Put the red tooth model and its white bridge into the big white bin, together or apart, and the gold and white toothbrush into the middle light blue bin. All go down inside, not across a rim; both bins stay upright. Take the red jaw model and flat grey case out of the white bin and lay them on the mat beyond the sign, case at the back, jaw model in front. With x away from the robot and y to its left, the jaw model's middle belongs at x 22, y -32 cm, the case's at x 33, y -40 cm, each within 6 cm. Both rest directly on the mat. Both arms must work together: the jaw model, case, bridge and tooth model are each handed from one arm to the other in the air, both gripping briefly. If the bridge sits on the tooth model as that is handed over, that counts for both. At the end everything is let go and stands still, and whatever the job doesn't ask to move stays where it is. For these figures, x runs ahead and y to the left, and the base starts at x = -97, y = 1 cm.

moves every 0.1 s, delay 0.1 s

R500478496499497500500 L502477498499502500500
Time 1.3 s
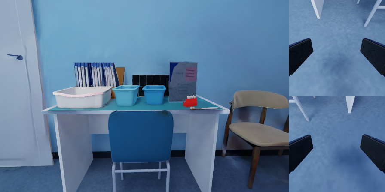C510 R597693373499568573600500501086e603642244 L402692372498567574600500503086e400642241 E500512

R499457489498494501500 L503454496499503500500
R499451488499493501500 L504448496499503500500
R499452488499493500500 L504447495498503500500
R499451488498493500500 L504446495499503500500
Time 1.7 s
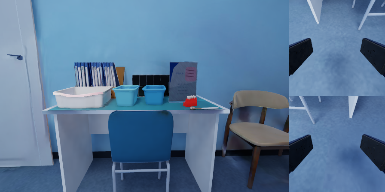C510 R598675370493569572600499510086e611640246 L404674370502568573600500498086e395641244 E500512

R499451488498493500500 L504447496499503500500
R499452487498493500500 L504447496498503500500
R499451488498493500500 L503447496499503500500
R500451489499493501500 L503446496499503500500
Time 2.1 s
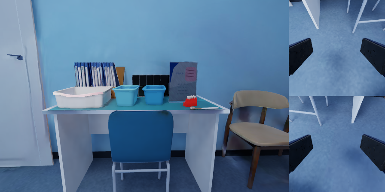C510 R598654365486571569598499520086e622637253 L406652368506570571600500492086e390638255 E500512

R499451488499493501500 L504446496499503500500
R499450488498493500500 L504444497499503499500
R499450489499493499500 L504445497499503499500
R500450489499493499500 L505445497499503500500
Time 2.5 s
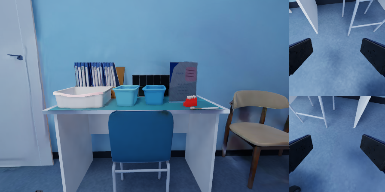C510 R598631361479572566595500530086e632629267 L409629366510572569599500485086e387631274 E500512

R500451488498492500500 L504445497499503500500
R500450490499492500500 L504443497500503500500
R500450489499493500500 L505444496500503500500
R499451489499493500500 L505445496500503500500
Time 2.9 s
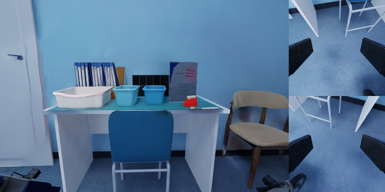C510 R599612357473573563592500540086e639617281 L410609364512574567598501481086e386619293 E500512

R500450489499493499500 L505443497500504500500
R500451488498493499500 L505444496499504499500
R500449489499493499500 L505444496499503499500
R500451489499493499500 L505444496499503500500
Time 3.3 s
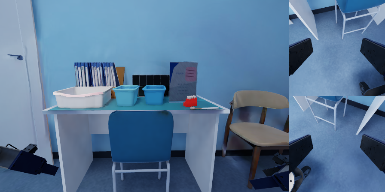C510 R599589353467574559587500549086e645598295 L413586362516575564597501474086e389597311 E500512

R500451489498493500500 L506444496500503500500
R500450489499493500500 L506445495500504500500e492442511
R500451489499493499500 L506445495499504500500e486441505
R500451489499492499500e507447500 L503447495501503499500
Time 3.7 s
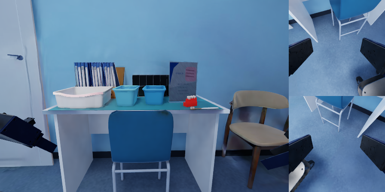C510 R600565348461575553581500559086e647575303 L416560360520576561595501468086e391571319 E500512

R499473493499495499500e511469492 L502467497500501499500
R500471493499496499500 L503470498503502498500e482474495
R500480495498497500500 L503476497500502500500e488475497
R499493498 L499488498496499502500
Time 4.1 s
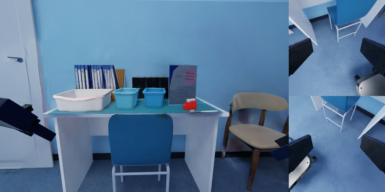C511 R600556343458576549576500565086e649565301 L417551356523575562594500465086e386562316 E500512

R499479495499497499500e506475494 L502477499501501498500
R500480495499497499500e508475492 L502477498500501499500e500478500
R500493498 L500487498497500502500e497480499
R500479494498496499500 L502477498502502498500
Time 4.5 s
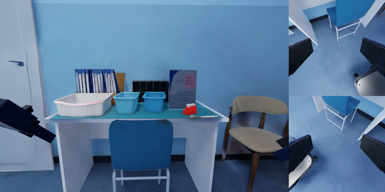C510 R596558343456576548573500568086e648566301 L414553355523576560593501464086e383562315 E500512

R499480494499496500500 L502477498500501499500
R499493498 L501487499496499502500
R500479495498497499500e504475496 L503477499502502498500
R499480495499497499500e505475494 L502476498501501499500
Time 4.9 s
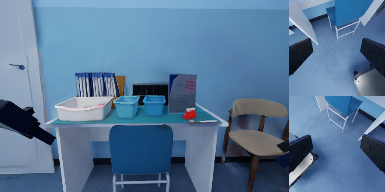C511 R596561340456577545572500570086e647569297 L414554356525577559592500461086e381563317 E500512

R499494498 L500487498496499502500
R500480494498497499500 L502477498501502498500
R500480494498497499500 L502477498501501499500
R499493498 L500487499497499502500e498481500
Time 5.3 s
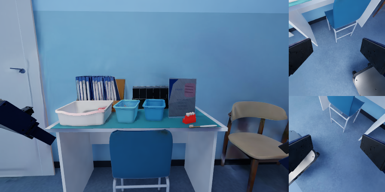C511 R600560337455578544569499572086e652567295 L418554353526577558591500459086e385563316 E500512

R499479495499496500500 L502477499501502498500
R499480495499496500500 L502477498500501499500
R499493498e506489493 L501487498497499502500
R500479494498497499500e504475496 L503477499502502498500
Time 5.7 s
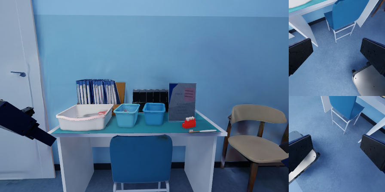C511 R602562343453577542566499575086e655569302 L420556358526578557591500458086e386564321 E500512

R500480494498497499500 L502477498500501499500
R499493498 L500487498497499502500
R500479495499497500500 L502477499502502498500
R500480494499497500500 L502477498500501499500
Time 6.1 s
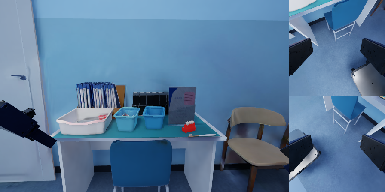C511 R599561336452579539563500577086e653567295 L418554353527578556590500456086e384562316 E500512

R499493497 L501487498497499502500
R499479495498496499500 L502477499502502498500
R499480495499496499500 L502477499500501499500
R499493498e505490492 L501487499496499502500
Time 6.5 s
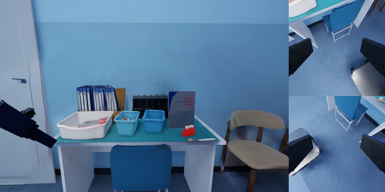C511 R599564331451579537560499580086e654570291 L419557347528578556589500454086e384565311 E500512

R500480494498497499500e503475496 L502477498501502498500
R500480494498497499500 L502476498500501499500e502478501
R499493498 L500487499497499502500e498480500
R500480494499497500500 L502478498502502498500
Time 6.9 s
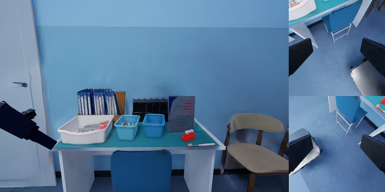C510 R599563335451579536558499582086e655568295 L420556353529579554588500452086e385563318 E500512

R500480494499497500500 L502477498500501499500
R499493498 L501487499497499502500
R500479495498496499500 L503477499502502498500
R500480494499496499500 L502476498500501500500
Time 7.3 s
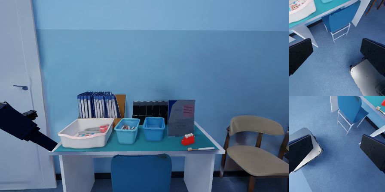C510 R600563332450580533555500584086e656568293 L421555350530579553587500451086e385562316 E500512

R499493498 L500487498497499503500
R500479495499497499500 L503476498501502498500
R499480494498497499500 L502476498500501499500e501478500
R499493497e505489492 L500487499497499502500
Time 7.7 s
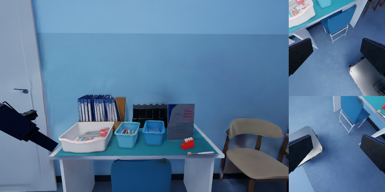C510 R597562329449580532552499585086e652566290 L419554349532580552585500448086e382561316 E500512

R500479494499496500500e504475496 L503477499501502498500
R500480494499497500500 L502476498500501499500e501477500
R499493498 L500487498497499502500e497480499
R500479495498497499500 L502477499502502498500
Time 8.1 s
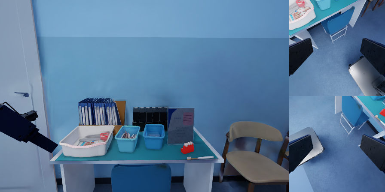C511 R603568326449580531550499587086e660571287 L426560349532580550584500446086e389566316 E500512

R500480495499496499500 L502477499500501500500
R499492498 L501487498497499503500
R500479494498497499500 L503477498501502498500
R500480494498497499500 L502476498500501499500
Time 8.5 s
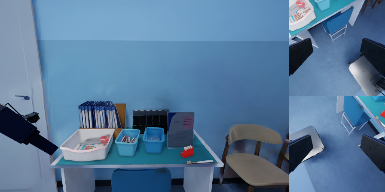C511 R602566328448581527545499589086e659569290 L425557348532581549584500446086e388563316 E500512

R499493498 L500487499497499502500
R499478494499496500500 L503477499502502498500
R499479494499496500500 L502476498500501499500
R499494498e505489492 L500487499497499502500e499480500
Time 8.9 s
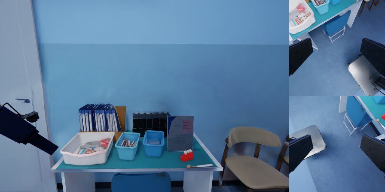C510 R601565326448581526542499591086e658568289 L425556350534581548582500443086e387563319 E500512

Re504496493 L500494500
R500502498 L500498500
R499502498
R499502499
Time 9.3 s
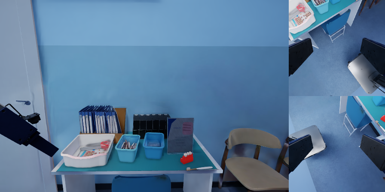C511 R601571324448581526543499590086e658573285 L425561349533582547581500442086e387566319 E500513

hold
hold
E500692
E500692
E500647
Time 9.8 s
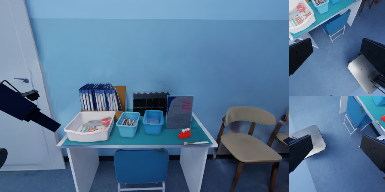C520 R602570324447581524541499591086e660571286 L426560346532582547583500444086e388565315 E500524

E500576
E500519
hold
hold
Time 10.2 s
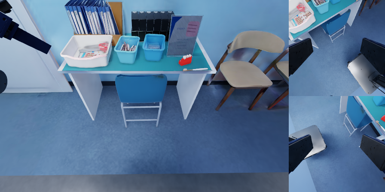C549 R603561318447582524541499591086e661563281 L427551341532582547582500443086e389556310 E500550

B505500501
B510500501
B515501500
B518501500
B519502500
B519502500
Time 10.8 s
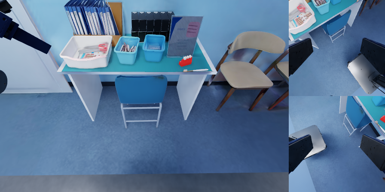C549 R604563321447582524540499591086e662565284 L427553343532582547583500444086e390558312 E500550

B519502500
B519502500
B519502500
B519502500
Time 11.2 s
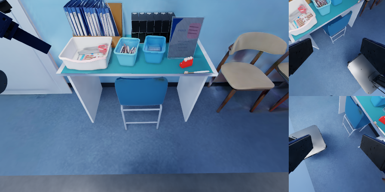C549 R604559320447582524541499591086e662561282 L428549342532582547583500444086e390554311 E500550

B519502500
B519502500
B519502500
B519502500
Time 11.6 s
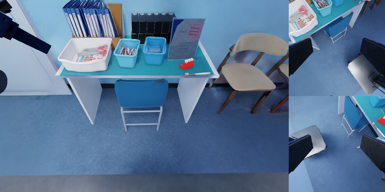C549 R602561317448582525543499590086e660563278 L427551343533582546581500442086e388556314 E500550

B519502500
B519502500
B519502500
B519502500
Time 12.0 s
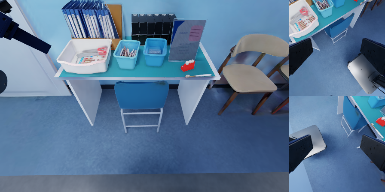C549 R602562320448582525541499591086e660563282 L426552343532582547582500443086e388556312 E500550

B519502500
B519502500
B519502500
B519502500
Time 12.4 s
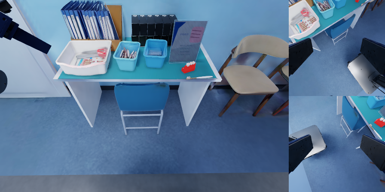C549 R603557317447582524541499591086e661559280 L427547340532582547582500443086e389552309 E500550

B519503500
B519503500
B519502500
B519502500
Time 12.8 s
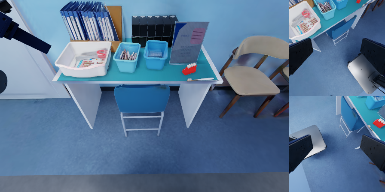C548 R602560319448582525542499591086e660562281 L426550343533582547582500443086e388555312 E500550

B519502500
B519502500
B519502500
B519502500
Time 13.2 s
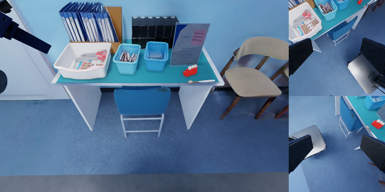C549 R604562317448582525541499591086e662563280 L428551341532582547582500443086e390556311 E500550

B519502500
B520502500
B520502500
B520502500
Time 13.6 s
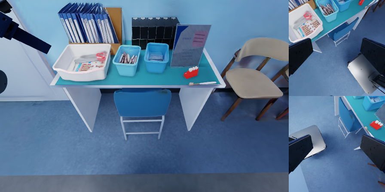C550 R603561321448582525542499591086e661563282 L427551345533582547582500443086e389556314 E500550

B519502500
B519502500
B519503500
B519503500
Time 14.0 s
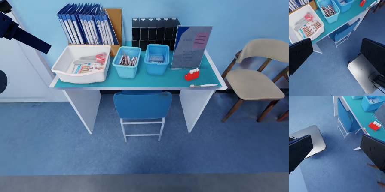C550 R601562318447582524541499591086e659564280 L425552341532582547582500443086e387557310 E500550

B519502500
B519502500
B519502500
B519502500
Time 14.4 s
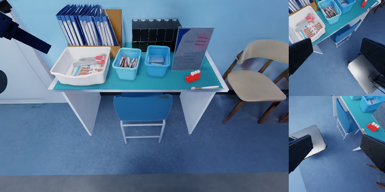C549 R605558323447582524541499591086e663559286 L429548346532582547583500444086e391553315 E500550

B519502500
B519502500
B519502500
B519502500
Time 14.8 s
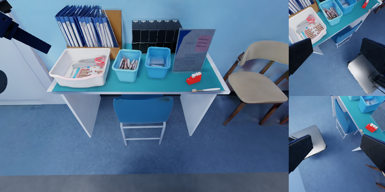C549 R602561318448582525541499591086e659563280 L426551342532582547582500443086e388556312 E500550

B519502500
B519502500
B519502500
B519502500
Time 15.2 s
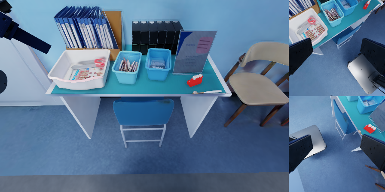C549 R602561320448582525541499591086e660563283 L426551344532582547582500443086e388556313 E500550

B519502500
B519503500
B519503500
B519503500
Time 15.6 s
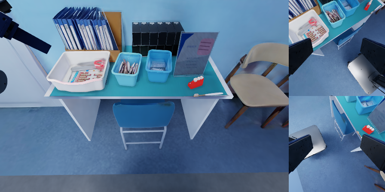C549 R602561319448582525542499591086e660563281 L426551343533582547582500443086e388556313 E500550

B519502500
B519502500
B519502500
B519502500
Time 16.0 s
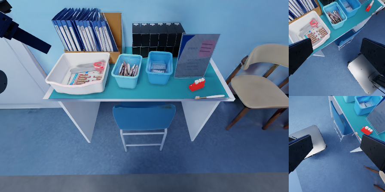C549 R600564317447582524541499591086e658566280 L424554340532582547582500443086e386559310 E500550

B519502500
B519502500
B519502500
B519502500
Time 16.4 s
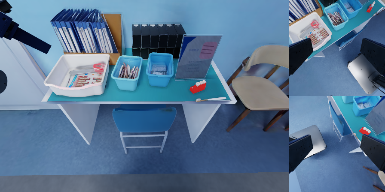C549 R600564324447582524541499591086e658566287 L424554347532582547583500444086e386559316 E500550

B519502500
B519502500
B519502500
B519502500
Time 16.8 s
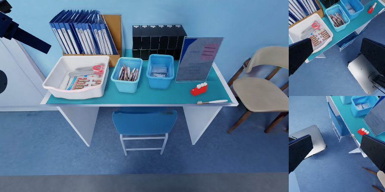C549 R599560319448582525542499591086e657562281 L423550343533582547582500443086e385555312 E500550

B519502500
B519502500
B520502500
B520502500
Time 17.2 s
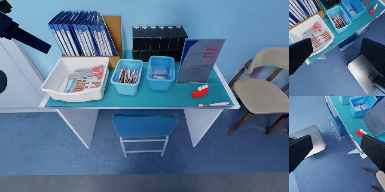C549 R602562318448582525541499591086e660563280 L426552342532582547582500443086e388557311 E500550

B520502500
B519502500
B519503500
B519503500
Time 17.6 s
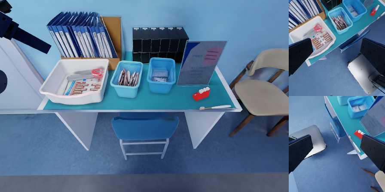C549 R604561320448582525541499591086e662562282 L428550343532582547582500443086e390555312 E500550

B519503500
B519502500
B519502500
B519502500
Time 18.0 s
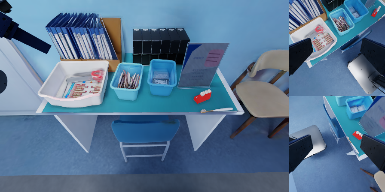C549 R604558316448582525541499591086e662560278 L428548340532582547582500443086e390553309 E500550

B519502500
B519502500
B519502500
B519502500
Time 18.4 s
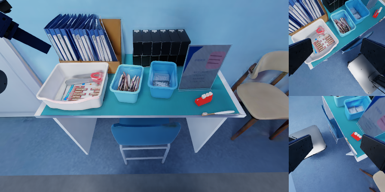C550 R602561318447582524541499591086e660563281 L426551341532582547582500443086e388556310 E500550

B519502500
B519502500
B519502500
B519502500
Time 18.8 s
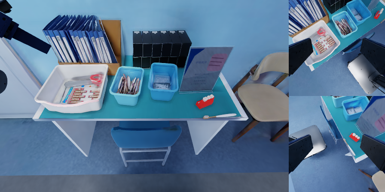C549 R601560318447582523539499592086e660562282 L424550338531582548584500445086e387555306 E500550

B519502500
B519502500
B519502500
B519502500
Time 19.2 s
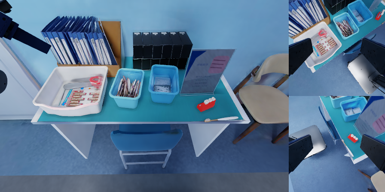C550 R602561320447582524541499591086e660563282 L426551343532582547582500443086e388556312 E500550

B519502500
B519502500
B519502500
B519503500
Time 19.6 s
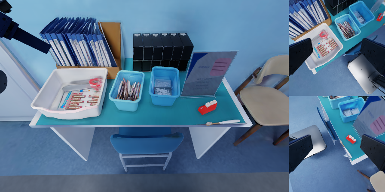C549 R603562322447582524540499592086e662563285 L427551342532582548583500445086e389556311 E500550

B519503500
B519503500
B520502500
B519502500
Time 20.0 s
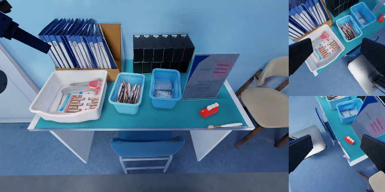C549 R603561319448582525541499591086e661563282 L427551343532582547582500443086e389556312 E500550

B519502500
B519502500
B519502500
B519502500
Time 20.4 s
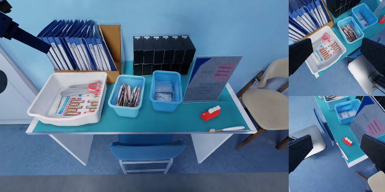C549 R606561317448582525542499591086e664562279 L430551342533582547582500443086e392555312 E500550

B519502500
B519502500
B519502500
B519502500
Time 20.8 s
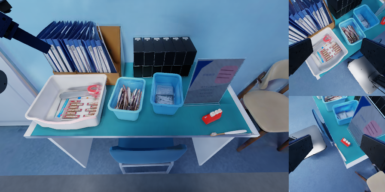C549 R603561321447582524541499591086e661562283 L427550344532582547582500443086e389555314 E500550

B520502500
B519502500
B519502500
B519502500
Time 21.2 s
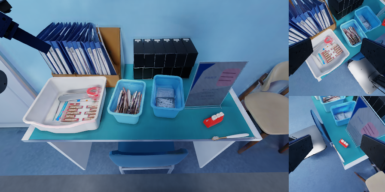C549 R602561319447582524540499592086e661562282 L426551340532582547583500444086e389556309 E500550

B519502500
B519502500
B519502500
B514502500
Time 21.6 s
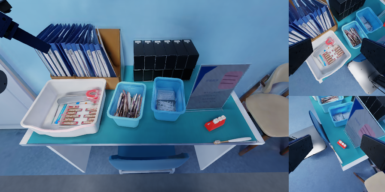C549 R602562320447582524541499591086e660563283 L426552343532582547583500444086e388557312 E500550

B509502500
B505501500
hold
hold
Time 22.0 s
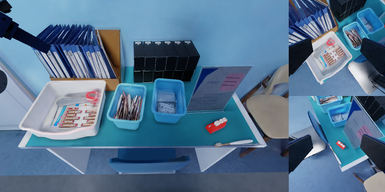C549 R601560319448582524541499591086e659562282 L425550343532582547582500443086e387555312 E500550

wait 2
R500501501e500501500
R499504505500498501500e499505501
R497509510500496503500e497511502
R496516514500494504500e496517502
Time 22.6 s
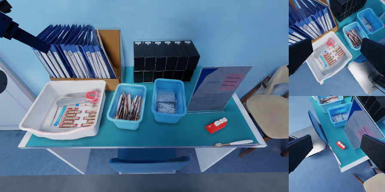C549 R601562321446581523539500592086e659564282 L425550343532582547582500443086e387555312 E500550

R495522517501492504500e494522502
R495528520501492505500e493527501
R496534521500492506500e492531499
R497541521500493507500e491534496
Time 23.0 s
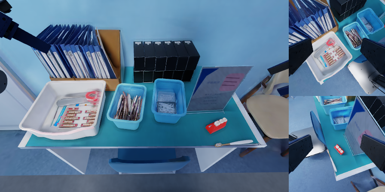C549 R599570327439577518529500596086e656572283 L425550343532582547582500443086e387555312 E500550

R499547519501493507500e490537493
R500552516501494506500e489536490
R501557513501495506500e489535487
R503560509501495505500e489534484
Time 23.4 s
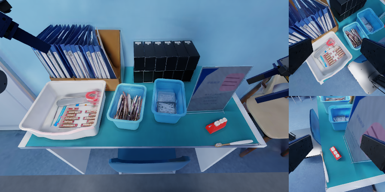C549 R598593337430570512517500599086e652589279 L425550343532582547582500443086e387555312 E500550

R504562503500496504500e489531482
R504559499500497503500e490529481
R504556495500498503500e491525480
R504549492500498502500e492521481
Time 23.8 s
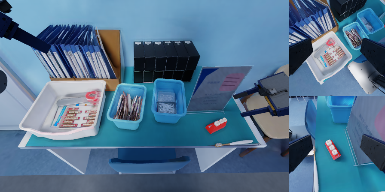C549 R600619338425566509511499599086e647602272 L425550343532582547582500443086e387555312 E500550

R504541490e493516484
R503531492e495512487
R501518495500499501500e497507493
R500506498e499502498
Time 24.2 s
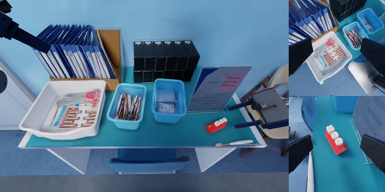C549 R602634335424565507509499600086e645608266 L425550343532582547582500443086e387555312 E500550

hold
hold
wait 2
R498505500
R496511501
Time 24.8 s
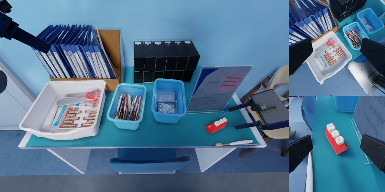C549 R602635335424564507509499600086e645609265 L425550343532582547582500443086e387555312 E500550

R495513501
R495513501
R496510501
R496509501499500500495
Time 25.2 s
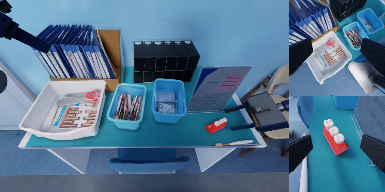C549 R600640336424564508509498600086e643610265 L425550343532582547582500443086e387555312 E500550

R495511501499500500495
R495512501
R495513501
R496510501
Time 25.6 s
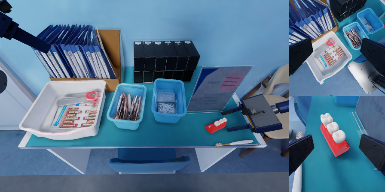C549 R598646336424564507509499600082e641612264 L425550343532582547582500443086e387555312 E500550

R494508501
R491509501
R490510501
R491510501
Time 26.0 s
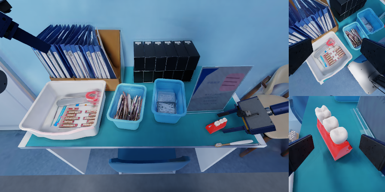C549 R595649337424564507509500600082e640613264 L425550343532582547582500443086e387555312 E500550

R493507501
R497503500500500500460
R500501500500500500460
R500500500500500500465
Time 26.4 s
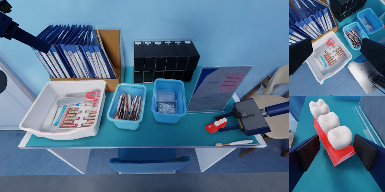C549 R593652337424564507509499600053e638615264 L425550343532582547582500443086e387555312 E500550

R500500500500500500476
R500500500500500500477
R500500500500500500477
R496477498
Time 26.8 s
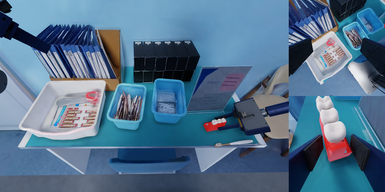C549 R593652337424564507509499600047e638615264 L425550343532582547582500443086e387555312 E500550

R492454496500499500490
R485450496501498500482
R479452497501498500482
R470457495501498500482
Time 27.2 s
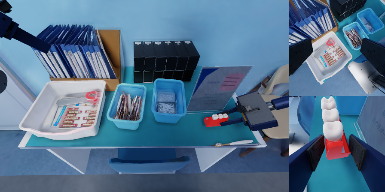C549 R588636335424565506508500600042e639613266 L425550343532582547582500443086e387555312 E500550

R464462495
R459467495501498500490
R456470495
R456470495500498500490
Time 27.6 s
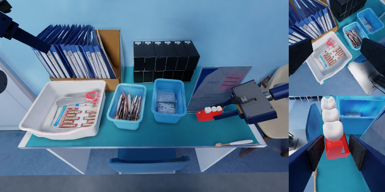C549 R572621332424565504506500600042e634612274 L425550343532582547582500443086e387555312 E500550

R456470495
R456470494
R456470494501498500490
R455469495
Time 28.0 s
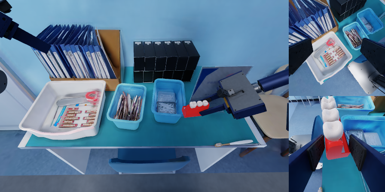C549 R555610330424565503504501600042e627611282 L425550343532582547582500443086e387555312 E500550

R456470495501498501490
R456470495
R456470495500498500490
R455469494
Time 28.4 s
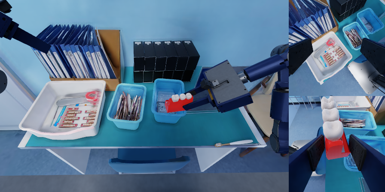C549 R533596327424565501502501600042e613605295 L425550343532582547582500443086e387555312 E500550

R455470494501498500490
R475483497
R494494499
hold
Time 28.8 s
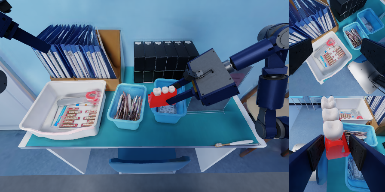C549 R519586325424565500499499600042e602598303 L425550343532582547582500443086e388555312 E500550

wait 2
L509503501500503500500e506503501
L534513503499512501500e514510503
L564526502498523502500e522519504
L589537497499531501500e530527504
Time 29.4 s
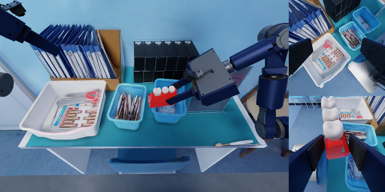C549 R520586325424565500499499600042e602598303 L435554344537583542574501433086e392558313 E500550

L604543487499536499500e536532502
L608545475499537497500e539533499
L603541464500534494500e538532495
L590534459501530493500e533528493
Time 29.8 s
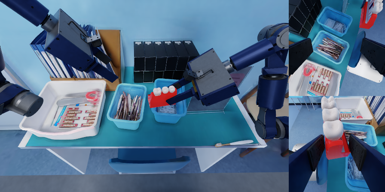C549 R520586325424565500499499600042e602598303 L480572336555582517530499404086e406571313 E500550

L568524464501523494500e526521493
L540512476501513495500e516512495
L515504490500505498500e506505498
L502501498
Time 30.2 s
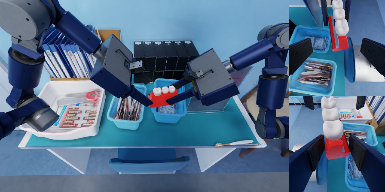C549 R520586325424565500499499600042e602598303 L504580324564577500501499400086e416579311 E500550

hold
hold
hold
L503503499500497500491
L504506498500493500491
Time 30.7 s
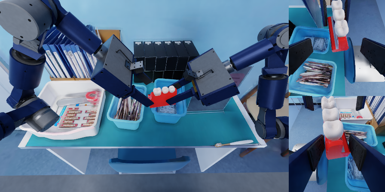C549 R520586325424565500499499600042e602598303 L505581324564577500501499400086e416579311 E500550

L502504498500495500500
L503503499500497500490
L504505499500496500490
L504505498500496500500
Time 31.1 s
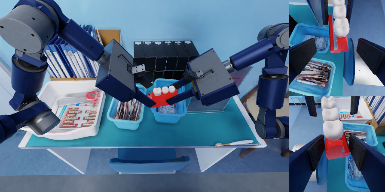C549 R520586325424565500499499600042e602598303 L506583324564577505509499400071e417581311 E500550

L503504498500497500500
L502503499
L502503500500499500500
L503503500
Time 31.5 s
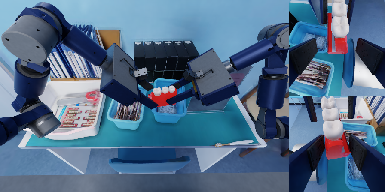C549 R520586325424565500499499600042e602598303 L507585323563577508512500401069e417583310 E500550

L503503500
L503503500500499500500
L503503500
L502503500
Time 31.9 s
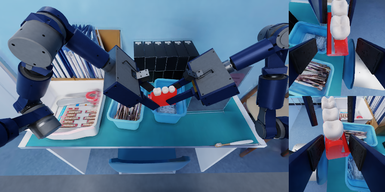C549 R520586325424565500499499600042e602598303 L509586323563577509514500401069e418584310 E500550

L502503500
L503503500500499500500
L503503500
L502503500
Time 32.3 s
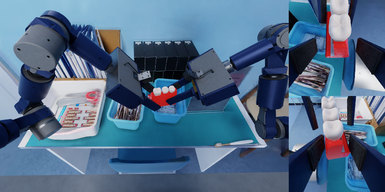C549 R520586325424565500499499600042e602598303 L510587323563577509515500401069e418585309 E500550

L502503500
L502502500
L501501500500499500460
L500500500500499500460
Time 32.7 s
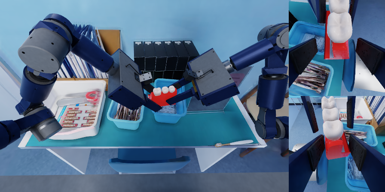C549 R520586325424565500499499600042e602598303 L510588323563577509515500401069e419585309 E500550

L500500500500500500478
L500500500500500500486
L500500500500500500487
L501500500500500500487
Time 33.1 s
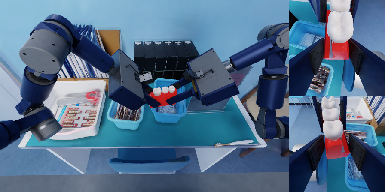C549 R520586325424565500499499600042e602598303 L510589323563577510516500401038e419585309 E500550

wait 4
R500500500500500500519
R500500500500500500519
R500500500500500500508
hold
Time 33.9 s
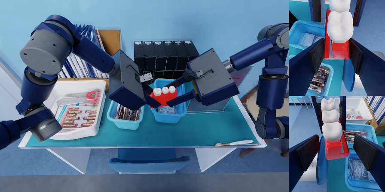C549 R520586325424565500499499600060e603598303 L511589323563577510515500401038e419585309 E500550

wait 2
R509493500
R517485500
R520483501
R520483501
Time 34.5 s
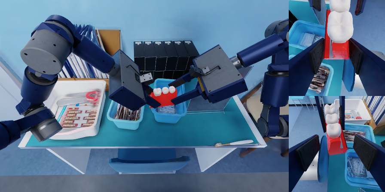C549 R524582325423564500499500600060e604596304 L511589323563577510515500401038e419585309 E500550

R511490500
R503498500
hold
hold
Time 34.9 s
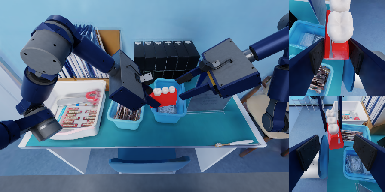C549 R528578326423564500500499600060e606593306 L511589323563577510515500401038e418585309 E500550

L497501502e498501500
L490505507501501501490e492502500
L480511514501503503490e485503500
L471516520501505504490e479504500
L463519524502506505490e473505499
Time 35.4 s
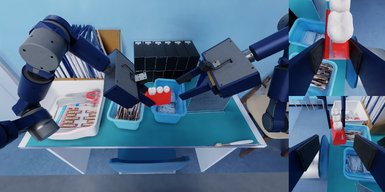C549 R528578326423564500500499600060e606593306 L505592327561578509512502401038e414587309 E500550

L455521526502506505490e469505498
L450521525502507504490e465505496
L446519524502508503490e463504494
L445517521502509502490e464503493
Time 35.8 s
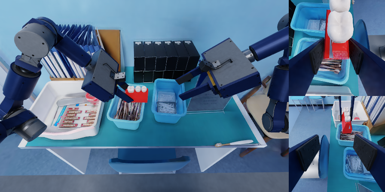C549 R528578326423564500500499600060e606593306 L485600338557582505500506400038e401589307 E500550

L444514519502509502490e464501492
L447511515503508501490e466500491
L451508512503507499490e468500490
L456505510503506499490e473499490
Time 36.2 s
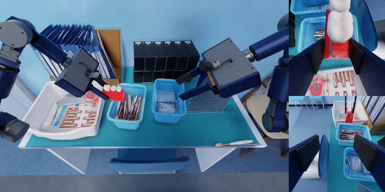C549 R528578326423564500500499600060e606593306 L462606345556583501486511402038e386589303 E500550

L463503507503505499490e478498492
L474501504502504499490e484498494
L485500502e491498496
L495500500e497500498
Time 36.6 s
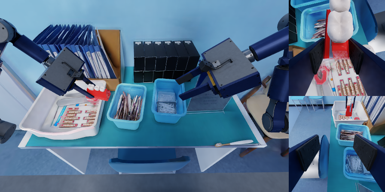C549 R528578326423564500500499600060e606593306 L448607347557582500479514403038e377589300 E500550

hold
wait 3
L491508503499499499490e496505495
L467530509496496497490e487517483
L439557509492491496490e478528469
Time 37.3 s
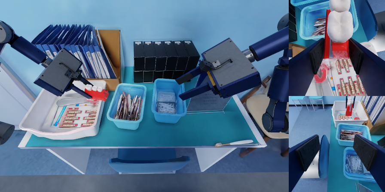C549 R528578326423564500500499600060e606593306 L444610348559581499480514403038e375591297 E500550

L418575501490488496490e473532457
L412577489491488496490e473528454
L421566480493489498490e477521459
L450542482495493499490e486511473
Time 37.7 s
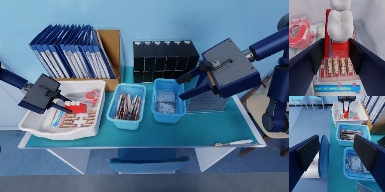C549 R528578326423564500500499600060e606593306 L410640347564577500497502400038e366602282 E500550

L481516492498497500490e495503490
L497503498
hold
hold
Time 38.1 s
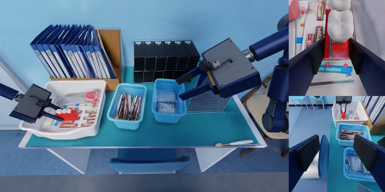C549 R528578326423564500500499600060e606593306 L401647344564577501501500400038e362605276 E500550

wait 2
L500501500
L500503500
L500504500
L500504500
L500504500
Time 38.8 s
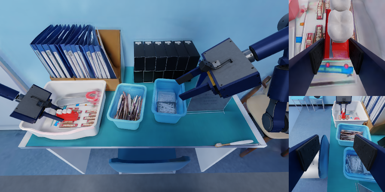C549 R528578326423564500500499600060e606593306 L401648344564577501501500400038e363605275 E500550

L500504500499501500490
L500504500
L500504501
L500504501
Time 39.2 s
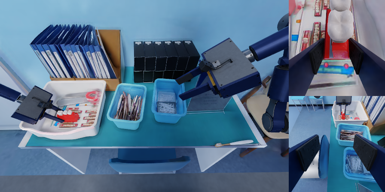C549 R528578326423564500500499600060e606593306 L401650344564577500501499400038e363605276 E500550

L500503500
L500503500
L500504500
L500504500
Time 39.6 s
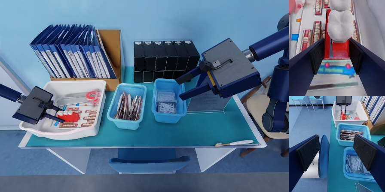C549 R528578326423564500500499600060e606593306 L401651344564577500501499400038e363605276 E500550

L500500500
L500500500
hold
hold
L500500500500500500522
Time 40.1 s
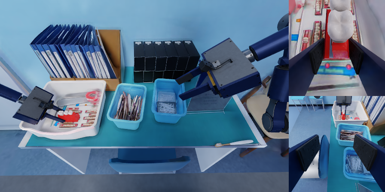C549 R528578326423564500500499600060e606593306 L401651344564577500501500400038e363605276 E500550

L500501500500500500522
L500500500500500500509
hold
hold
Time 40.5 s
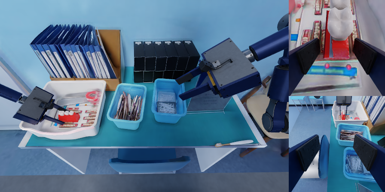C549 R528578326423564500500499600060e606593306 L401651344564577500501499400059e363605276 E500550

hold
L492480501
L484460503
L491452507501500500511
L502450510500500500511
L506450511500500500511
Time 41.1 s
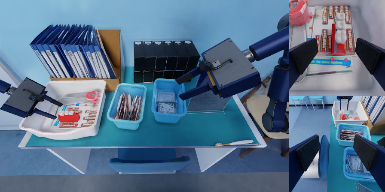C549 R528578326423564500500499600060e606593306 L398636346564577500501499400068e360599280 E500550

L507449512501500500509
L504471507
L501493502
hold
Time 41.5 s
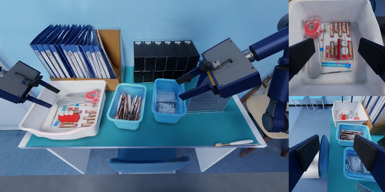C549 R528578326423564500500499600060e607593306 L400620350564577501501500400078e360591286 E500550

hold
R501502501e503501499
R507511504501500498500e512502495
R515522507502500496500e524503491
R523532510503500494500e536504485
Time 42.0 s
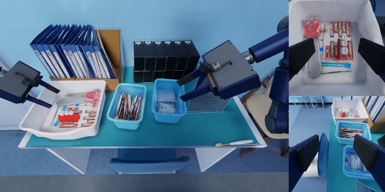C549 R530582327425566501500498600060e611593304 L400620350564577501501500400078e360591286 E500550

R531542511503499492500e545502480
R539550510502499490500e551499474
R548557507502499489500e555494468
R554559502502499489500e556489463
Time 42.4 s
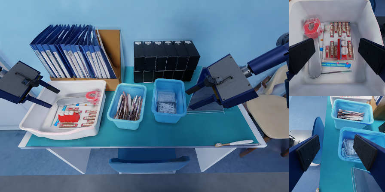C549 R545601331434575503497493600060e630593295 L400620350564577500501500400078e360591286 E500550

R561561497500499487500e555482459
R568560492499498486500e552474458
R573556486499498486500e547469456
R574550481499499487500e541464456
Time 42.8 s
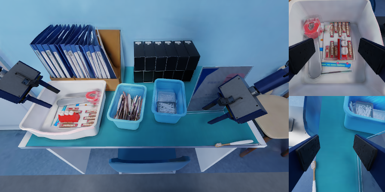C549 R571626330449586502492493599060e652585278 L400620350564577500501500400078e360591286 E500550

R572543477498499488500e533462460
R569535475498499488500e526461465
R562527476498498489500e519463470
R550519479498498491500e512469477
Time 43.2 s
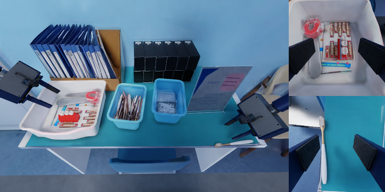C549 R598643322464593500489496599060e665571263 L400620350564577500501500400078e360591286 E500550

R537512483499500494500e508477483
R523505491500500497500e505486489
R509502496e501494497
hold
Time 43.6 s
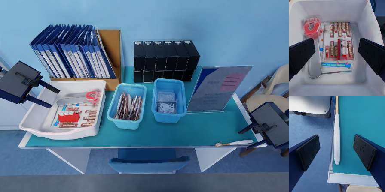C549 R615649315473596498487499599060e669561256 L400620350564577500501500400078e360591287 E500550

hold
hold
hold
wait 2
R499501500499500500483
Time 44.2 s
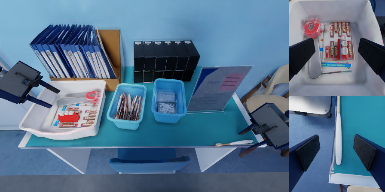C549 R615649314473596497486499599060e669561256 L400620350564577500501500400078e360591287 E500550

R498503501499500499483
R497503501499500499494
R498503501
R498503502498500500500
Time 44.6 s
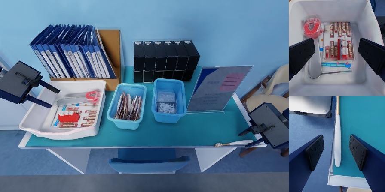C549 R614650315473596496486500599044e669564257 L400620350564577500501500400078e360591287 E500550

R499502501
R498502501499500500490
R498503501499501500490
R498504501
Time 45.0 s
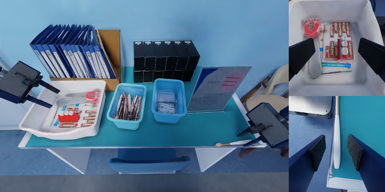C549 R613651315473596494486502599037e668566258 L400620350564577500501500400078e360591286 E500550

R498504500
R498503500
R499502500
R499503501499500500500
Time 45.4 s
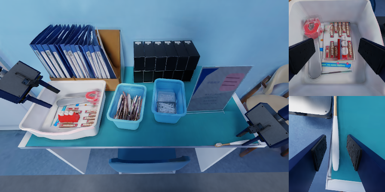C549 R613652316473596495487502599035e668567259 L400620350564577500501500400078e360591287 E500550

R499504500
R498504500
R498503500
R498504500
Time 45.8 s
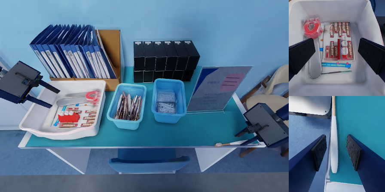C549 R612653316473596494487502599035e667569260 L400620350564577500501500400078e360591286 E500550

R499503500
R500502500
R500502500
R500502500
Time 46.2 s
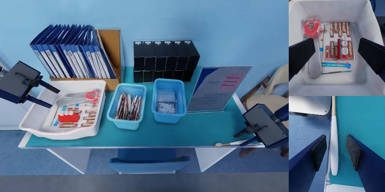C549 R612654316473596494487502599035e667569260 L400620350564577500501500400078e360591286 E500550

R500503500
R500503500
R500503500
R500503500
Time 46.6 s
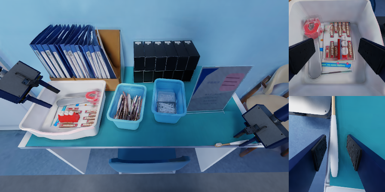C549 R612656316473596494487502599035e667570260 L400620350564577500501500400078e360591287 E500550

R500503499
R500502500
R500500500
hold
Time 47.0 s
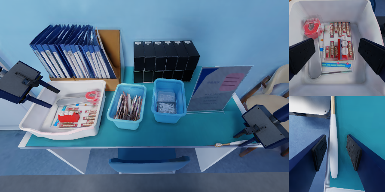C549 R612656316473596494487502599035e667570260 L400620350564577500501500400078e360591287 E500550

hold
hold
R500501500500500500465
R500501500500500500465
R500500499500500500487
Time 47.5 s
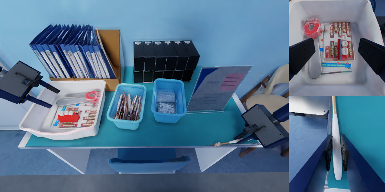C549 R611656317473596495487501599013e667570260 L400620350564577500501500400078e360591286 E500550

R500500500500500500487
R500500500499500500487
hold
hold
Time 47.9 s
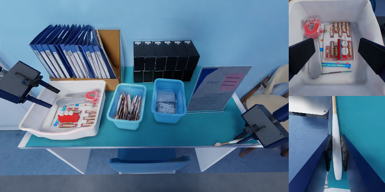C549 R612656317473596495487502599013e667570260 L400620350564577500501500400078e360591286 E500550

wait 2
R497477498501507500490
R493454496501515500490
R483450498501517500490
R473454501501517500490
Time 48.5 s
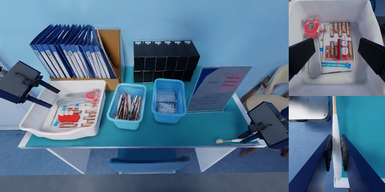C549 R609646313473596498502503600013e669565257 L400622347564577501501500400078e361592284 E500550

R464461505501516500490
R458467507501515500490
R455469507502514500490
R454469508502514499490
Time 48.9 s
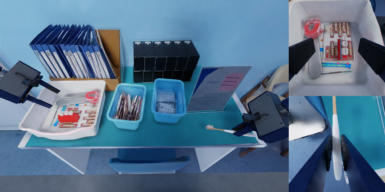C549 R593630313473596506528502596013e666567264 L400622347564577501501500400078e361592284 E500550

R454469507502514499490
R453468508502514500490
R453468508501514500490
R453468508502514500490
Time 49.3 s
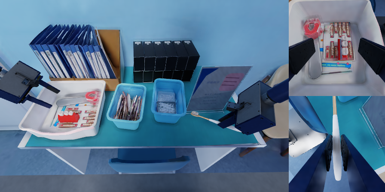C549 R573617316476596513550501587013e651574285 L400622347564577501501500400078e361592284 E500550

R453469507502514500490
R453468506501514500490
R471481503501507500490
R492494501
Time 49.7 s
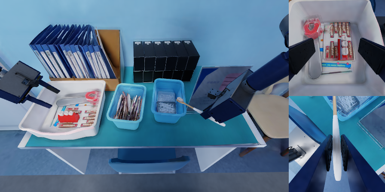C549 R556606318479596518567501574013e631570303 L400622347564577501501500400078e361592284 E500550

hold
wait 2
R496499503499501501490e497501502
R483499512499504503490e488504505
R467500522499508506490e476508510
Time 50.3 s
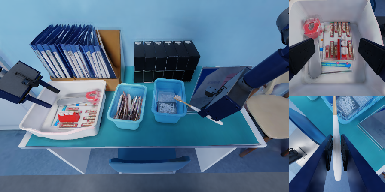C549 R553604318479596519568500573013e628569305 L400622347564577501501500400078e361592284 E500550

R452502530498512509490e465511512
R443505534497515509490e456513512
R436508536497517508490e447513511
R433513535497518508490e442513507
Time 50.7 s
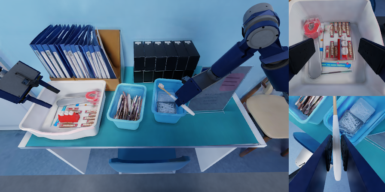C549 R531606333471593521581512557013e610574310 L400622347564577501501500400078e361592284 E500550

R432518530497518506490e438513503
R434522524498517503490e436510498
R439523517499515501490e438506494
R446523510499513500490e443504490
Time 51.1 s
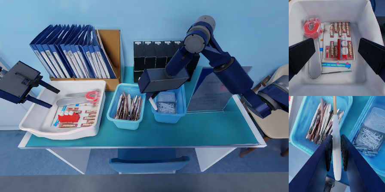C549 R506613344470592525591520535013e588579311 L400622347564577501501500400078e361592284 E500550

R453521504500510499490e450502488
R463517500501508498490e459499488
R473512498501506498490e469498490
R485507499501503498490e482499493
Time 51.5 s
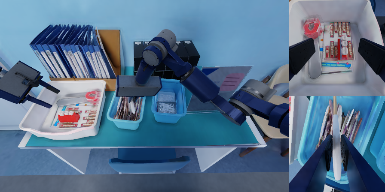C549 R485623347477593530597518519013e566580305 L400622347564577501501500400078e361592284 E500550

R495502499e493500497
hold
hold
hold
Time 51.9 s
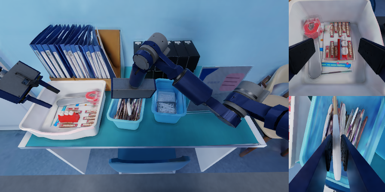C549 R482624346479593531597517517013e562580304 L400622347564577501501500400078e361592284 E500550

hold
R500506500
R500512500
R500514500
R501514500
R501514500
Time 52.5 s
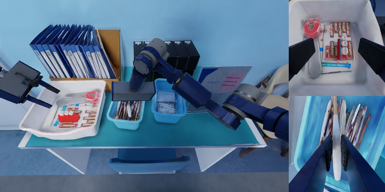C549 R482629346479593531597517517013e563582303 L400622347564577501501500400078e361592284 E500550

R501513500
R500513500500500501490
R500509500
R501504500
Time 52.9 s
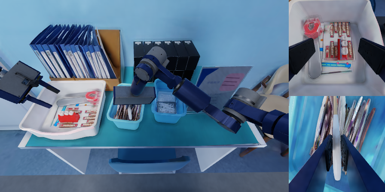C549 R482635346478593531597517517013e564586302 L400622347564577501501500400078e361592284 E500550

R500503500
R500503500
R500503500
R500503500
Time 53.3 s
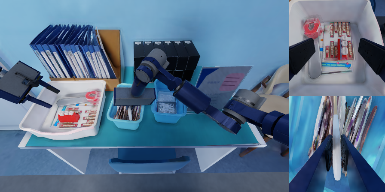C549 R482636346478592531597517517013e564586302 L400622347564577501501500400078e361592284 E500550

R500501500500500500517
R500500500500500500517
R500500500500501500508
hold
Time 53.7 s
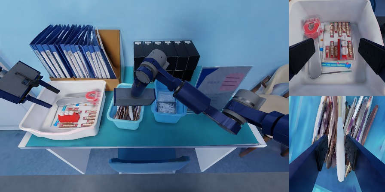C549 R482636347478592531597518517030e564587302 L400622347564577501501500400078e361592284 E500550

hold
hold
R503478496500499500500
R507457492
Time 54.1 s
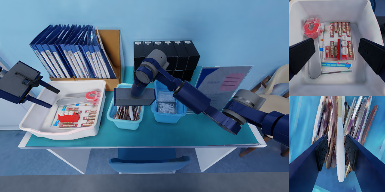C549 R483635346478593531597517517030e565586302 L400622347564577501501500400078e361592284 E500550

R511454491502494497518
R514457490505488494518
R515465490506486494524
R515472491506486494519
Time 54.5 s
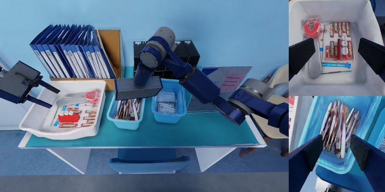C549 R487617342479592532595511529055e566579306 L400622347564577501501500400078e361592284 E500550

R515475491507486495524
R514475491507485495519
R508485495504492497505
R502496500
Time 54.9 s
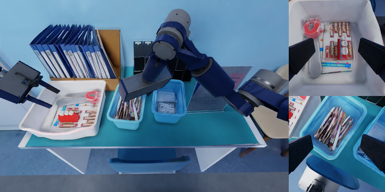C549 R493608338479591536588501548086e571574309 L400622347564577501501500400078e361592284 E500550

hold
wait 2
L501501502e502500502
L503505507500500501500e507501505
L506510513500499503500e514503510
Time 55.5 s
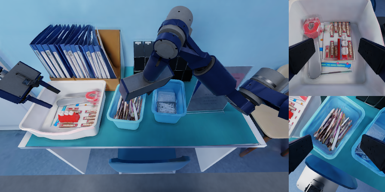C549 R494606338479590537587500550086e571573309 L400623348564577500501499400078e362593285 E500550

L510515518501499504500e522504514
L514518521501500505500e528504517
L518519522500500507500e533502520
L522520523500501508500e538499521
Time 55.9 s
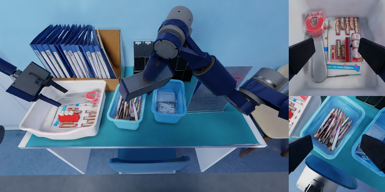C549 R494606338479590537587500550086e571573309 L404630355558582501502500400078e372594291 E500550

L524519522500503510500e541497521
L526516519500504511500e543494520
L528513516500504511500e543493517
L528510514500505511500e542492514
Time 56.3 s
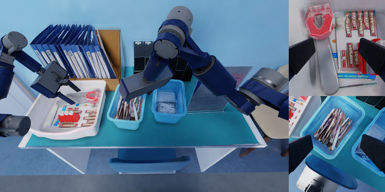C549 R494606338479590537587500550086e571573309 L414638364545589499498499400078e389593300 E500550

L525506512501506510500e539490512
L522502509502505510500e534491508
L519500506501505509500e529492506
L514499504501504506500e522492504
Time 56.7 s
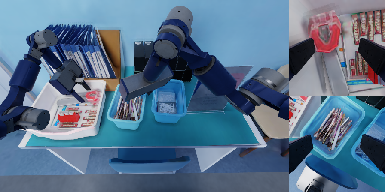C549 R494606338479590537587500550086e571573309 L424641369530595497491499400078e404590304 E500550

L509498503501502503500e513496502
L503499501e504498501
hold
hold
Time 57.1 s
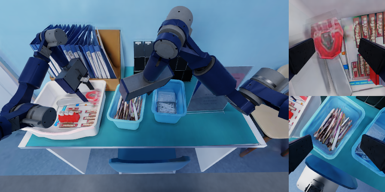C549 R494606338479590537587500550086e571573309 L427640370526597496488499401078e409588306 E500550

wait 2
L500502499499501500500
L500503499499502500500
L500503499499503500500
L500502499
L500502499498501500500
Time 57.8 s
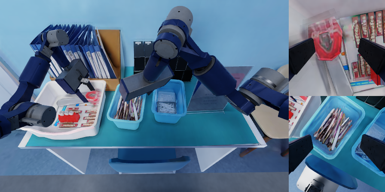C549 R494606338479590537587500550086e571573309 L427642369525597494485498401078e409587306 E500550

L500503499498502500500
L499504498498502500500
L499503499
L500502499
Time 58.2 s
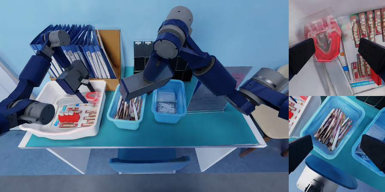C549 R494606338479590537587500550086e571573309 L427643369525596491483495402078e409585307 E500550

L500502498
L500503498
L500503498
L500503498
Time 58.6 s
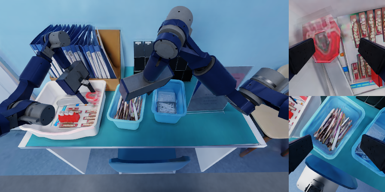C549 R494606338479590537587500550086e571573309 L427644368526596491482495402078e409585307 E500550

L500503498
L500500500
L500500500
hold
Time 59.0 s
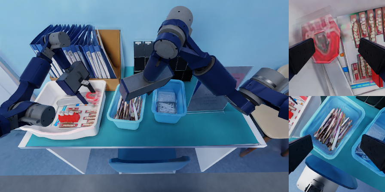C549 R494606338479590537587500550086e571573309 L427644368525596491482496402078e409586306 E500550

hold
L500501497
L499501495
L499502494
L500501494
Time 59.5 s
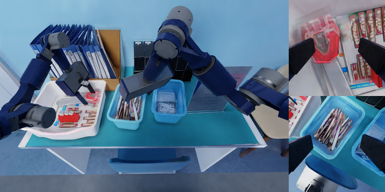C549 R494606338479590537587500550086e571573309 L427644367526596492482497402078e409588305 E500550

L500501493
L499501493
L499501493
L499500494
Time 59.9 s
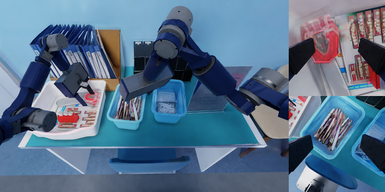C549 R494606338479590537587500550086e571573309 L427644365526596492482497402078e409591304 E500550

L499494496
L500488498
L499487509
L498488518
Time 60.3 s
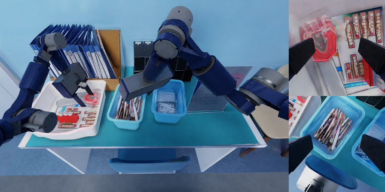C549 R494606338479590537587500550086e571573309 L426642364525596490483495402078e409590304 E500550

L498489520
L498489520
L499493512
L500497504
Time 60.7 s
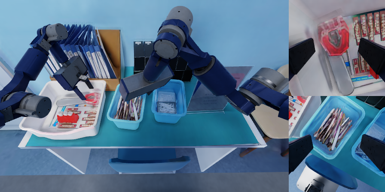C549 R494606338479590537587500550086e571573309 L426639371525596490483495402078e408579309 E500550

L501502500
L501504499
L500500500
L500500500
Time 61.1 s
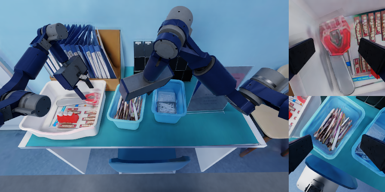C549 R494606338479590537587500550086e571573309 L426639371525596491483495402078e408578309 E500550

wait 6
L501506500501499500500
L503511499502498499500
L503511498501498499500
L503512499501498500500
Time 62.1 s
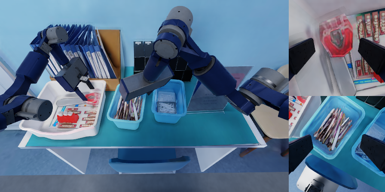C549 R494606338479590537587500550086e571573309 L426641372526596493484497401078e408582308 E500550

L504513499501498500500
L503511498
L503511499501499500500
L503512500
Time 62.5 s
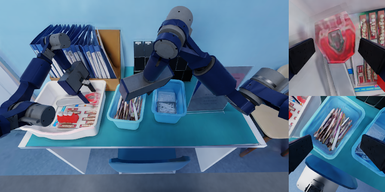C549 R494606338479590537587500550086e571573309 L428646371526596495486498401078e409587306 E500550

L503511499
L501505499500500500476
L500501500500500500476
L500500500500500500488
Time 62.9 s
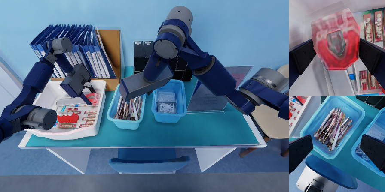C549 R494606338479590537587500550086e571573309 L429650371526596496487499401067e409589305 E500550

L500499500500500500488
L500500500500500500488
L498477494
L496454487
L495449482
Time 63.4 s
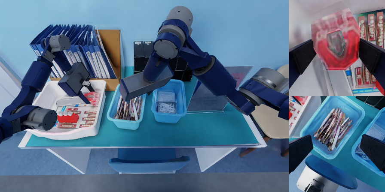C549 R494606338479590537587500550086e571573309 L428646369526596495487499401067e409590305 E500550

L496450479
L507452479500498498490
L517454480500497497490
L530460482500497495490
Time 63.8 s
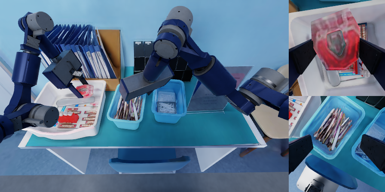C549 R494606338479590537587500550086e571573309 L429622360528596496489499401067e413587305 E500550

L540465485500496494490
L544468486499496493490
L544470487500495493490
L546470486500495494490
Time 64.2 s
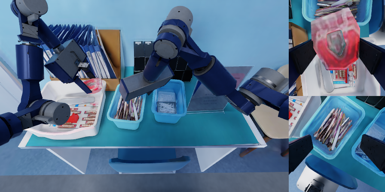C549 R494606338479590537587500550086e571573309 L446607354537593498496499400067e425583306 E500550

L546469486500496493490
L525482493501498496490e513495497
L506496498e499501500
hold
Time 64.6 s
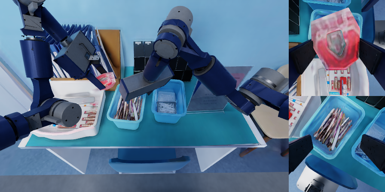C549 R494606338479590537587500549086e571573309 L461597350543590500501500400067e435580304 E500550

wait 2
R499500500500499500500e500500500
R498500500499496500500e501500500
R496501500498493500500e501500500
R493501500498490500500e502500501
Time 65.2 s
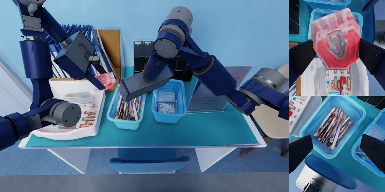C549 R493606338478591536585500553086e571573309 L460597350543590501501500400067e434580304 E500550

R491501500497487501500e502499501
R490500501497485502500e503500501
R488499501498483502500e503499501
R486497502498481503500e503499501
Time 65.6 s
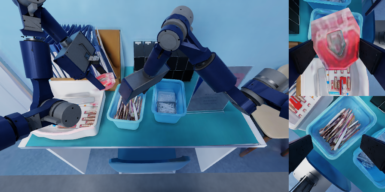C549 R489607338470592527572503569086e573573310 L460597350543590501501500400067e434580304 E500550

R486495503498481505500e504500501
R486493504499481507500e505500501
R485491505501481508500e506500501
R485489506502481509500e505500501
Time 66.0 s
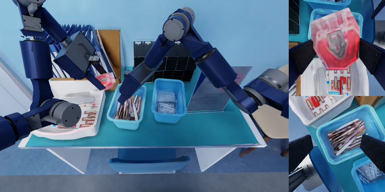C549 R483604339457589514548509588086e574573310 L460597350543590501501500400067e434580304 E500550

R486487508503482510500e505500501
R487485510504484511500e505500501
R489484511504485511500e505500501
R490484512505487511500e504499501
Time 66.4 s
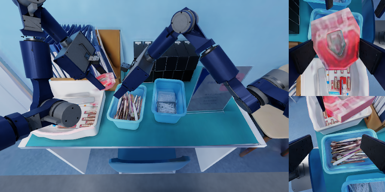C549 R477598343441581505521509597086e576573311 L460597350543590501501500400067e434580304 E500550

R491484512506490511500e504500501
R493485512506491510500e504500501
R495487511505493508500e502499501
R497489510504495506500e502499501
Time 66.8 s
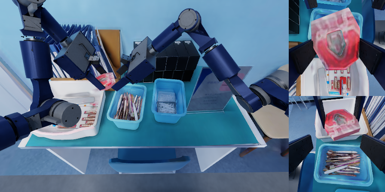C549 R474592348429570501504503600086e578573311 L460597350543590501501500400067e434580304 E500550

R498491507503496505500e502499500
R499494504502498503500e501500500
R500498502e501501500
hold
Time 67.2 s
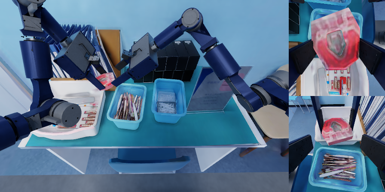C549 R473589350425566499499500600086e578573311 L460597350543590501501500400067e434580304 E500550

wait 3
R497502500
R494505499501501500500
R494505499501502501500
R495504500
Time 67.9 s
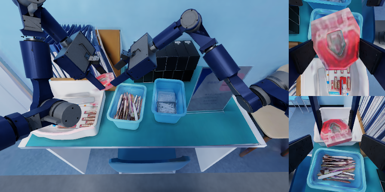C549 R471590351424565501500498600086e578573311 L460597350543590501501500400067e434580304 E500550

R496504500
R496503500500501500500
R496503500
R497503500
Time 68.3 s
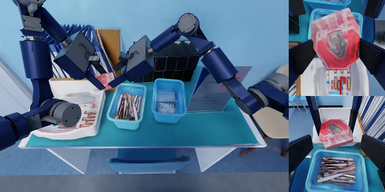C549 R470591351424565502501498600086e577575311 L460597350543590501501500400067e434580304 E500550

R497503500
R497503500
R498501500
R498501500
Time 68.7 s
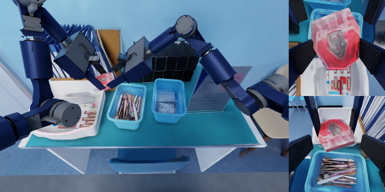C549 R468592351424565502502498600086e577575310 L460597350543590501501500400067e434580304 E500550

R497502500
R496503500
R497503500
R497502500
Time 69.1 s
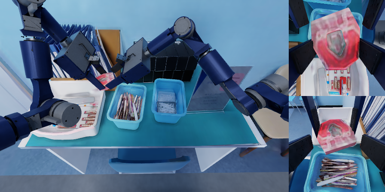C549 R467593351424565502502499600086e576576310 L460597350543590501501500400067e434580304 E500550

R497503500
R497503500
R498501500500501500469
R500500500500501500469
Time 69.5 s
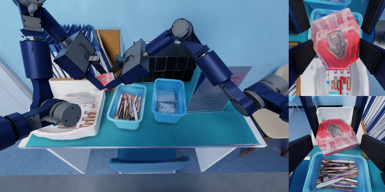C549 R466594351424565503502498600077e575576310 L460597350543590501501500400067e434580304 E500550

R500500501500500500487
R500500500500500500487
R500499500500500500487
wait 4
L500500500500500500517
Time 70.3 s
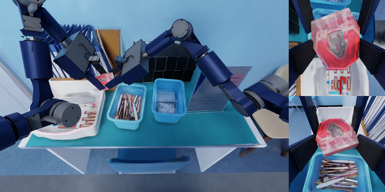C549 R466595351424565503502498600069e575576310 L460597350543590500501500400067e434580304 E500550

L500500500500500500517
L500500500500500500507
hold
hold
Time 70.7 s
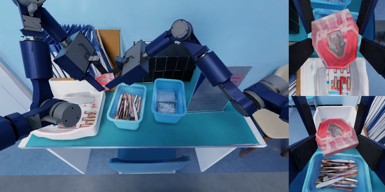C549 R466595351424566503502498600069e575576310 L460597350543590500501500400083e434580304 E500550

hold
L495488500
L489477500
L493484501500500500468
L499496501500500500468
L500500500500500500489
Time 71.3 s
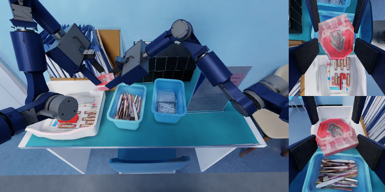C549 R466595351424566503502498600069e575576310 L458591350543590501501500400059e433576306 E500550

hold
hold
hold
L494498511502499502500e490496505
L479493535505496505500e466486513
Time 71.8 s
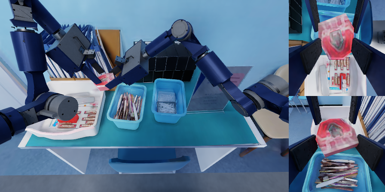C549 R466595351424566503502498600069e575576310 L457591351543590501501501400052e431575307 E500550

L464490549506493506500e449477517
L467493538504494505500e458480511
L484497516501497502500e482490504
L496499503
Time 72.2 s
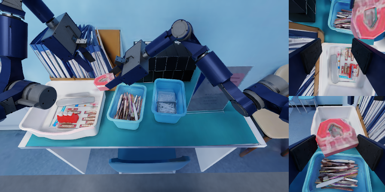C549 R466595351424566503502498600069e575576310 L445589366536593509509507401052e416569311 E500550

hold
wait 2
L496517505499498503500e498507499
L484562516496495510500e493525496
L467611519493493517500e488543490
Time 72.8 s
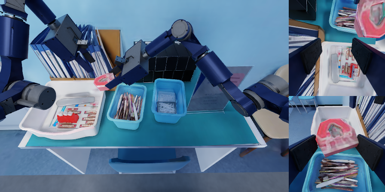C549 R466595351424566503502498600069e575576310 L444596369532594509511506401052e415572310 E500550

L452636510492494522500e485553485
L448628498493498522500e487548483
L463584493496500515500e491532486
L484533494498500506500e496513494
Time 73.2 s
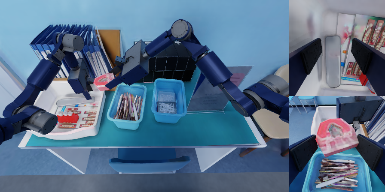C549 R466595351424566503502498600069e575576310 L425646371503600500516500401052e410589305 E500550

L497506499
hold
hold
hold
L500501501500500500481
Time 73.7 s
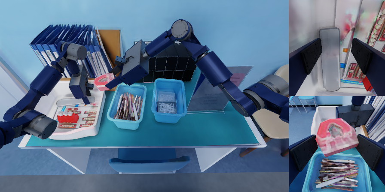C549 R466595351424566503502498600069e575576310 L423651371500600499516499401052e409592304 E500550

L500502503500500500481
L500502503500500500493
L500502503
L500502503
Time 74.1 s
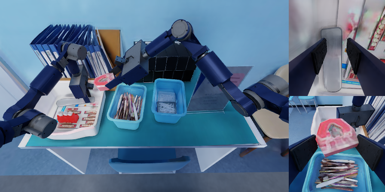C549 R466595351424566503502498600069e575576310 L422652372500600500516500401034e409591304 E500550

L501502504
L501501503
L500501502500500500480
L500502503500500501480
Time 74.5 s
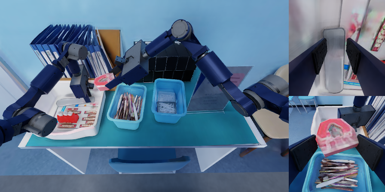C549 R466595351424566503502498600069e575576310 L422653373500600500517500401027e410590305 E500550

L501502503500500500493
L500502503
L500503503
L500502504
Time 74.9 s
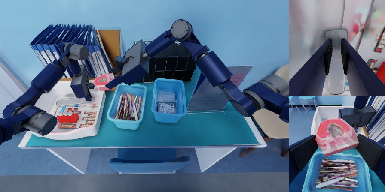C549 R466595351424566503502498600069e575576310 L422654374499600500516500401014e410589305 E500550

L500501503
L501501500
L501503498
L500504498
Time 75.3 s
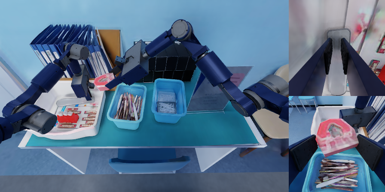C549 R466595351424566503502498600069e575576310 L422654375500600500516500401014e410588306 E500550

L500503498
L500503498
L499503498
L499503498
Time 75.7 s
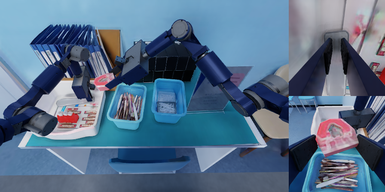C549 R466595351424566503502498600069e575576310 L423656374500600500516500401014e410590305 E500550

L500503499
L500500500
L500500500
hold
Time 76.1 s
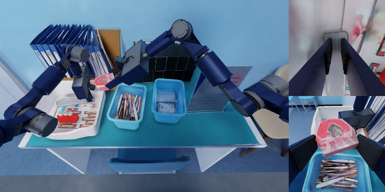C549 R466595351424566503502498600069e575576310 L423656374500600500516500401014e410591305 E500550

hold
L500501498
L500501496
L500502495
L500502494
L500501494
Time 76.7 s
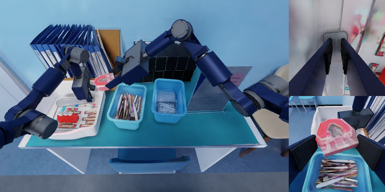C549 R466595351424566503502498600069e575576310 L423656373500600501516501401014e410592304 E500550

L500501494
L500494496
L499488498
L499489502500500500538
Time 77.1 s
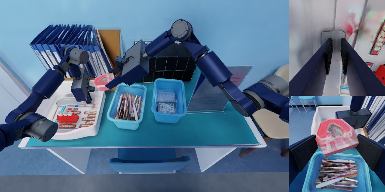C549 R466595351424566503502498600069e575576310 L423655370500600500516500401014e409594303 E500550

L500493503500500500538
L500495503500500500515
L500495504
L500496502
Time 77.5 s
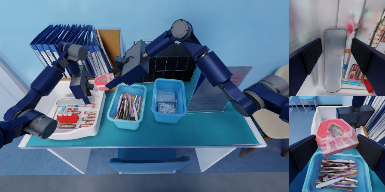C549 R466595351424566503502498600069e575576310 L422652371499600500516500401051e409592304 E500550

L500500501
L501503500
L500503500
L500500500
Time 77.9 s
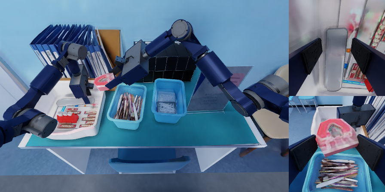C549 R466595351424566503502498600069e575576310 L422652372500600500516500401051e409591304 E500550

L500500500
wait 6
L500502500
L501503500500502500500
L501504500
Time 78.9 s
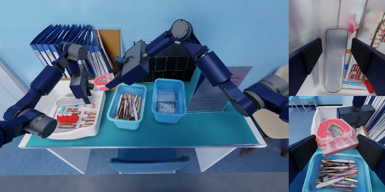C549 R466595351424566503502498600069e575576310 L423652372500600500516500401051e409592304 E500550

L501503500500502500500
L501503500500503500500
L501504500
L501504500500502500500
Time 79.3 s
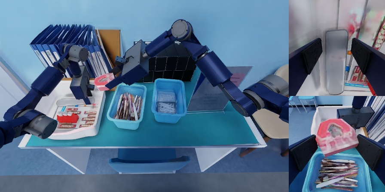C549 R466595351424566503502498600069e575576310 L423654372500600500512500401051e409592304 E500550

L501504500
L500503500
L500503500
L500504500
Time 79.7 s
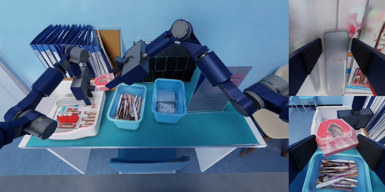C549 R466595351424566503502498600069e575576310 L423655372500600500511500401051e409592304 E500550

L500504500
L500503500
L499503500
L500500500
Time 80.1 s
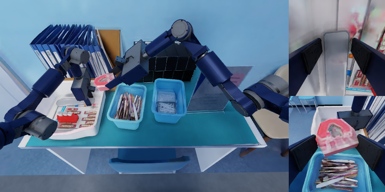C549 R466595351424566503502498600069e575576310 L423657372500600500510500401051e409593304 E500550

L500500500
hold
hold
L500500500500500500476
L500500500500500500476
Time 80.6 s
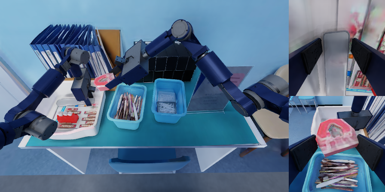C549 R466595351424566503502498600069e575576310 L423657372500600500510500401046e409593304 E500550

L500500500500500500487
L500500500500500500487
L500500500500500500487
R514488507500502500490 L500477496500498500490
R528476514500504500490 L500454491500496500490
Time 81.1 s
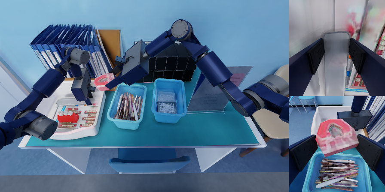C549 R467595351425566503503498600069e576575310 L423655371500600499511499401041e409592304 E500550

R532471517500505500490 L500447490500496500490
R532471517500505500490 L500448490500496500490
R532471516500505501490 L504450486500493500490
R533472517500505500490 L509451481500489500490
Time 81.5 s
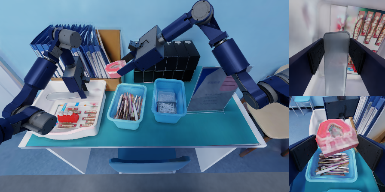C549 R480583358424565508510499599069e583570313 L423634367500600499518499402041e410589305 E500550

R533472517500504500490 L515459477500486500490
R533471517500504501490 L519465473500483500490
R532471516500505500490 L521471472500483500490
R532471516500505500490 L521474473500483500490
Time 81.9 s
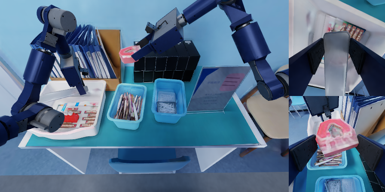C549 R492572365425565512515499599069e590564314 L429618358500600499538499407041e417586306 E500550

R518484509 L512486485500490500490
R505496503 L504497496
hold
hold
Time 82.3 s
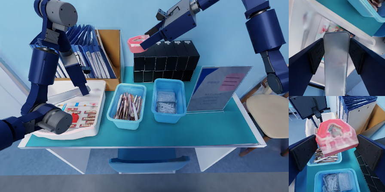C549 R501564369425564516520499598069e593559315 L435611351500600500551500414041e425586305 E500550

hold
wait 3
B500496503
B500491506
B499486508
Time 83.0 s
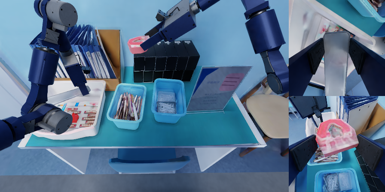C549 R501564369425565516520499598069e594559315 L435611351500600500551500414041e425586305 E500550

B499482510
B499481510
B498481510
B498481510
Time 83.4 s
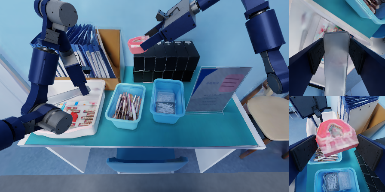C549 R501564370425565516520499598069e593559316 L436612353500600500551500414041e424586307 E500550

B498481511
B498481511
B497481511
B497482510
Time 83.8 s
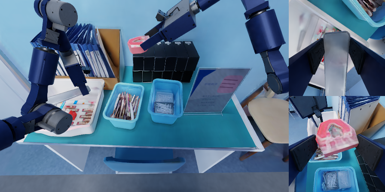C549 R503563371425565516520499598069e595558316 L437611354500600500551500414041e426585308 E500550

B497482510
B497482510
B497481510
B497481511
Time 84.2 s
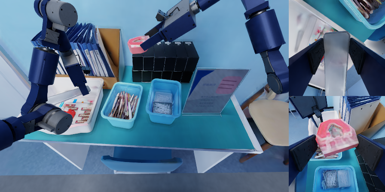C549 R501562371426565517521499598069e594557316 L436609354500600500551500414041e425583308 E500550

B497481511
B498481511
B498481511
B498482510
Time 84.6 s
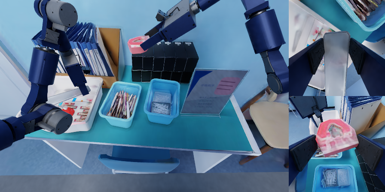C549 R499564369425565516520499598069e592559314 L434611351500600500551500414041e423586305 E500550

B498481510
B498482510
B498481511
B498481511
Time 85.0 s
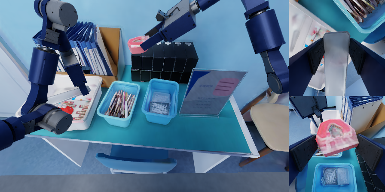C549 R505563365425565516520499598069e597558311 L439610348500600500551500414041e428585302 E500550

B498481511
B498481511
B498481510
B498481510
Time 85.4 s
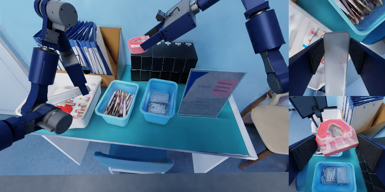C549 R502564372425565516520499598069e595559318 L437611354500600500551500414041e426586308 E500550

B498481510
B499482511
B499482511
B499482511
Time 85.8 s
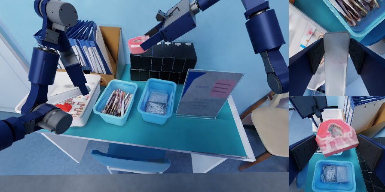C549 R500561370425565516520499598069e592556315 L434608352500600500551500414041e424583306 E500550

B499481511
B499481510
B500481510
B500481510
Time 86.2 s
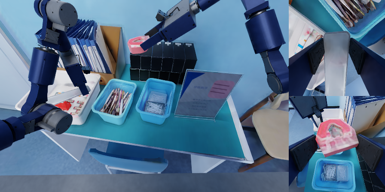C549 R500564370425565516520499598069e593559316 L435611353500600500551500414041e424585306 E500550

B500481510
B500481511
B500481511
B500486508
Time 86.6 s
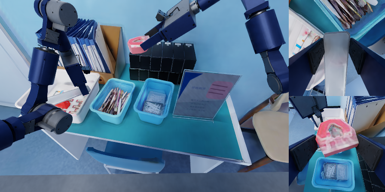C548 R507561375425565516520499598069e600556321 L442608357500600500552500414041e431582311 E500550

B500491504
hold
hold
hold
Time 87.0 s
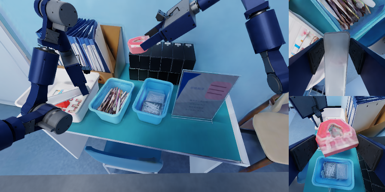C549 R501564372425565515519499598069e596560318 L436611354500600500552500414041e426586308 E500550

hold
R518511504495499504490e511511499
R557533511487496513490e534534494
R588546514484496520490e549548487
R575536509489499518490e541538486
R534516504496501508490e519517492
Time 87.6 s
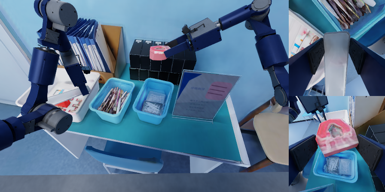C549 R526577377413550502513519597069e607571316 L436611354500600500552500414041e426586308 E500550

R507502500
hold
hold
hold
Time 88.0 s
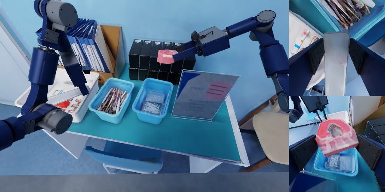C549 R531580377411546501512521597069e612576314 L436611354500600500552500414041e426586308 E500550

hold
R503505502e502503499
R514519506501502501490e507512495
R528538509502503502490e514525488
R540555510503504502490e519532482
R550568507504505501490e523538476
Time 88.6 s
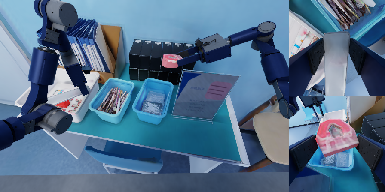C549 R539590380410544505514518597069e616582311 L436611354500600500552500414041e426586308 E500550

R558577501505506500490e526540470
R563581495506507498490e527538465
R563580488505506495490e525533464
R560572483505505494490e523525466
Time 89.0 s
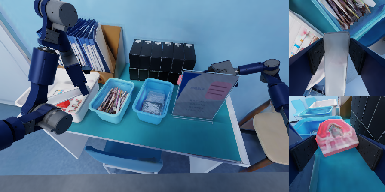C549 R564623380412544516522509597069e626598298 L436611354500600500552500414041e426586308 E500550

R552561480504504494490e520520469
R540546482503502495490e515513476
R525527488502501496490e509507486
R509509496e503503494
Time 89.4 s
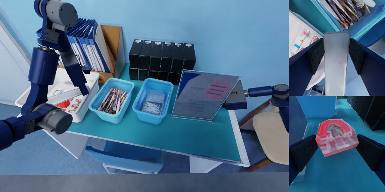C549 R584646373417550523527501596069e634606287 L436611354500600500552500414041e426586308 E500550

R502502499
hold
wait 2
R500501500
R500503501
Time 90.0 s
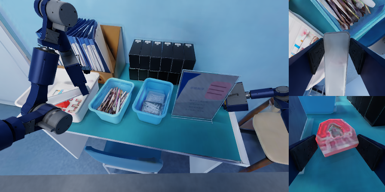C549 R586648373417551524527500596069e635606286 L436611354500600499552500414041e426586308 E500550

R499504501
R499504500
R500504500
R500505501
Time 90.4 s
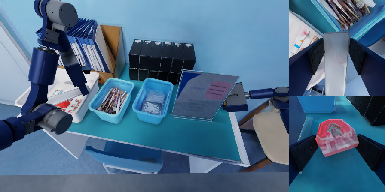C549 R586649373417551524528499596069e634606286 L436611354500600499552500414041e426586308 E500550

R500505500
R500503500
R500503500
R500504500
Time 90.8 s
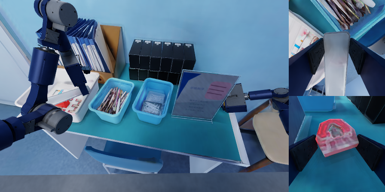C549 R586650373417551524528499596069e634606287 L436611354500600500552500414041e426586308 E500550

R499503500
R500503500
R500504500
R500500500
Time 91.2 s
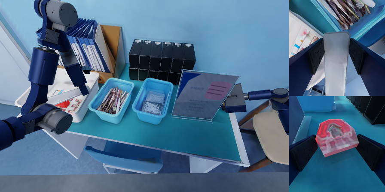C549 R586651374417550525528499596069e633606287 L436611354500600500552500414041e426586308 E500550

R500500500
hold
hold
R500501500500500500516
R500500500500500500516
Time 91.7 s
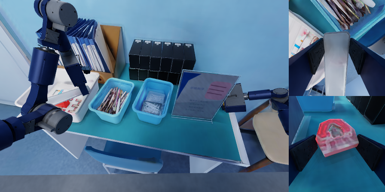C549 R586651374417550525528499596069e633606287 L436611354500600499552500414041e426586308 E500550

R500500500500500500506
hold
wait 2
R512481496
R524462492
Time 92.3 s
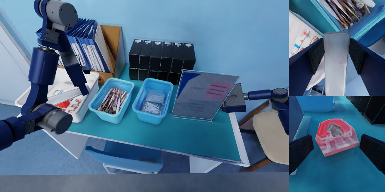C549 R586650374417550524528499596084e634606287 L436611354500600499552500415041e426586308 E500550

R524456491500500498500
R520454491499501497500
R514451492499501496500
R509450492499501495500
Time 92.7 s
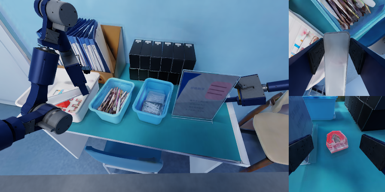C549 R595631370419553525529499596084e643601284 L436611354500600499552500414041e426586308 E500550

R506450492499502494495
R504449493499502494495
R503449493499501494495
R503449493498502494500
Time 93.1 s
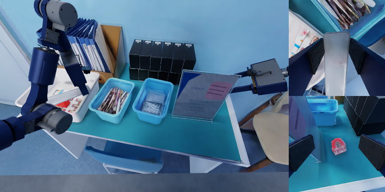C549 R598609367424560525531499595079e649592285 L436611354500600499552500414041e426586308 E500550

R502447494499502494500
R502448493499501494500
R503447493498501494495
R503447493498502494495
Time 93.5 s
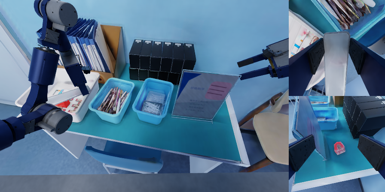C549 R599586364430567525533499594076e651580290 L436611354500600499552500414041e426586308 E500550

R501468497500501496500
R500492499
hold
hold
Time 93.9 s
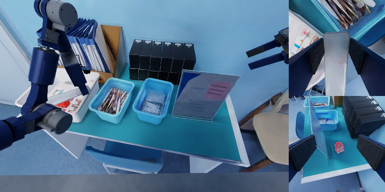C549 R599575362434570526535499594073e651571294 L436611354500600499552500414041e426586308 E500550

hold
Le500500500
L501500500500498500490e501500500
L503500501500496500490e501499500
L504499501500494500490e501499500
L505499501500491500490e503499500
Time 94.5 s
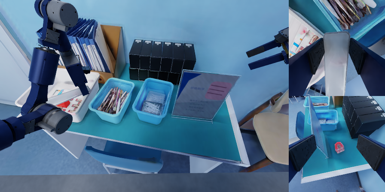C549 R599575362434570526535498594073e651571294 L436612354500600499556499417041e426586308 E500550

L507500501500490500490e504498500
L508500501500488500490e504498500
L509500501500486500490e504498500
L510500502500485500490e504497500
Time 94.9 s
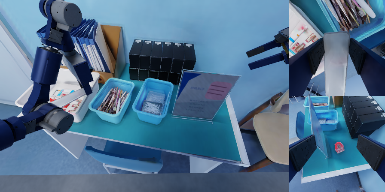C549 R599575362434570526535498594073e651571294 L439612355500600499569499428041e427585308 E500550

L510499502500484500490e505497500
L511499501500483500490e505497500
L512500501500482500490e505497500
L513500502500481500490e506497500
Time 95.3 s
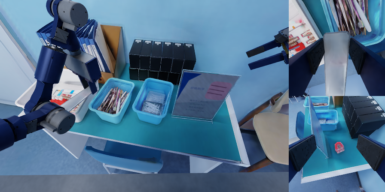C549 R599575362434570526535498594073e651571294 L443612355500600499585499448041e429584308 E500550

L513500502500480500490e507496500
L513500501500479500490e507496499
L514499501500479500490e506496500
L514499501500479500490e506496500
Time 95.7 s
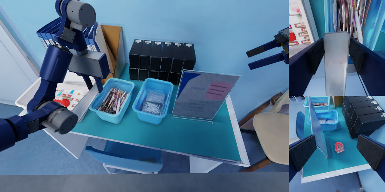C549 R599575362434570526535498594073e651571294 L449612356500600499597499477041e432582308 E500550

L514500500500478500490e507496499
L514500500500478500490e507496499
L514499500500478500490e507495499
L514499500500477500490e506495499
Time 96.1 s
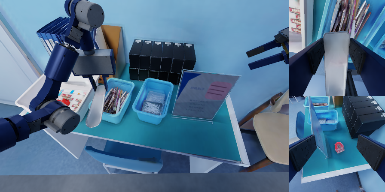C549 R599575362434570526535498594073e651571294 L455612357500600499599500511041e435580308 E500550

L514500500500478500490e506495499
L514500500500479500490e506496499
L513500500500479500490e506495499
L512500499500480500490e506496499
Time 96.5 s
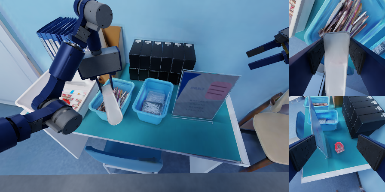C549 R599575362434570526535498594073e651571294 L461612357501600499590500544041e437579308 E500550

L512499499500480500490e506496499
L512499499500481500490e506495499
L511500499500483500490e505496499
L510500500500483501490e505496499
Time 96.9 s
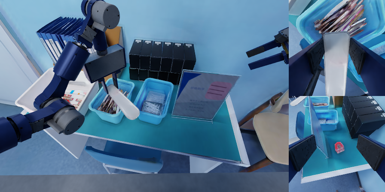C549 R599575362434570526535498594073e651571294 L465612357501600500573500568041e440577307 E500550

L510499500500484501490e505496499
L509499499500486500490e504497499
L507500499500488500490e503499499
L507500499500489500490e503499499
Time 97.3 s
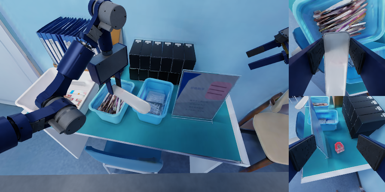C549 R599575362434570526535498594073e651571294 L469612356500600500555500583041e441575307 E500550

L506499499501491500490e503499499
L504500500501493500490e502500499
L503500500500495500490e501499500
L502500499500497500490e501499500
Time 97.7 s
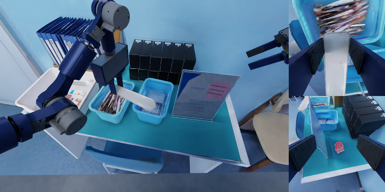C549 R599575362434570526535498594073e651571294 L471612356500600500545500589041e442575307 E500550

Le501500500
hold
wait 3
R495498501e499499501
R481492502501500499500e495494506
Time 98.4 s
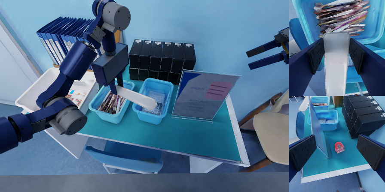C549 R599576362434571525534499594073e650571295 L472612356500600500543500590041e443575307 E500550

R464484503501500497500e490487512
R449476501502499495500e485478518
R438471496504498493500e481472520
R432470490505498491500e479465520
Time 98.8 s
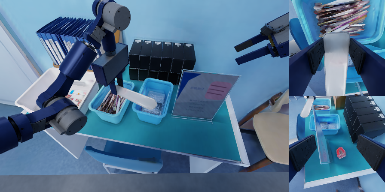C549 R582568362438574526534496594073e646564299 L472612356500600500543500590041e443575307 E500550

R430471483507498490500e477459518
R433474477509498490500e477456514
R440479474510499490500e478455509
R451487473510500490500e480456505
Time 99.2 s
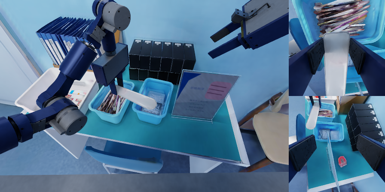C549 R553557353448579533531481593073e636548306 L472612356500600500543500590041e443575307 E500550

R463493476508500491500e482462501
R475497481507500493500e487471499
R486499489504500496500e493483499
R495500496e497494499
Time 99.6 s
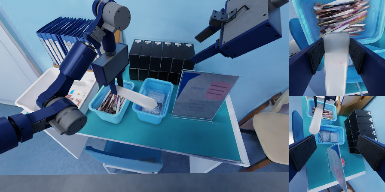C549 R539555344458580542528468590073e630533307 L472612356500600500543500590041e443575307 E500550

hold
hold
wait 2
R490509504498501502500e495505504
R464534513493504506500e481519515
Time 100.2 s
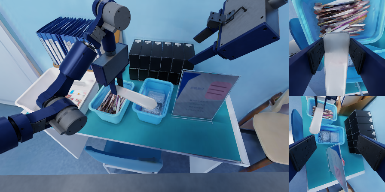C549 R537555344458580542528467590073e627534308 L472612356500600500543500590041e443575307 E500550

R437565517488506509500e464536524
R420586511485507510500e454547525
R417591499485506510500e450551520
R428579488488504508500e456546512
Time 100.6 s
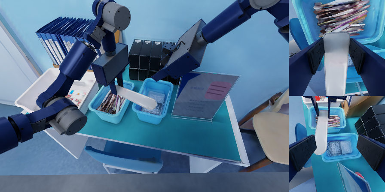C549 R509584349451581532541489591073e614547315 L472612356500600500543500590041e443575307 E500550

R453549487493502505500e471529505
R481519494e489511501
R497504498
hold
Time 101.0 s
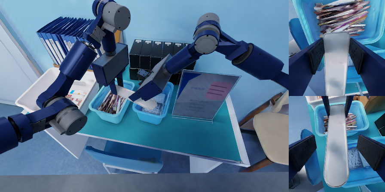C549 R494602345447581526544500590073e603559317 L472612356500600500543500590041e443575307 E500550

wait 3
R499503501
R499507501
R500508500
R500507500
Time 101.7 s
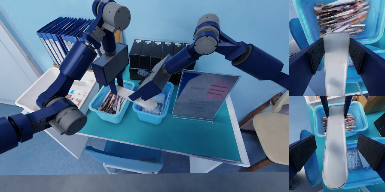C549 R493603345447580526544500590073e603559317 L472612356500600500543500590041e443575307 E500550

R499506500
R499505500501501500500
R500505500
R500505500
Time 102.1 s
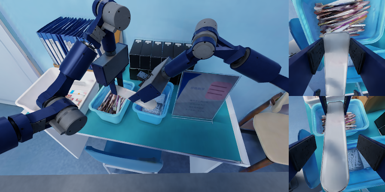C549 R493606346447580528545499589073e603560317 L472612356500600500543500590041e443575307 E500550

R500504500
R500504500
R500503500
R500503500
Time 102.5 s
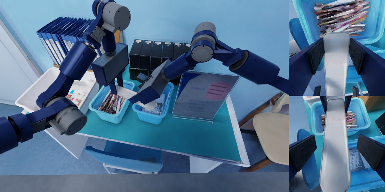C549 R493607346447580528545499589073e603561317 L472612356500600500543500590041e443575307 E500550

R500504500
R500504500
R500504500
R500504500
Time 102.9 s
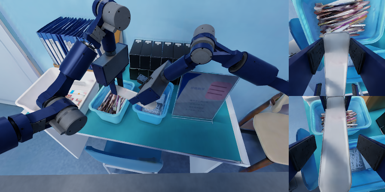C549 R493609346447580528545499589073e603562317 L472612356500600500543500590041e443575307 E500550

R500504500
R500504500
R500503500
R500501500500500500460
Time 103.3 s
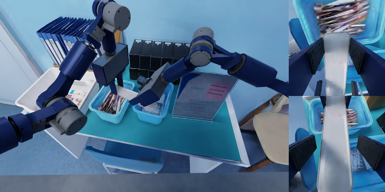C549 R493610346447580528545499589073e604563317 L472612356500600500543500590041e443575307 E500550

R500500500500500500460
R500500499500500500483
R500500500500500500485
R500500500500500500485
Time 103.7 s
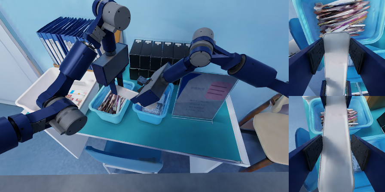C549 R493611346447580528545499589048e604563317 L472612356500600501543500590041e443575307 E500550

R500500500500500500485
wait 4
L500500501500500500525
L500500500500500500525
L500499500500500500510
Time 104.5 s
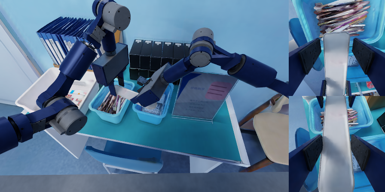C549 R493611345447580528545499589048e604563317 L472612356500600500543500590060e443575307 E500550

hold
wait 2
L500488500
L500475500
L500471500
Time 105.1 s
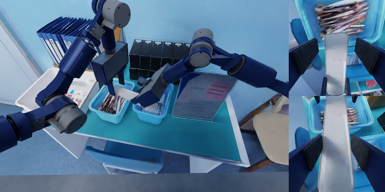C549 R493611345447580527545499589048e604563317 L472608356500600500543500590065e443572307 E500550

L500470501
L500483501
L501495500
hold
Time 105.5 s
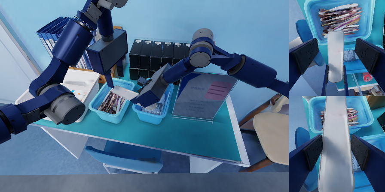C549 R493611345447580527545499589048e604563317 L472599357500600501543499590065e444565308 E500550

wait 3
R513481496500502500490
R527461491499503499490
R534457491500504499490
R535459492500504500490
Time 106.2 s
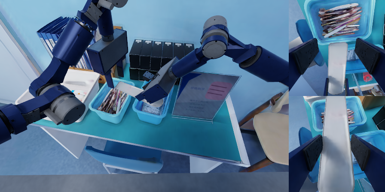C549 R500601343449581528548499588048e609557316 L472599356500600501543499590065e444565308 E500550

R538461493500504500490
R540462494500504499490
R540463493500504499490
R542464494500504500490
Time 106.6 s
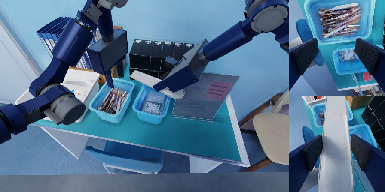C549 R517584340451581531553499585048e621547313 L472599356500600501543499590065e444565308 E500550

R543466494500504500490
R544467494500504500490
R544467494500504500490
R545468494500504499490
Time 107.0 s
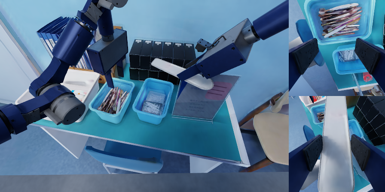C549 R535570337453581534558500582048e634540305 L472599356500600501543499590065e444565308 E500550

R546470495499504499490
R545470495499504500490
R526482497
R506496499
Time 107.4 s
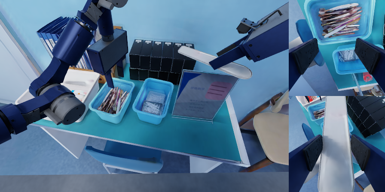C549 R552558335455582535562500579048e644535297 L472599356500600501543499590065e444565308 E500550

hold
hold
hold
hold
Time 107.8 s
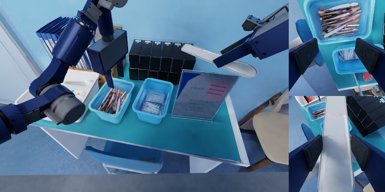C549 R555556335456582536562500578048e646535296 L472599356500600501543499590065e444565308 E500550

hold
R505503512500502501490e502505500
R523513544500508503490e508518499
R550532575499514502490e513532496
R578556587497519499490e516539493
R597575576495520495490e516540489
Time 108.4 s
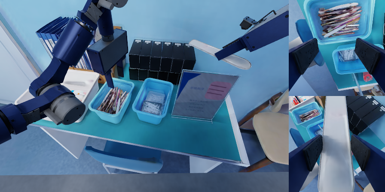C549 R569566358459581541572501569048e649543295 L472599356500600501543499590065e444565308 E500550

R595575551494517492490e514532488
R566554526495511493490e508519491
R526522508498504497490e503507496
R504503501
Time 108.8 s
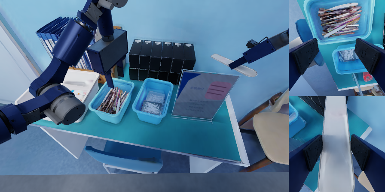C549 R601592378476587542585498553048e654555291 L472599356500600501543499590065e444565308 E500550

hold
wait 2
R499507504500500501490e499504501
R496525515501499503490e497516503
R494549525502498504490e495530504
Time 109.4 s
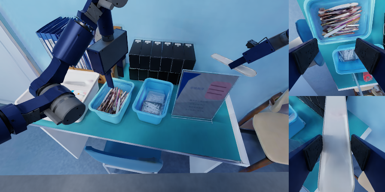C549 R601594380475586544585498553048e654558291 L472599356500600501543499590065e444565308 E500550

R495570529502498505490e492541502
R499585527503499504490e491548498
R505592519503500502490e491550493
R509590509502501501490e491546489
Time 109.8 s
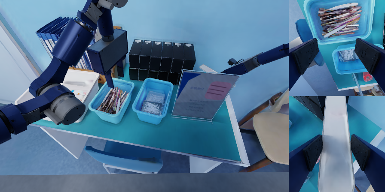C549 R600625392469583547583501555048e651574291 L472599356500600501543499590065e444565308 E500550

R510575501501502500490e493536488
R507547497e496522492
R503517498e498508497
R501503500
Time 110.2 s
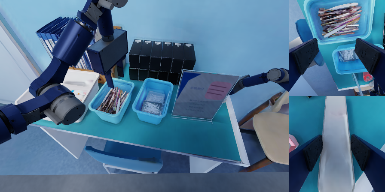C549 R604652393470582548584500554048e648588288 L472599356500600501543499590065e444565308 E500550

hold
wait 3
R500504501
R500509501
R500508500
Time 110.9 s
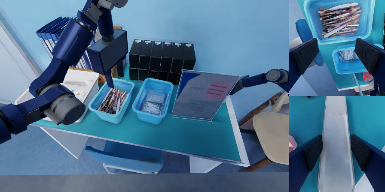C549 R603652394470582548584499554048e648588288 L472599356500600501543499590065e444565308 E500550

R500505500
R500503500
R500503500
R500502500500500499518
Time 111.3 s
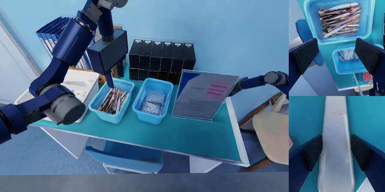C549 R603655393469582548584500554048e647589288 L472599356500600501543499590065e444565308 E500550

R500501500500500499518
R501501500500500500507
hold
hold
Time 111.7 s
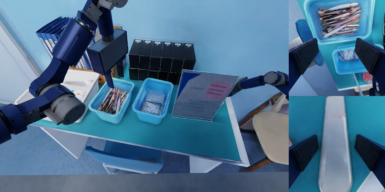C549 R603655394470582548584499554066e648589287 L472599356500600501543499590065e444565308 E500550

hold
R504479492
R509459485
R512453482
R514454480
R514455480
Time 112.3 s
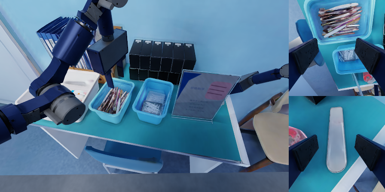C549 R607640387470582548584499554066e655582283 L472599356500600501543499590065e444565308 E500550

R514455480
R509474488
R503494498
hold
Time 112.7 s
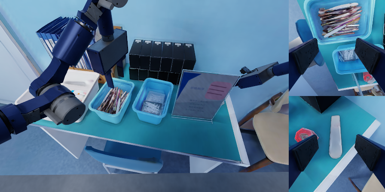C549 R611624382470581550584498554066e661573278 L472599356500600501543499590065e444565308 E500550

hold
hold
hold
hold
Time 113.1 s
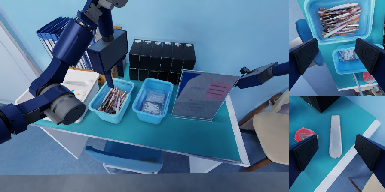C549 R611624382470581550584498554066e661573278 L472599356500600501543499590065e444565308 E500550

hold
hold
hold
hold
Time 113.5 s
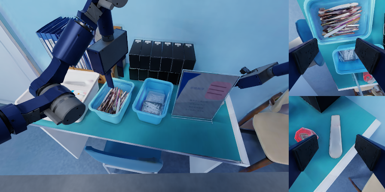C549 R611624382470581549584498554066e661573278 L472599356500600501543499590065e444565308 E500550

hold
hold
hold
hold
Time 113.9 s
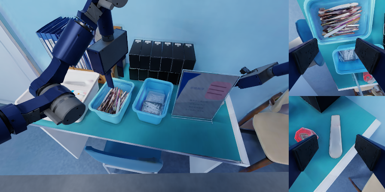C549 R611624382470581549584498554066e661573278 L472599356500600501543499590065e444565308 E500550

done
